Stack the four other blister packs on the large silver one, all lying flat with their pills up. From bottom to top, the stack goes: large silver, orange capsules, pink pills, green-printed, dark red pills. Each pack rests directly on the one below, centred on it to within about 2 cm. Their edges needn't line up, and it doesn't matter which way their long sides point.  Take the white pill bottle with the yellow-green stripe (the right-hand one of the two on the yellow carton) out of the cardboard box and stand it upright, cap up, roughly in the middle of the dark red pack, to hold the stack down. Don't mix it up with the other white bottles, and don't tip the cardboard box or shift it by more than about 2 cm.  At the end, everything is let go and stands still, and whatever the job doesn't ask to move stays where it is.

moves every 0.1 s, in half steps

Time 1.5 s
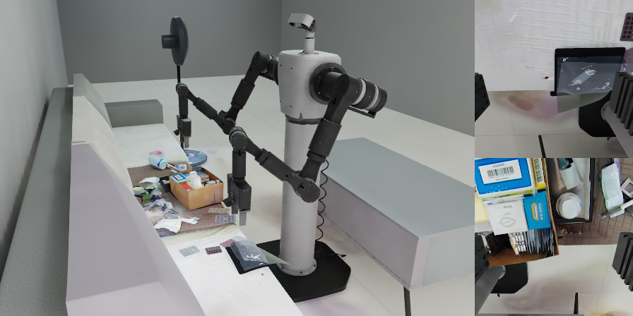C520 R429676784498600501463499593081e488658815 L501680583500600501467499595080e565660605

R508510484501502498500e508504490
R535534434501508496500e529514455 L501504503
R571560377504512495500e557524419 L501504503
R608570327505512493500e582526387
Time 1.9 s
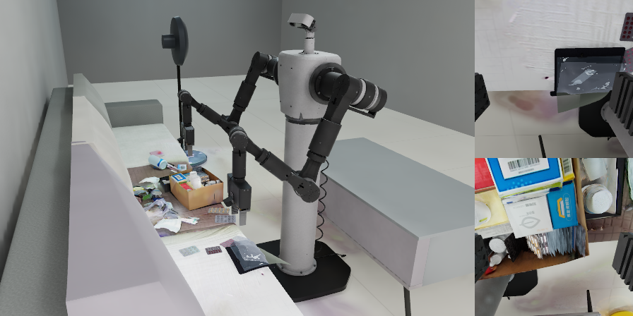C520 R439685767500600505471496596081e496661804 L501679583499600501467499595080e565660605

R635560294501512496500e599518370
R648536281497512503500e610506368
R650508288495510507500e610492374
R637482312492508510500e598482389
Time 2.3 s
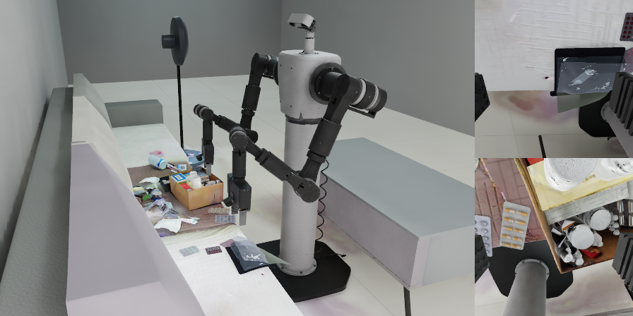C520 R467692726496600505483495598081e516663780 L501679583499600501467499595080e565660605

R610466351490506509500e578478414
R570470408492504505500e549482448
R530484460e521492478
R508494490
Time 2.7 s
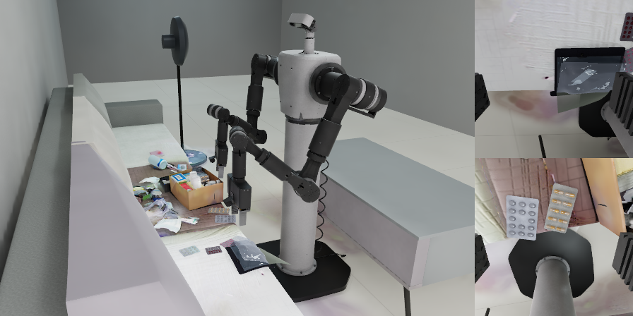C520 R479688709492600500485499599081e526660770 L501680583499600501467499595080e565660605

R501496496
R499496496
R499496497
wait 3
R498512499e503502503
R492544499499506502500e510510512
R487584502501514504500e521518525
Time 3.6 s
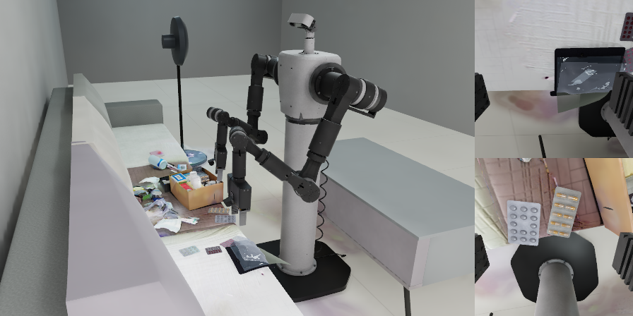C520 R478691708491600499487500599081e527661771 L501680583499600501467499595080e565660605

R489618507501518504500e528522534
R497636514501518503500e532526540
R504642523501518503500e534524540
R510632525501516503500e533522538
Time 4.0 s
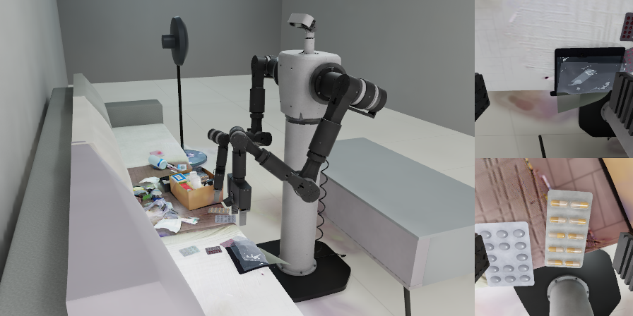C520 R476722710486599500503501600081e534666779 L501680583499600501467499595080e565660605

R516606525502512501500e528516529
R514564520500508500500e518510519
R509526512e509504510
R503506503
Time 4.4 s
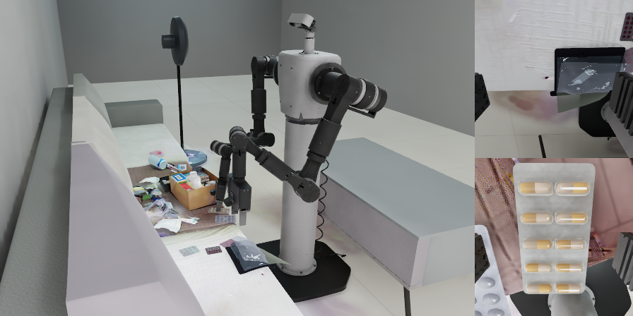C520 R478734713486599501508500600081e537668783 L501680583499600501467499595080e565660605

hold
hold
hold
R497510501500500500491
R495522502500500500491
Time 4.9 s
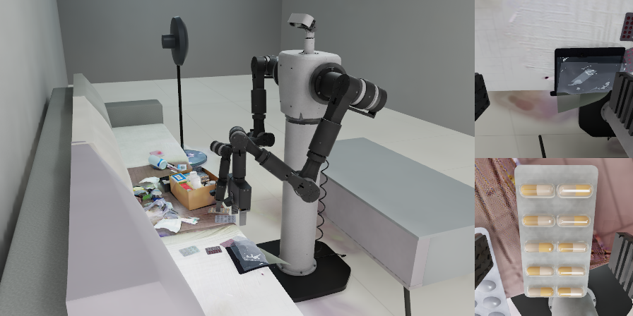C520 R477735713486599501508500600074e537668783 L501680583499600501467499595080e565660605

R496526505e475504516
R498518506e470504519
R494506506502498501490
R496502501502500501490
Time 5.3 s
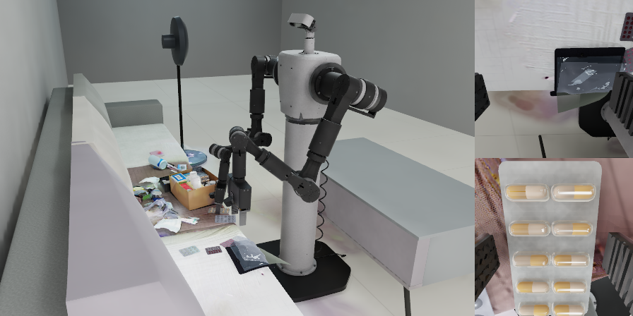C520 R477738714486599501509500600066e534668785 L501680583499600501467499595080e565660605

hold
hold
hold
hold
R500504500500500500484
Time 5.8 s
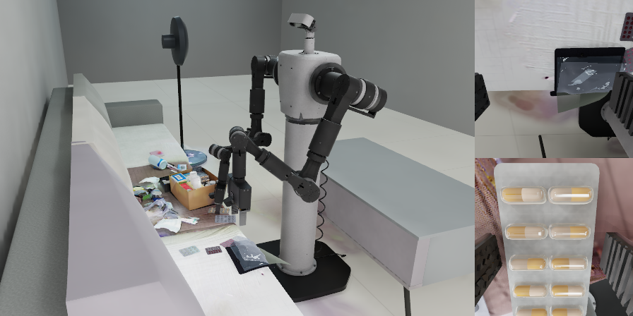C520 R477738714486599502509499600064e533668785 L501680583499600501467499595080e565660605

R499506502500500500484
R499502502500500500494
R500500500500500500494
R500500500500500500494
R500490500500500500504
R500478500
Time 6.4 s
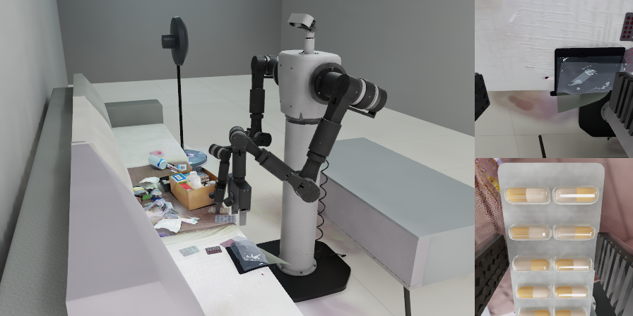C520 R477738714486599502509499600055e533668785 L501680583499600501467499595080e565660605

R505464487
R510456474e477492492
R506472479e477496498
R496492494
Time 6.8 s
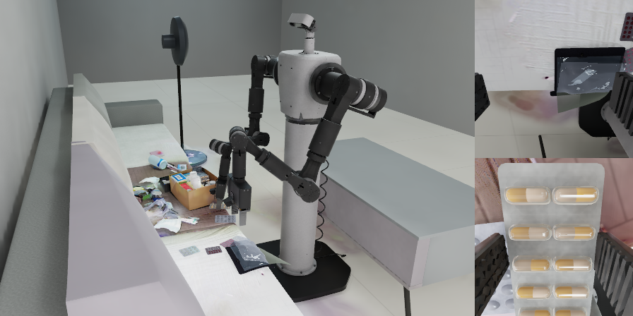C520 R478731710486599501509500600055e530667783 L501680583499600501467499595080e565660605

R500502500
R499504502
R500500500
R500500500
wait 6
R506506477e498492482
R526514424e495476443
R543514388e495460415
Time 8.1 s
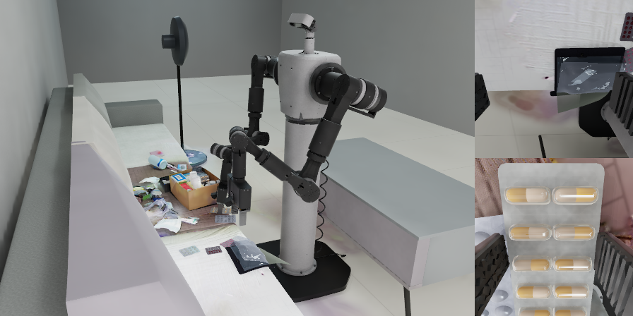C520 R481735702486599502510499600055e530665779 L501680583499600501467499595080e565660605

R539504406e496462428
R519496454e497482467
R505496487
hold
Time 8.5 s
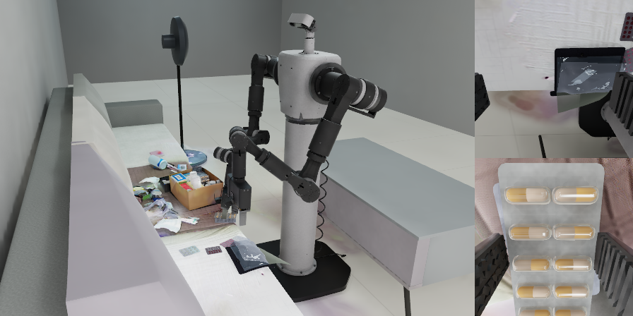C520 R485734692486599501509500600055e530661770 L501680583499600501467499595080e565660605

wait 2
R500510500
R500518500
R502512501500500500514
R500504500500500500512e483500506
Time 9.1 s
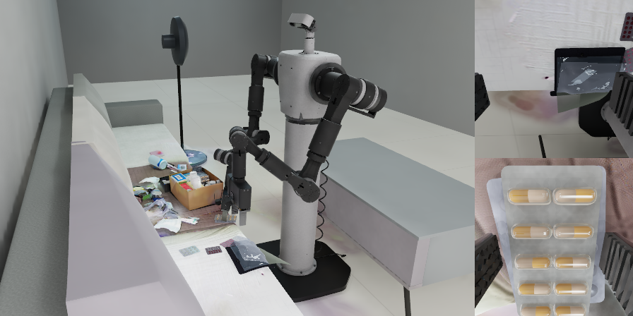C520 R485736692486599501509500600065e529661770 L501680583499600501467499595080e565660605

Re483500506
R495498502
hold
hold
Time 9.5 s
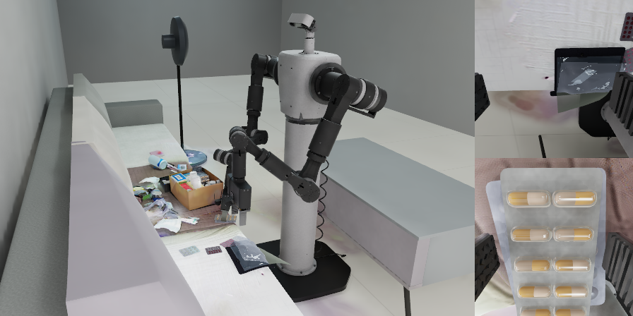C520 R485736692486599501509500600067e528661771 L501680583499600501467499595080e565660605

R500486500
R500472500
R500446500500500500492
R498424499500500500492e465496509
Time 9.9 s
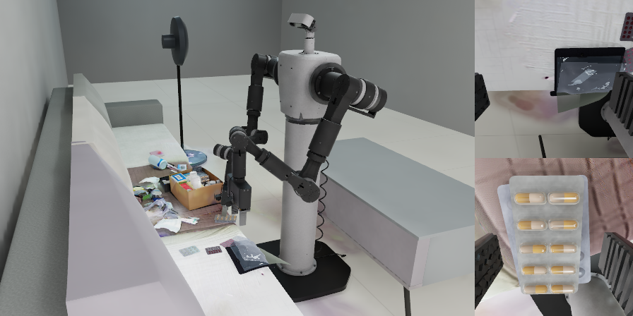C520 R486728693487599502509499600062e527661771 L501680583499600501467499595080e565660605

R497418497e454492509
R489416500
R494452498
R497488497
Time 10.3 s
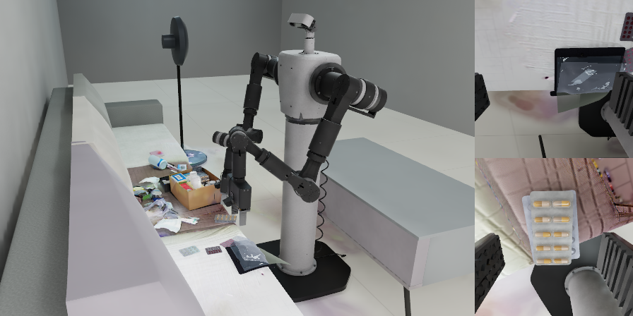C520 R484715692486599502509500600060e521659772 L501680583499600501467499595080e565660605

hold
hold
R486492514501504498500e492500504
R448474549500520494500e475502516
R402448594502536490500e452504532
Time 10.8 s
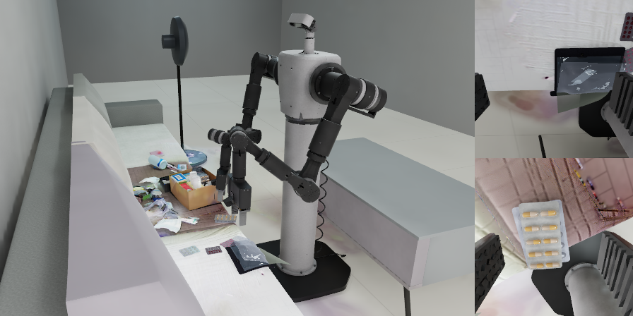C520 R478711700491600503518498598060e517660774 L501680583499600501467499595080e565660605

R371422632500548487500e435502544
R360400656497554490500e424500555
R368388663494552494500e420496560
R391390654492546497500e426492556
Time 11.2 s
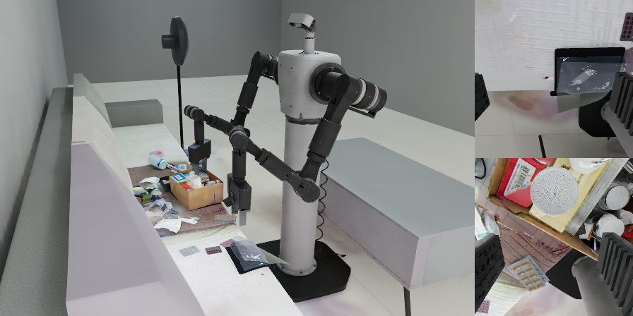C520 R453690731501600502553498585060e503659784 L501680583499600501467499595080e565660605

R420406626494536500500e442490547
R452442578497522503500e464492529
R480478531499508504500e484496513
R496496505
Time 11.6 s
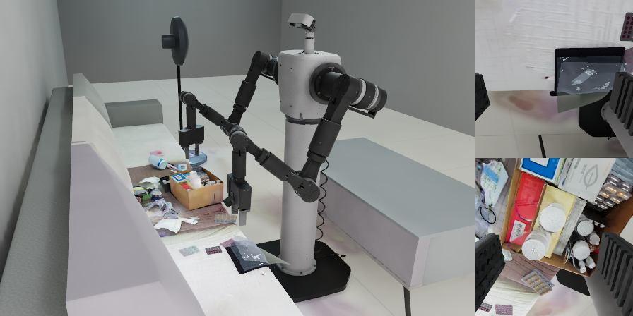C520 R444679745500600500564500577060e496658790 L501680583499600501467499595080e565660605

hold
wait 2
L493508508500508500500e502502501
L476532532497528501500e508506503
L460562564494554500500e513512505
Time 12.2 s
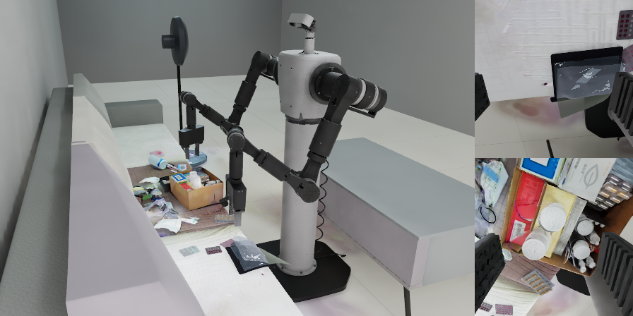C520 R444679745500600500564500577060e496658790 L497684588498600499483500599080e566661605

L455592599494574498500e518516509
L463614625497586497500e524518511
L482626642498592495500e525520513
L503626650499588496500e527520514
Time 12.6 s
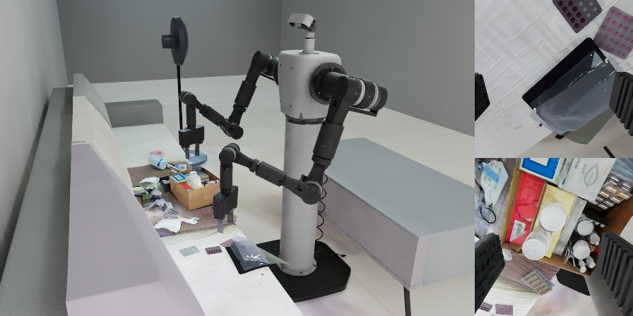C520 R444679745500600500564500577060e496658790 L489707616498600498548503588080e570664607

L521616640501578496500e525518513
L530594611501562496500e521514512
L525558566501536496500e514508507
L512522526501512498500e506504502
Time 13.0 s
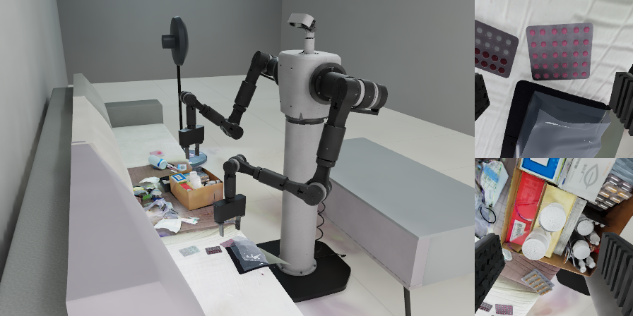C520 R444679745500600500564500577060e496658790 L493724636499600500577501564080e574666610

L502504505
hold
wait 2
L504526501e508504501
L513576505e521510506
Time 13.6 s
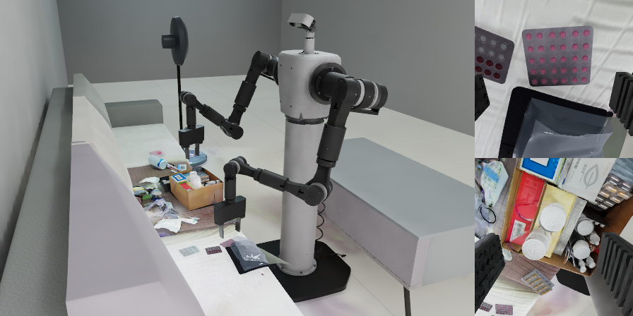C520 R444679745500600500564500577060e496658790 L493728636499600500577501564080e574667610

L519586505e525512507
L516546502e513506505
L506510500
hold
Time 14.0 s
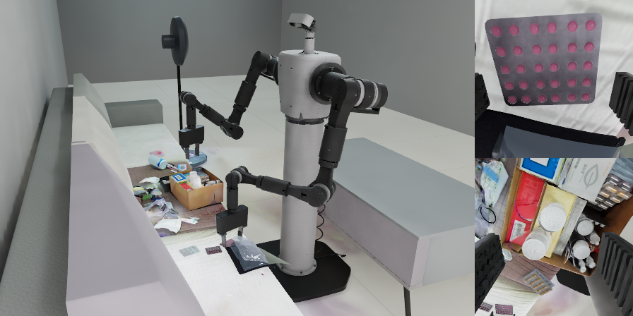C520 R444679745500600500564500577060e496658790 L495737637500600500577500564080e577668611

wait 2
L498502499
L498504499
L500504500
L498504499
L498504499
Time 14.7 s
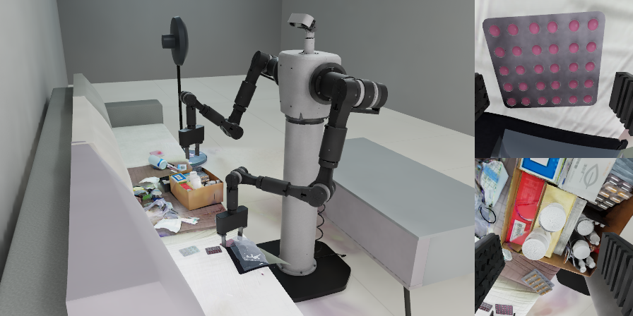C520 R444679745500600500564500577060e496658790 L495738637500600500577501564080e577668611

L498506499
L498506499
hold
L500502500
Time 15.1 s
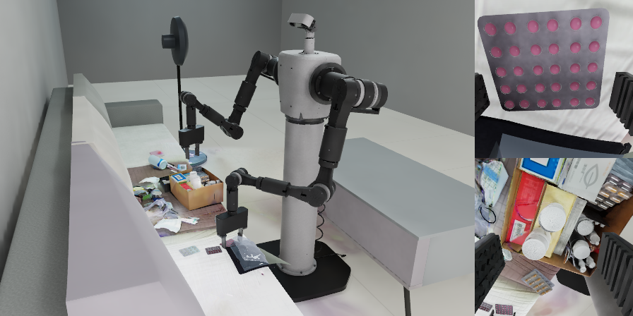C520 R444679745500600500564500577060e496658790 L495739636500600500577500564080e577668611

L499504502
L500506500
L500504500
L500504500
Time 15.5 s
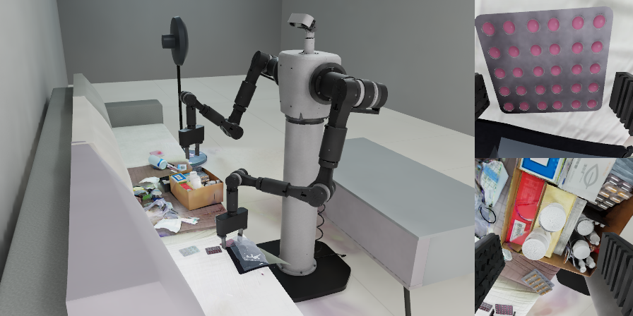C520 R444679745500600500564500577060e496658790 L495740636500600500577501564080e577668611

L500504500
L500504500
hold
L500502500
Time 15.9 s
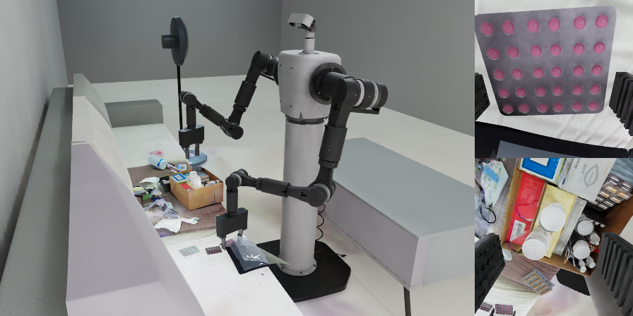C520 R444679745500600500564500577060e496658790 L495740636500600500577501564080e577668611

L500504500
L500504500
L500500500
hold
L500500500
L502498501
hold
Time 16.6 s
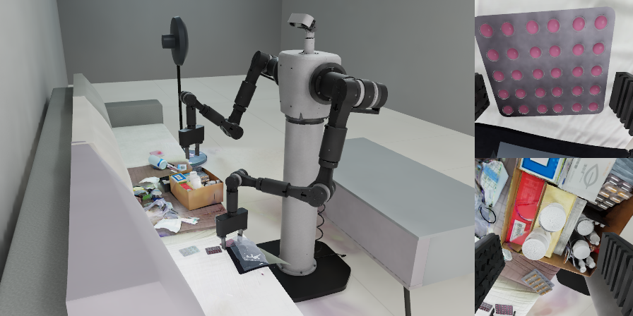C520 R444679745500600500564500577060e496658790 L495740636499600500578501563080e577668611

hold
hold
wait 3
L498502499500500500484
L500504500500500500484
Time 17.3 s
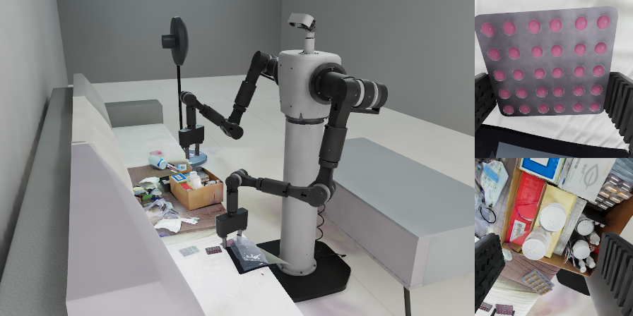C520 R444679745500600500564500577060e496658790 L495740636500600500577501563071e577668611

L500502500500500500494
L500500500500500500494
L500500500500500500494
L500486500500500500504
L500472500
L496452518
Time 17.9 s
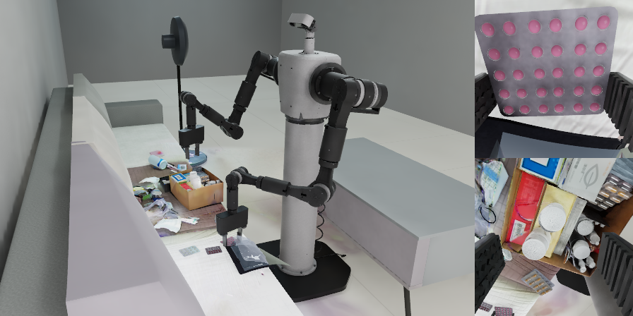C520 R444679745500600500564500577060e496658790 L496737637500600499577500564070e577668611

L494438534
L490432552
L488432562
L492460540
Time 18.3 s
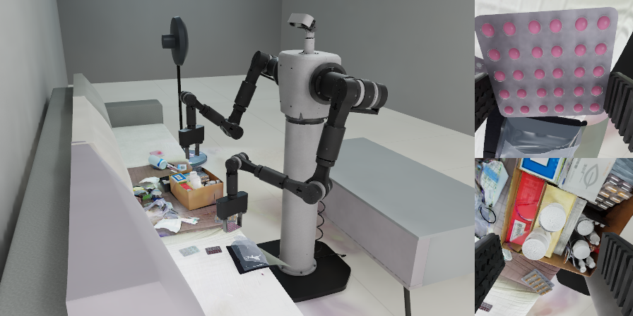C520 R444679745500600500564500577060e496658790 L495725645501600499577500564070e574668616

L495490513
hold
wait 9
L498504512500498500500e497500508
L494516545501488498500e491500531
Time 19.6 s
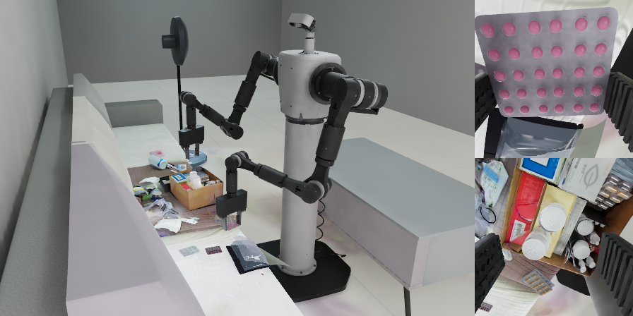C520 R444679745500600500564500577060e496658790 L494724649500600500575500566070e572667619

L491528584501480498500e483498560
L487532617501476498500e477494581
L487530636503474499500e473488592
L489522641502474501500e474484595
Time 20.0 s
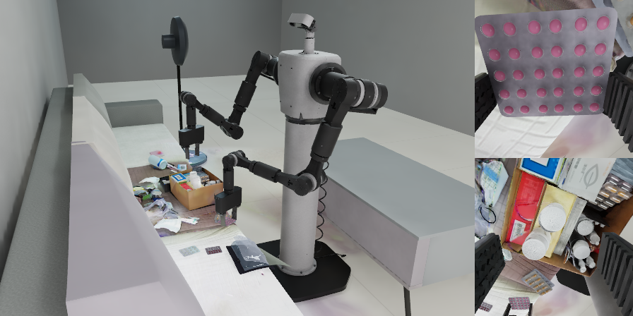C520 R444679745500600500564500577060e496658790 L490731672500600500560500580070e567666634

L491514629500476500500e476480589
L493506606500482500500e480480572
L496500569501490503500e488486545
L499498527e496496516
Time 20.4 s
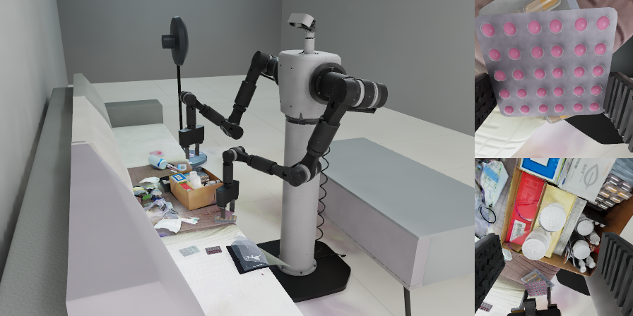C520 R444679745500600500564500577060e496658790 L489732691499600500551501586070e564663647

L502500505
hold
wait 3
L499508502
L499516502499500497500
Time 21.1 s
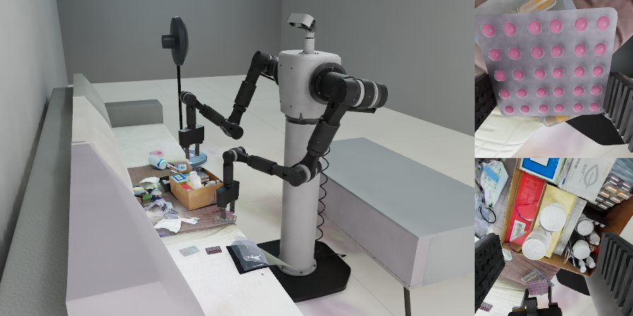C520 R444679745500600500564500577060e496658790 L490734691499600500551501586070e564663647

L500510500499500497514
L498500499500500500511e493498491
Le493498489
hold
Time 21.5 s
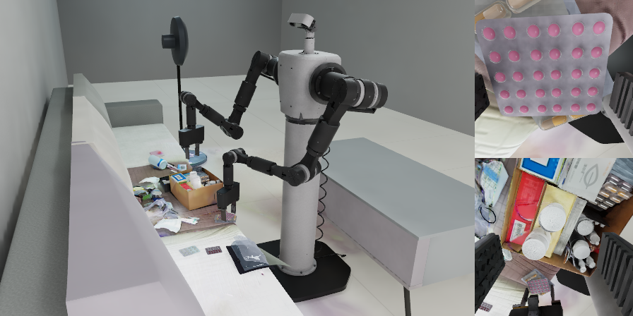C520 R444679745500600500564500577060e496658790 L490735691500600500551500586081e563662646

hold
hold
L499486502
L499472502
L493462491500500500494
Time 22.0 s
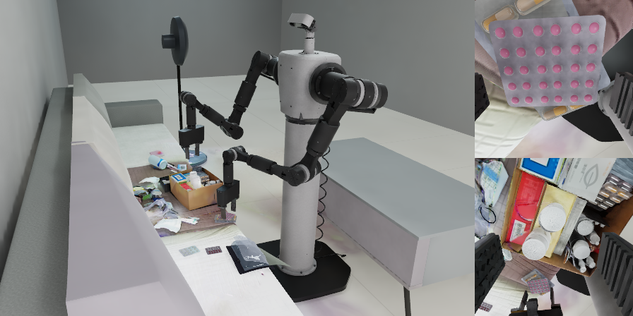C520 R444679745500600500564500577060e496658790 L490731691500600499551500586079e562662646

L487454478500500500494
L479452471e476490466
L474452465e470488459
L481472472
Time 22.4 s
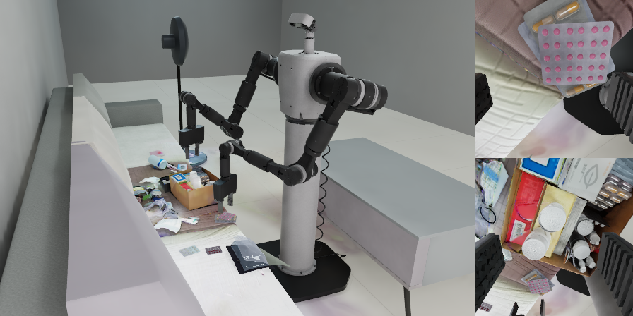C520 R444679745500600500564500577060e496658790 L486721686500600500551500586076e558660641

L493492491
hold
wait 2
L490506488500494500500e496498494
L461520454499474504500e487492483
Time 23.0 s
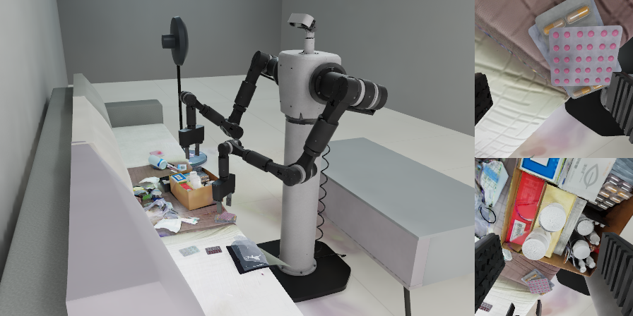C520 R444679745500600500564500577060e496658790 L484722683500600500546500589076e557659639

L430536411495450507500e476486468
L409544371495432507500e463476457
L398542341497422509500e456468450
L397536326496418511500e455464447
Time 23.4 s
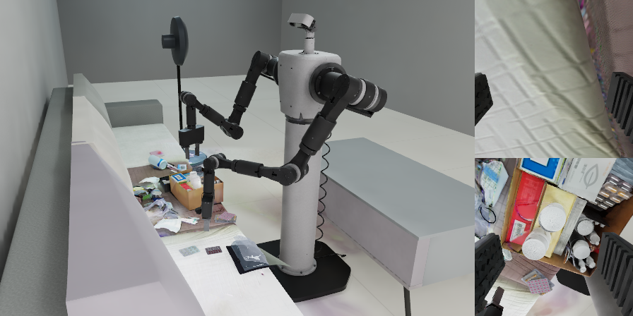C520 R444679745500600500564500577060e496658790 L464731656494600496494503600076e550655630

L412528327498420512500e457462448
L430518347500430513500e466466453
L449510377500446511500e474472465
L472504426500468506500e482480479
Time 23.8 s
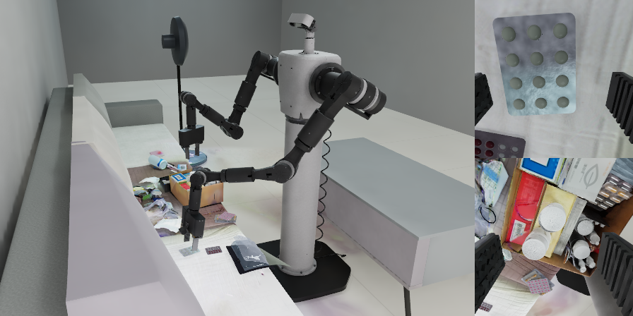C520 R444679745500600500564500577060e496658790 L451736627488599492449501586076e544649622

L489500472499488502500e492490493
L498500493
hold
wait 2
L499508504
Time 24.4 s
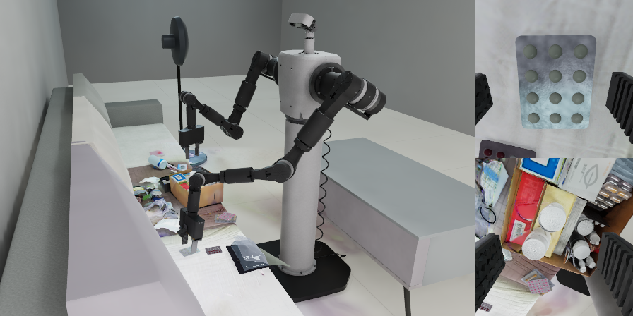C520 R444679745500600500564500577060e496658790 L450736624488599491446501584076e543648621

L497520509503500499500
L499518508
L499510502
L500506500500500500489e497496484
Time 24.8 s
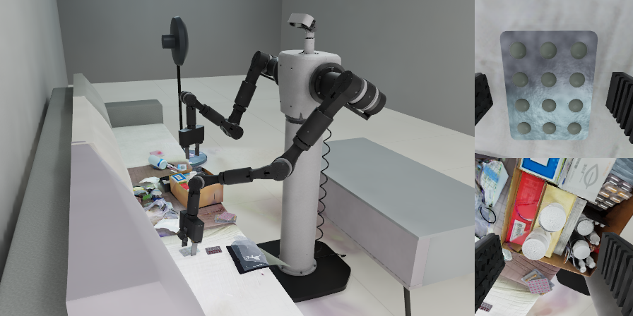C520 R444679745500600500564500577060e496658790 L450739626489599493446500584073e542646622

L500504500500500500489e497496484
L498500493
hold
hold
hold
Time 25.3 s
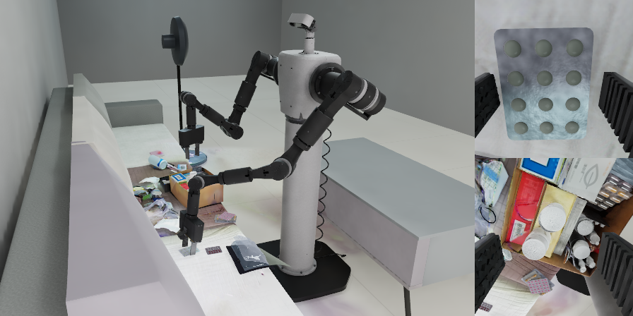C520 R444679745500600500564500577060e496658790 L450740626488599493446500584066e541646621

L500506500500500500485
L501506498500500500485
L500502500500500500494
L500500500500500500495
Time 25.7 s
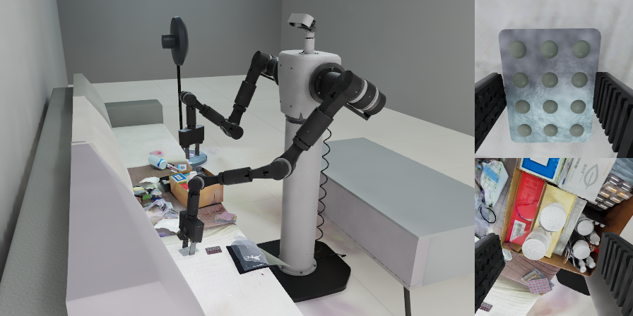C520 R444679745500600500564500577060e496658790 L449740625488599493445500584057e541646620

L500500500500500500495
L499488502500502500505
L499478502
L508456514
L516438527
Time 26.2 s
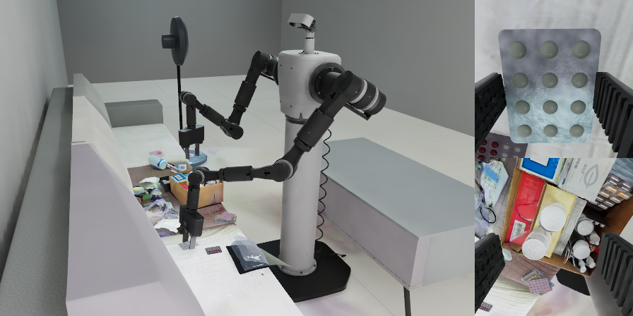C520 R444679745500600500564500577060e496658790 L450732628488599493446500584057e543647619

L520434539e523518478
L524434545e516514478
L527434544
L530434553
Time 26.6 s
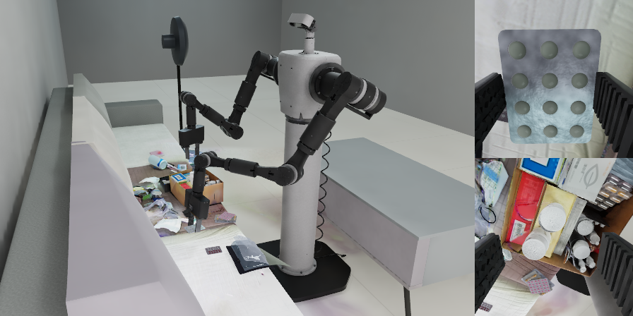C520 R444679745500600500564500577060e496658790 L456717637488599492446500584057e546651617

L516462533
L502494511e499498491
Le497496490
L499500496
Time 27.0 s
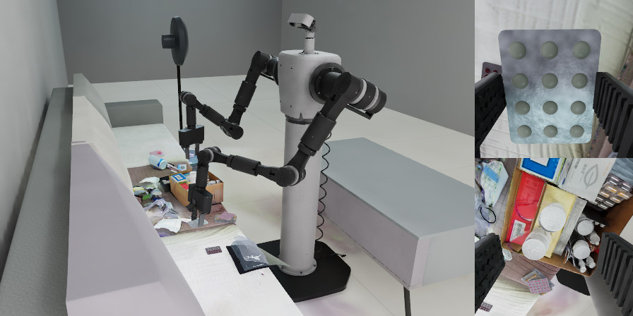C520 R444679745500600500564500577060e496658790 L458715640488599493447500585057e548652618

L500500500
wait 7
L515516529498506499500e509510512
L556550603497522497500e530532545
L605580685498536495500e558552581
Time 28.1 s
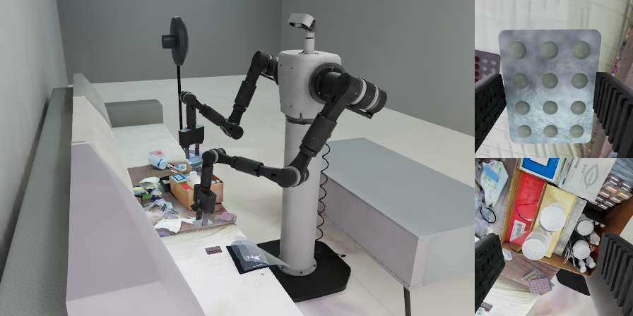C520 R444679745500600500564500577060e496658790 L462719648488599491452502588057e550654621

L634578734501544498500e576558602
L633554725506540500500e576548596
L596528656506526500500e553528566
L544510567503510499500e524512528
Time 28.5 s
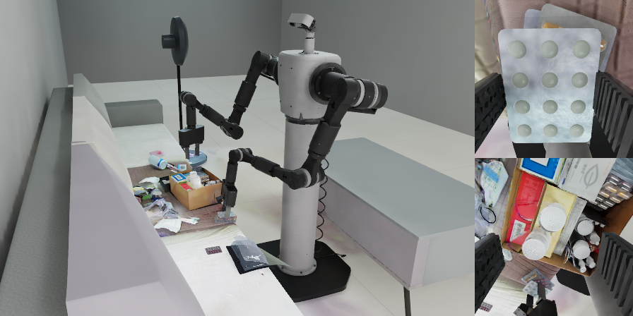C520 R444679745500600500564500577060e496658790 L487731691487599496478501598057e563664639

L509502516
hold
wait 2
L502508501
L502516501
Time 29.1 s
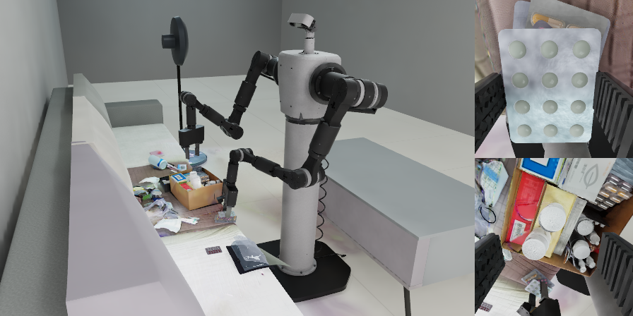C520 R444679745500600500564500577060e496658790 L487732692487599497479500598057e564664640

L503512499502500501514
L501504498502500501512e514506509
Le510504512
L503500503
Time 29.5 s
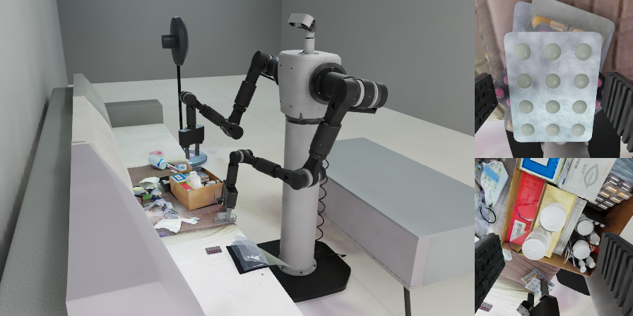C520 R444679745500600500564500577060e496658790 L487733692486599497478499598069e565665641

hold
hold
L500486500
L500472500
L498446499
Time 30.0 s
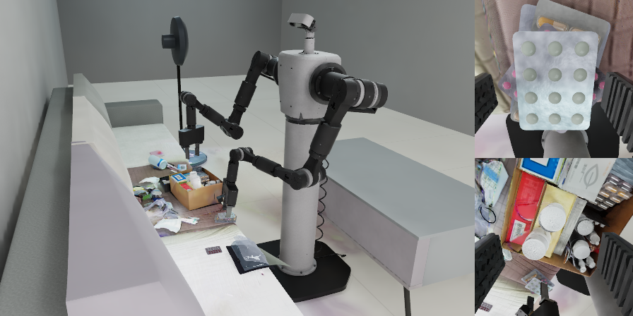C520 R444679745500600500564500577060e496658790 L488729691487599497478500597069e565664641

L497422501e500498517
L497414503e496496522
L500416506
L497416503
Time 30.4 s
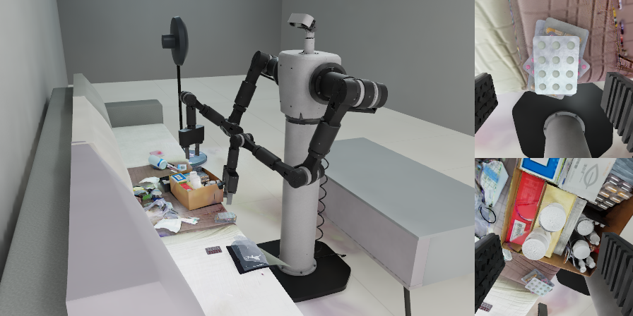C520 R444679745500600500564500577060e496658790 L488712691487599497478500597069e564663644

L497414503
L497412503
L497414503
L495414502
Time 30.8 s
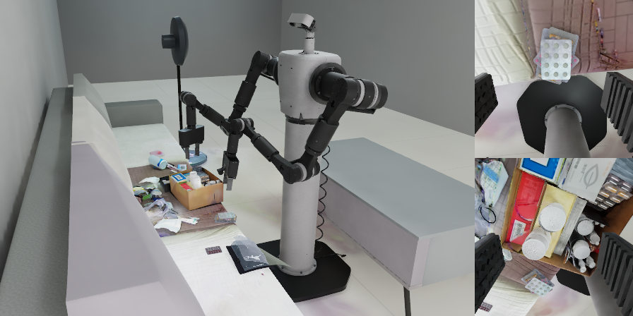C520 R444679745500600500564500577060e496658790 L488694691487599497478500597069e559660647

L495412502e460472505
L495448502e472482496
L494484500
hold
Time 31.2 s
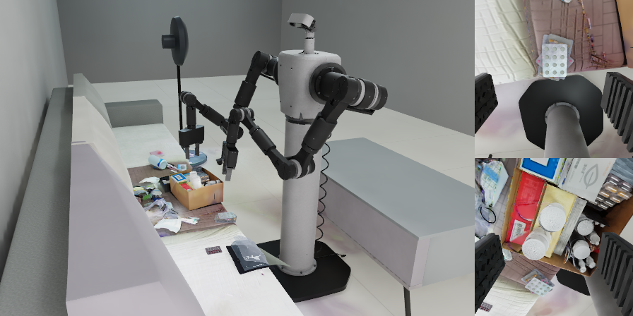C520 R444679745500600500564500577060e496658790 L487684692486599497478499598069e555657646

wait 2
L494518487499502497500e500502489
L480564455498502493500e504508461
L465616404498500489500e508514426
L461654350497498484500e512516398
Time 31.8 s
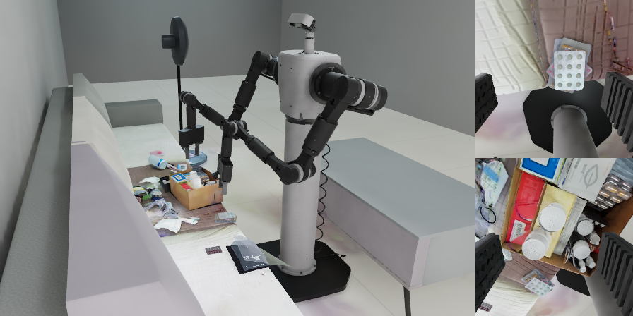C520 R444679745500600500564500577060e496658790 L482702680492600498480500598069e556659637

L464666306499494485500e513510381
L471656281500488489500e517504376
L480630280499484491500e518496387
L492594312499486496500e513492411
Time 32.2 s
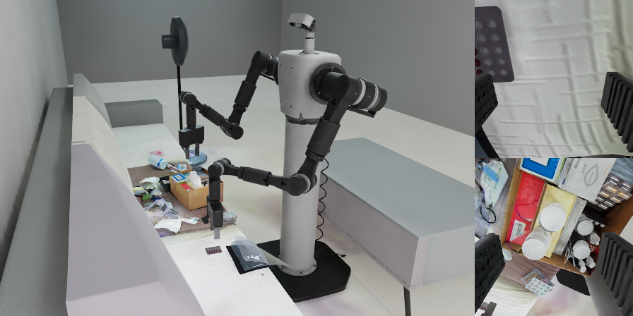C520 R444679745500600500564500577060e496658790 L476732638499600500473500596069e559660615

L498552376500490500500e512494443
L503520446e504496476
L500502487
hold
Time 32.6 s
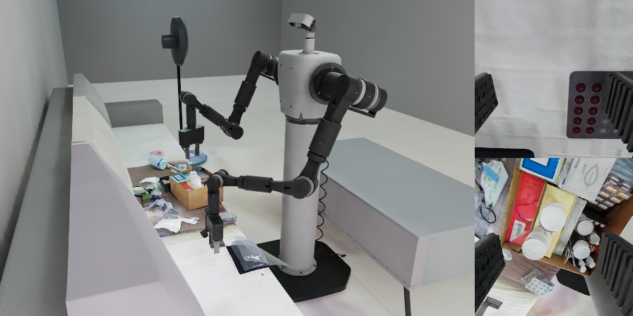C520 R444679745500600500564500577060e496658790 L476737627500600500470500595069e561659608

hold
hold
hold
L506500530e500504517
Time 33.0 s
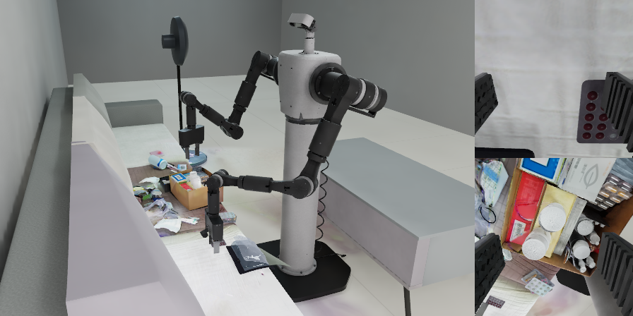C520 R444679745500600500564500577060e496658790 L476737627499600499470500595069e561659609

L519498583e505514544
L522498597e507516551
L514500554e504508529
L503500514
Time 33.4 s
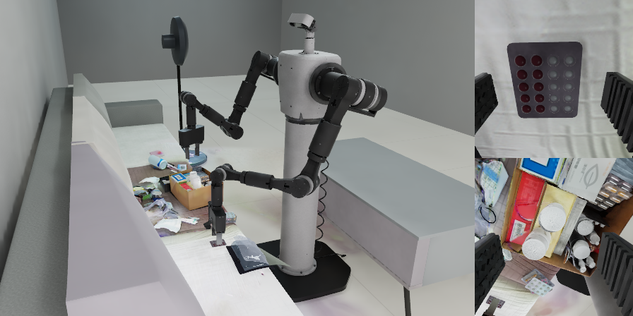C520 R444679745500600500564500577060e496658790 L478736641499600500471500596069e562661615

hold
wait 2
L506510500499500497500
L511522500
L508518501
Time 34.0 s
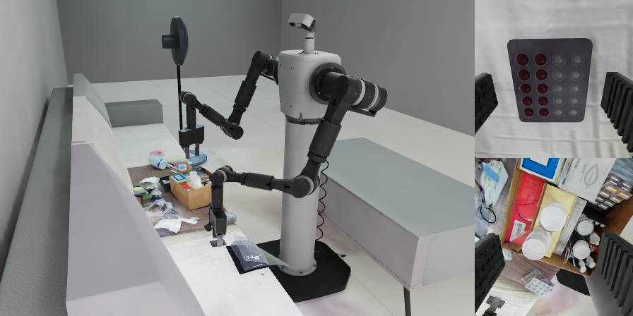C520 R444679745500600500564500577060e496658790 L480738640500600499470501596069e562662615

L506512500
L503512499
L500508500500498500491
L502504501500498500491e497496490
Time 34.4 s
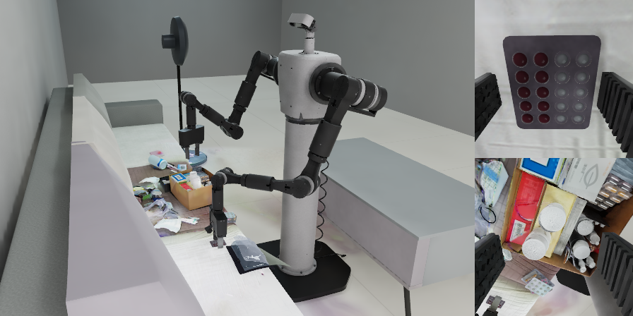C520 R444679745500600500564500577060e496658790 L480740641500600499470500595063e562662615

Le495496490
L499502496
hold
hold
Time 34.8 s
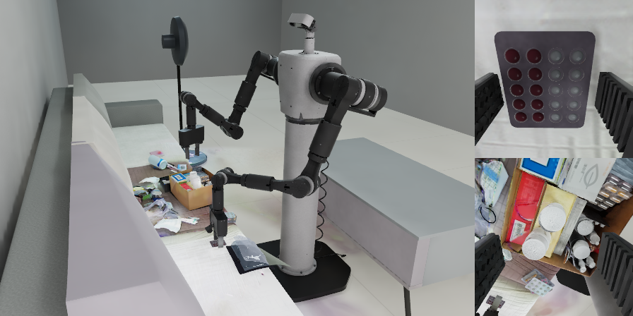C520 R444679745500600500564500577060e496658790 L480740641500600500469500595061e562661614

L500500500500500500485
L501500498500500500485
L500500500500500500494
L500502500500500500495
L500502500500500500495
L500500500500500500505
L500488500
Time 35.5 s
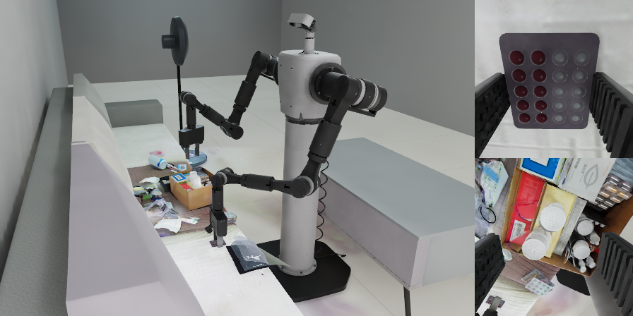C520 R444679745500600500564500577060e496658790 L480740641500600499469500595052e562661614

L500476500
L502462513
L502450524
L502446535
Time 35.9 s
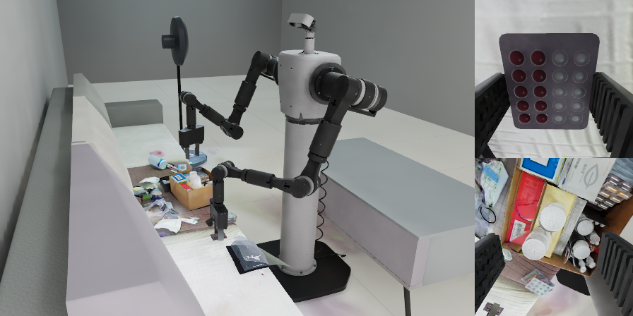C520 R444679745500600500564500577060e496658790 L481732643500600499469501595052e562661615

L504446542
L504446548e486494508
L505444551e481492510
L502468529
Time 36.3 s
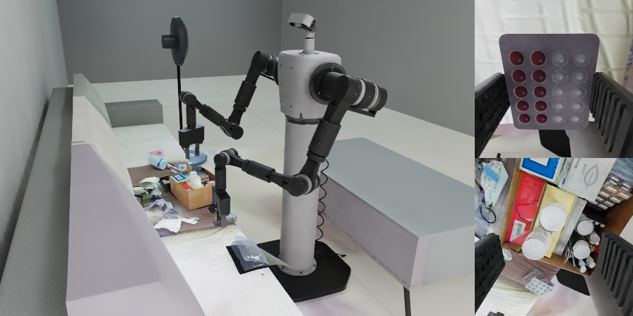C520 R444679745500600500564500577060e496658790 L483722653501600499469501595052e560661617

L497492509
hold
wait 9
L507520551e497502531
L524552662501500498500e493504602
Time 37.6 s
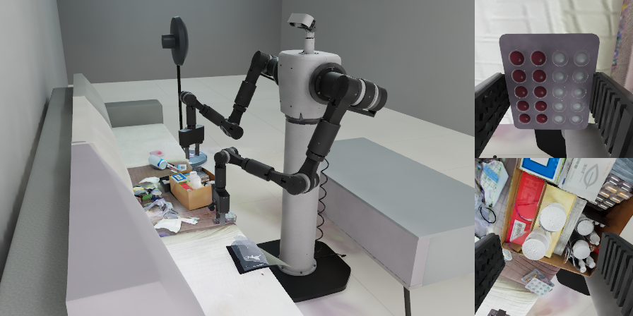C520 R444679745500600500564500577060e496658790 L483724661499600499468501595052e559660622

L541556745e489496652
L537532709502504501500e493490630
L517506598e497494561
L506500524
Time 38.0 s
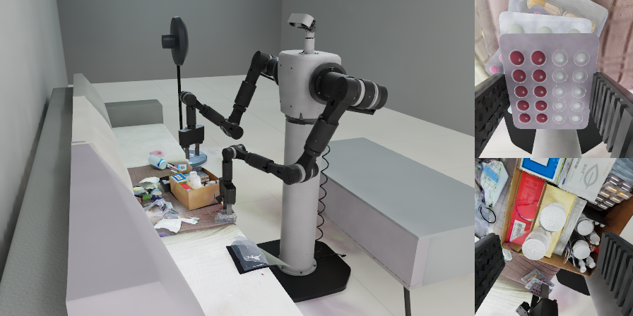C520 R444679745500600500564500577060e496658790 L488730694500600500470500595052e558660643

hold
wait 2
L501508498
L501518498
L502512501500500500514
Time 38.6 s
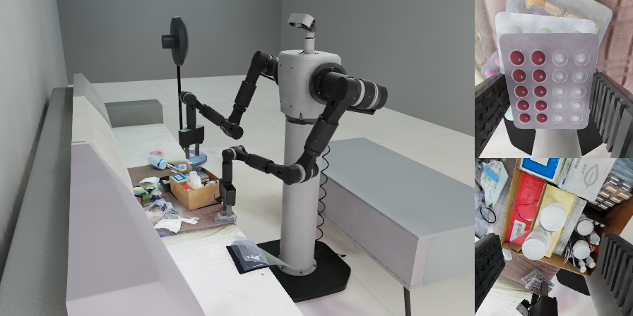C520 R444679745500600500564500577060e496658790 L488732694499600500470500595056e558660643

L503502499501500498512
L500500500
hold
hold
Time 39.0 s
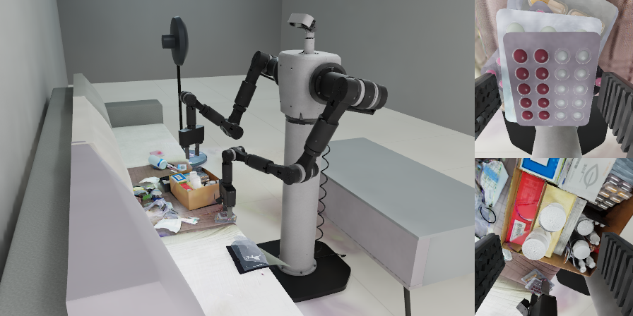C520 R444679745500600500564500577060e496658790 L489733693500600500469500595064e558660642

hold
L500486500
L500472500
L499450478499500502516e507506492
L501434456499500502516e511510476
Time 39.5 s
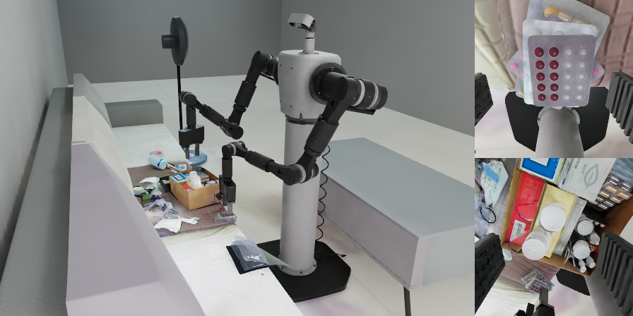C520 R444679745500600500564500577060e496658790 L489724690500600499470501595078e558660642

L502462471502498501505
L499492491
hold
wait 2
L499496478e500502487
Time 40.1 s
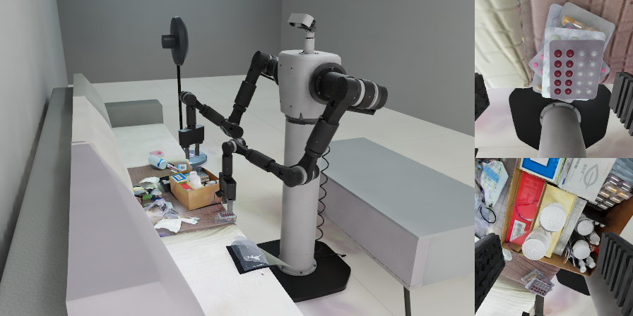C520 R444679745500600500564500577060e496658790 L489721687499600500469500595080e559661637

L501484422501498496500e506508449
L503466356e515510406
L505444312500496500500e524508377
L510432304e526500371
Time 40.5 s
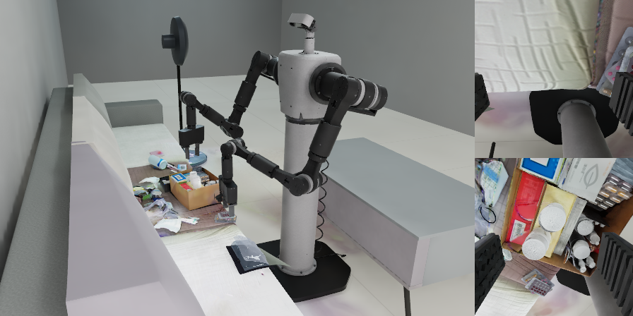C520 R444679745500600500564500577060e496658790 L491712658502600501468499595080e563663621

L511432329496498505500e524494387
L507452388496498505500e518494428
L502480454e508496471
L500496489
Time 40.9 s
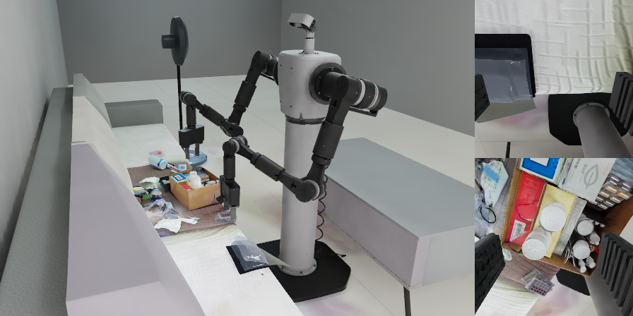C520 R444679745500600500564500577060e497658790 L492704638500600500467500594080e566662607

hold
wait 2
R501536498e514510507
R506606496e546532521
R515622499e553534524
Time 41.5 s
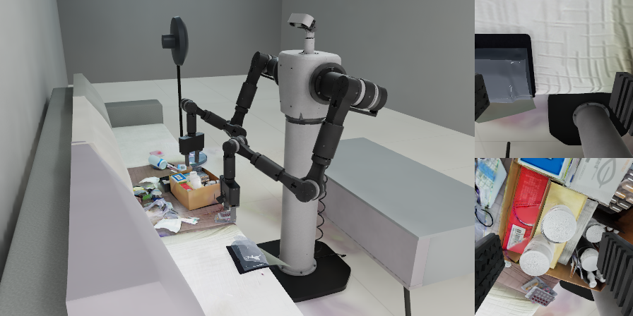C520 R444692744499600499564501577060e501661792 L492704638500600500467500594080e566662607

R518564504e529518513
R508516503
hold
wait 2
R497524501e505504504
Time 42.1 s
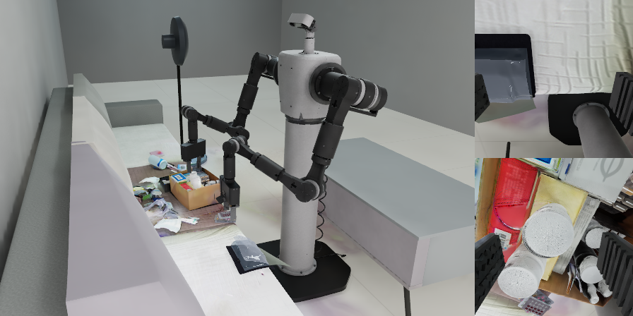C520 R445698744499600500564501577060e505664794 L492704638500600500467500594080e566662607

R495570502e519512513
R501580504e522514515
R504542506e510506508
R503510503
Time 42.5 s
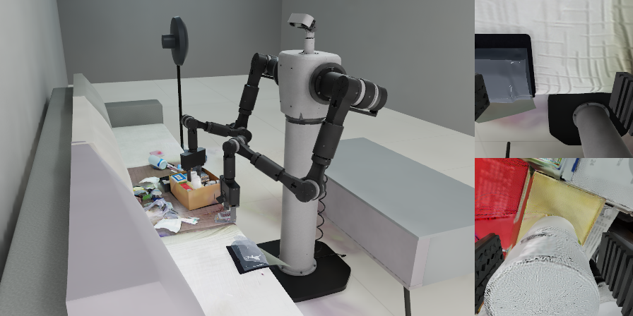C520 R445710745500600500564500577060e508665796 L492704638500600500467500594080e566662607

hold
hold
hold
R500500500500500500472
R500500500500500500472
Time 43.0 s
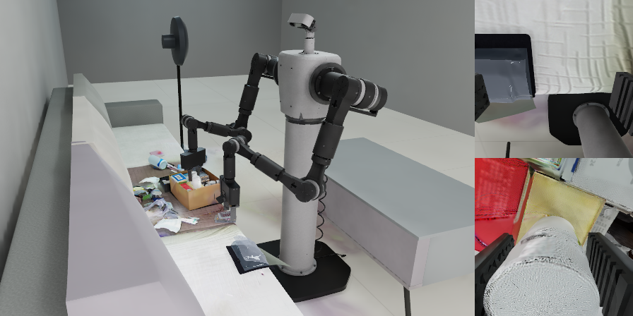C520 R445710745500600500564500577041e508665796 L492704638500600500467500594080e566662607

R500500500501500498488
R500500500500500500494
R500498500500500500495
R500500500501500498495
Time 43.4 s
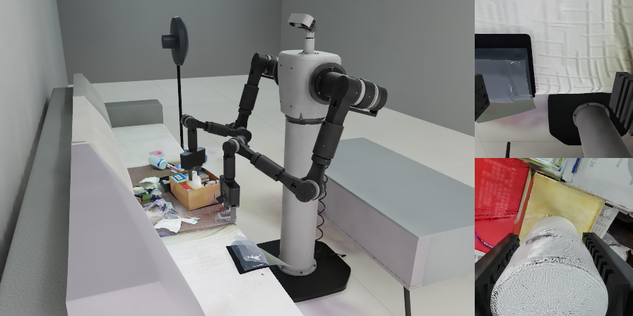C520 R445709745500600500564500577037e507665796 L492704638500600500467500594080e566662607

R498478499500502500505
R500456500
R499426497
R499404497
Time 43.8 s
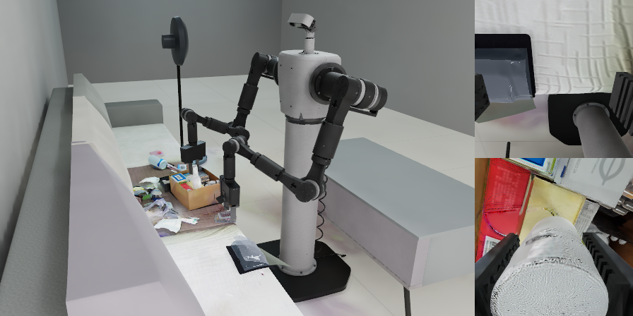C520 R445698746501600501564499577037e504663794 L492704638500600500467500594080e566662607

R503416486
R511434476
R522438468
R526438463
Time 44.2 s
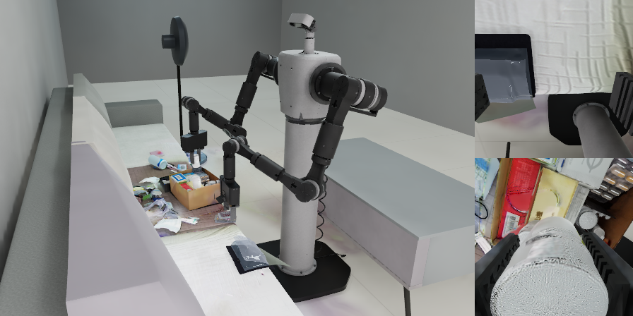C520 R449684741500600501565499576037e500659789 L492704638500600500467500594080e566662607

R528440457e482478468
R532440454e482476468
R518464475
R503488491
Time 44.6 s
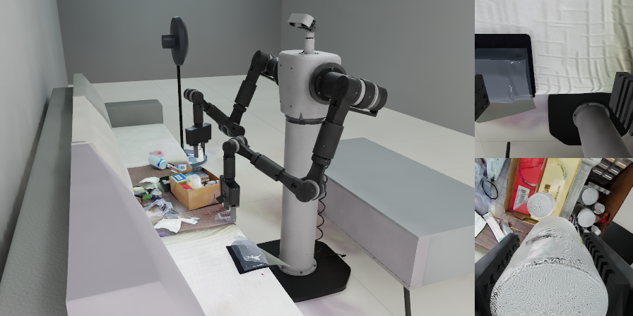C520 R454674734500600500564500577037e498656783 L492704638500600500467500594080e566662607

hold
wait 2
R503512491e505502498
R514544467501502498500e524508487
R532582435501502496500e547514477
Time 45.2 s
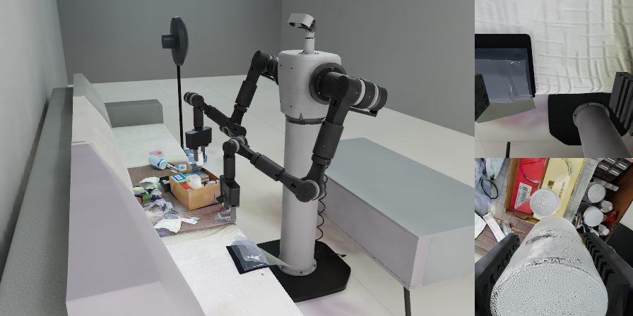C520 R455680729500600501566500576037e501657782 L492704638500600500467500594080e566662607

R556614410e567516467
R581632395503500497500e579516463
R604638391e585512461
R615628395499496497500e584508463
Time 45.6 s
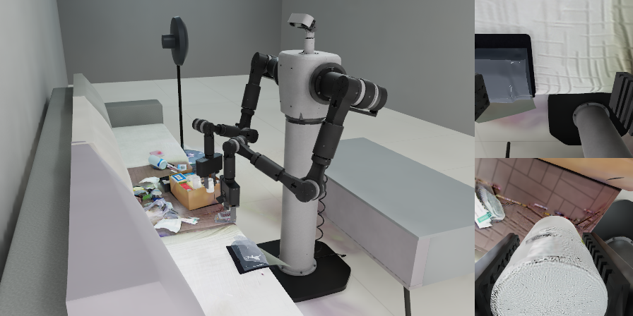C520 R470708707500600501566499575037e516660775 L492704638500600500467500594080e566662607

R616606408499494497500e576504468
R600578430498494499500e558500474
R565546456e537500486
R529518485e514498492
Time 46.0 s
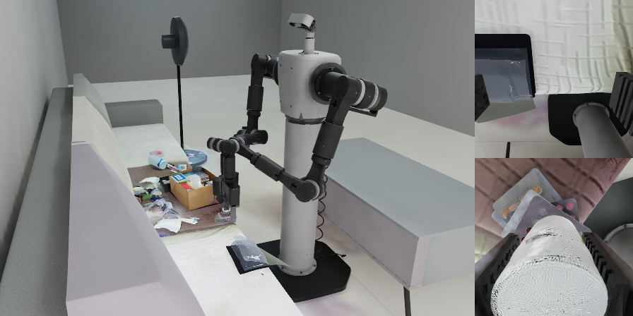C520 R487723695500600500564500577037e527660770 L492704638500600500467500594080e566662607

R508502496
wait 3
R500502500
R500504500
R500504500e472500513
R500504500e464500517
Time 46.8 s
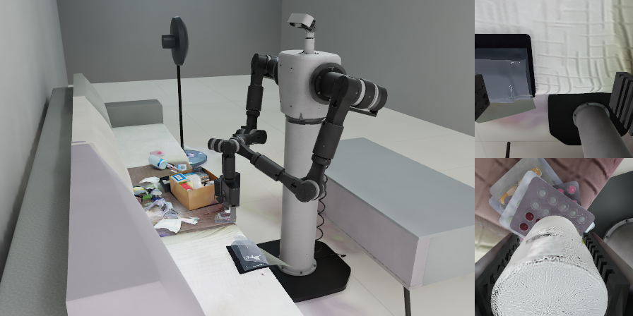C520 R489723693501600499564500577037e526660771 L492704638500600500467500594080e566662607

R492506505
R495506502
R497506501
R500506500e470498512
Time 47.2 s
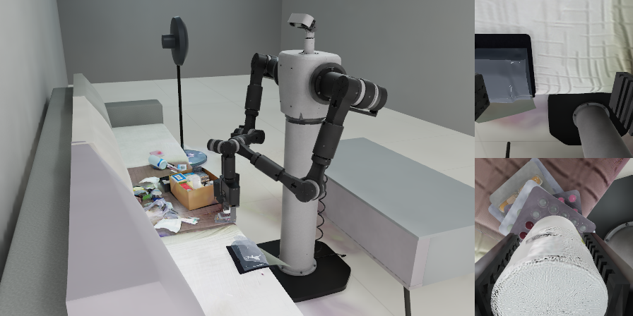C520 R488724694501600499564500577037e523660772 L492704638500600500467500594080e566662607

R500506500e465498515
R492504505
R497504503
hold
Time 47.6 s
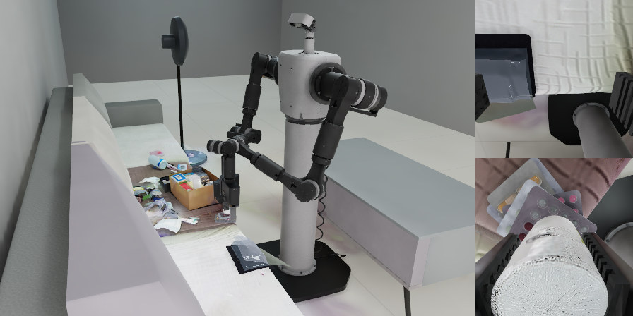C520 R488725694500600500564500577037e519660774 L492704638500600500467500594080e566662607

R500504500e478496507
R500504500e473494509
R492504504
R495504502
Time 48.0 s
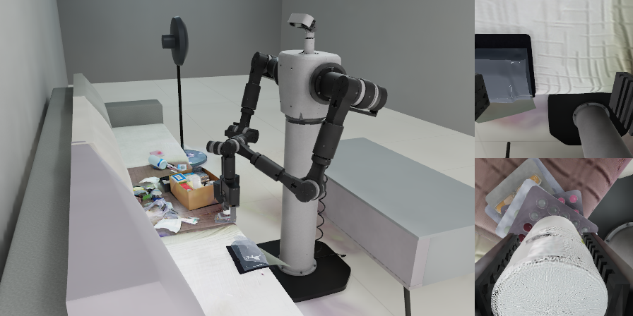C520 R488725694500600500564500577037e516660775 L492704638500600500467500594080e566662607

hold
R500502500
R500504500e479494505
R500504500e474494507
R500500500500500500500
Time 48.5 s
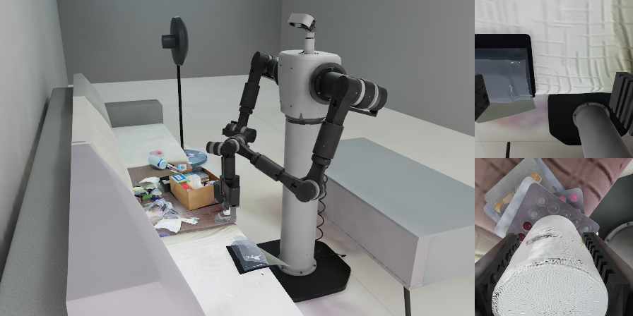C520 R488726694501600499564500577037e513659776 L492704638500600500467500594080e566662607

R500500500
hold
hold
hold
R500500500500500500525
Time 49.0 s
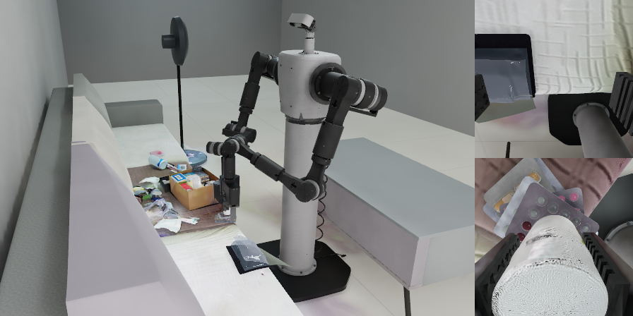C520 R488726694501600499564500577044e513659776 L492704638500600500467500594080e566662607

R500500500500500500525
R500502500500500500510
hold
hold
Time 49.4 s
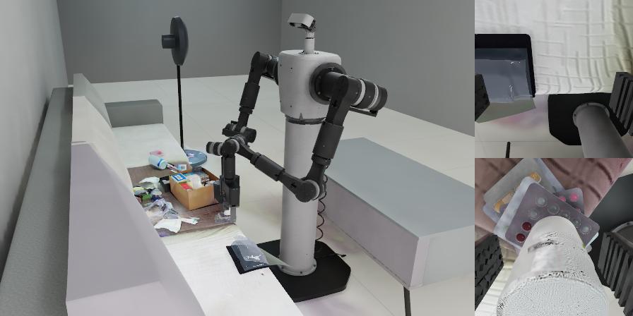C520 R488726694501600499564500577062e513659776 L492704638500600500467500594080e566662607

hold
R500480500
R500460500
R499432497
R499412497
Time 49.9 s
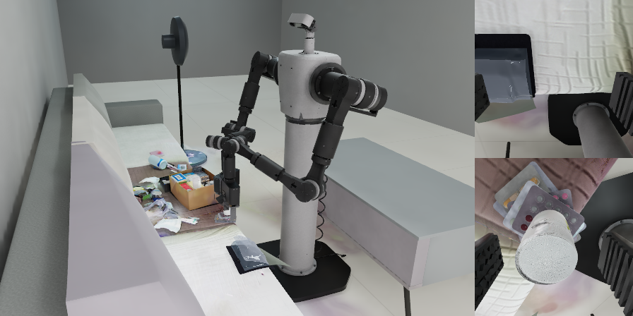C520 R488716695501600500564499577062e511658776 L492704638500600500467500594080e566662607

R494408506e463484501
R488406517e457484508
R478416532
R479428539
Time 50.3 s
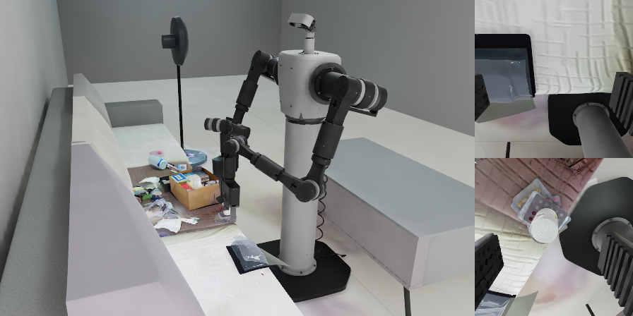C520 R487697699501600500564499577062e504656777 L492704638500600500467500594080e566662607

R487462523
R492490504
hold
hold
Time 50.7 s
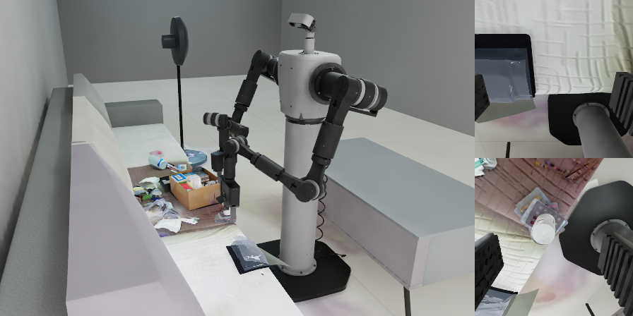C520 R486693701501600499564500577062e503655778 L492704638500600500467500594080e566662607

hold
hold
hold
hold
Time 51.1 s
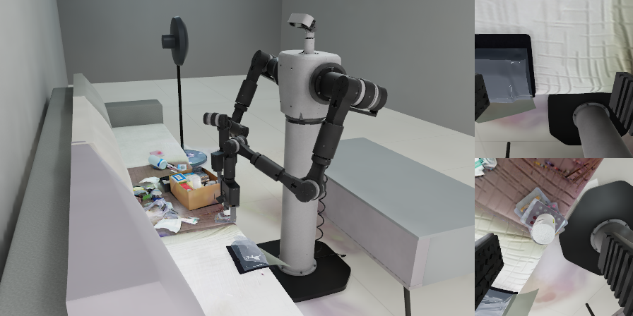C520 R486693701501600499564500577062e503655778 L492704638500600500467500594080e566662607

hold
hold
hold
hold
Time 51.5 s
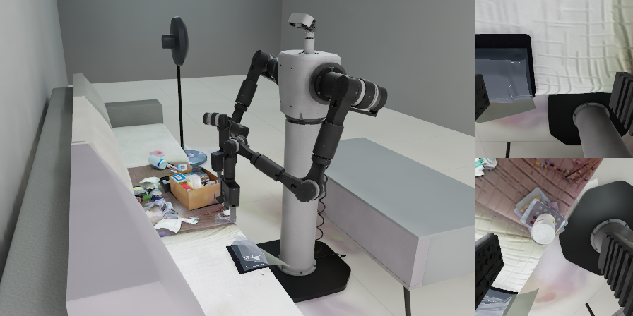C520 R486693701501600499564500577062e503655778 L492704638500600500467500594080e566662607

hold
hold
hold
hold
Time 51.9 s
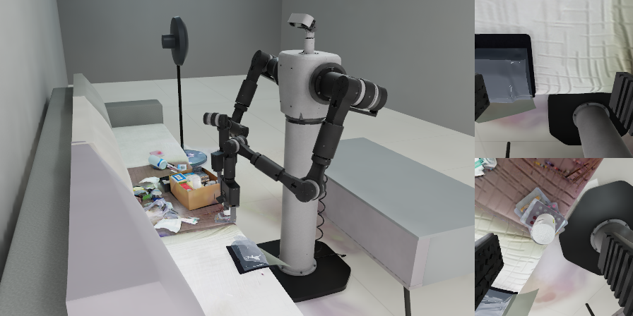C520 R486693701501600499564500577062e503655778 L492704638500600500467500594080e566662607

done
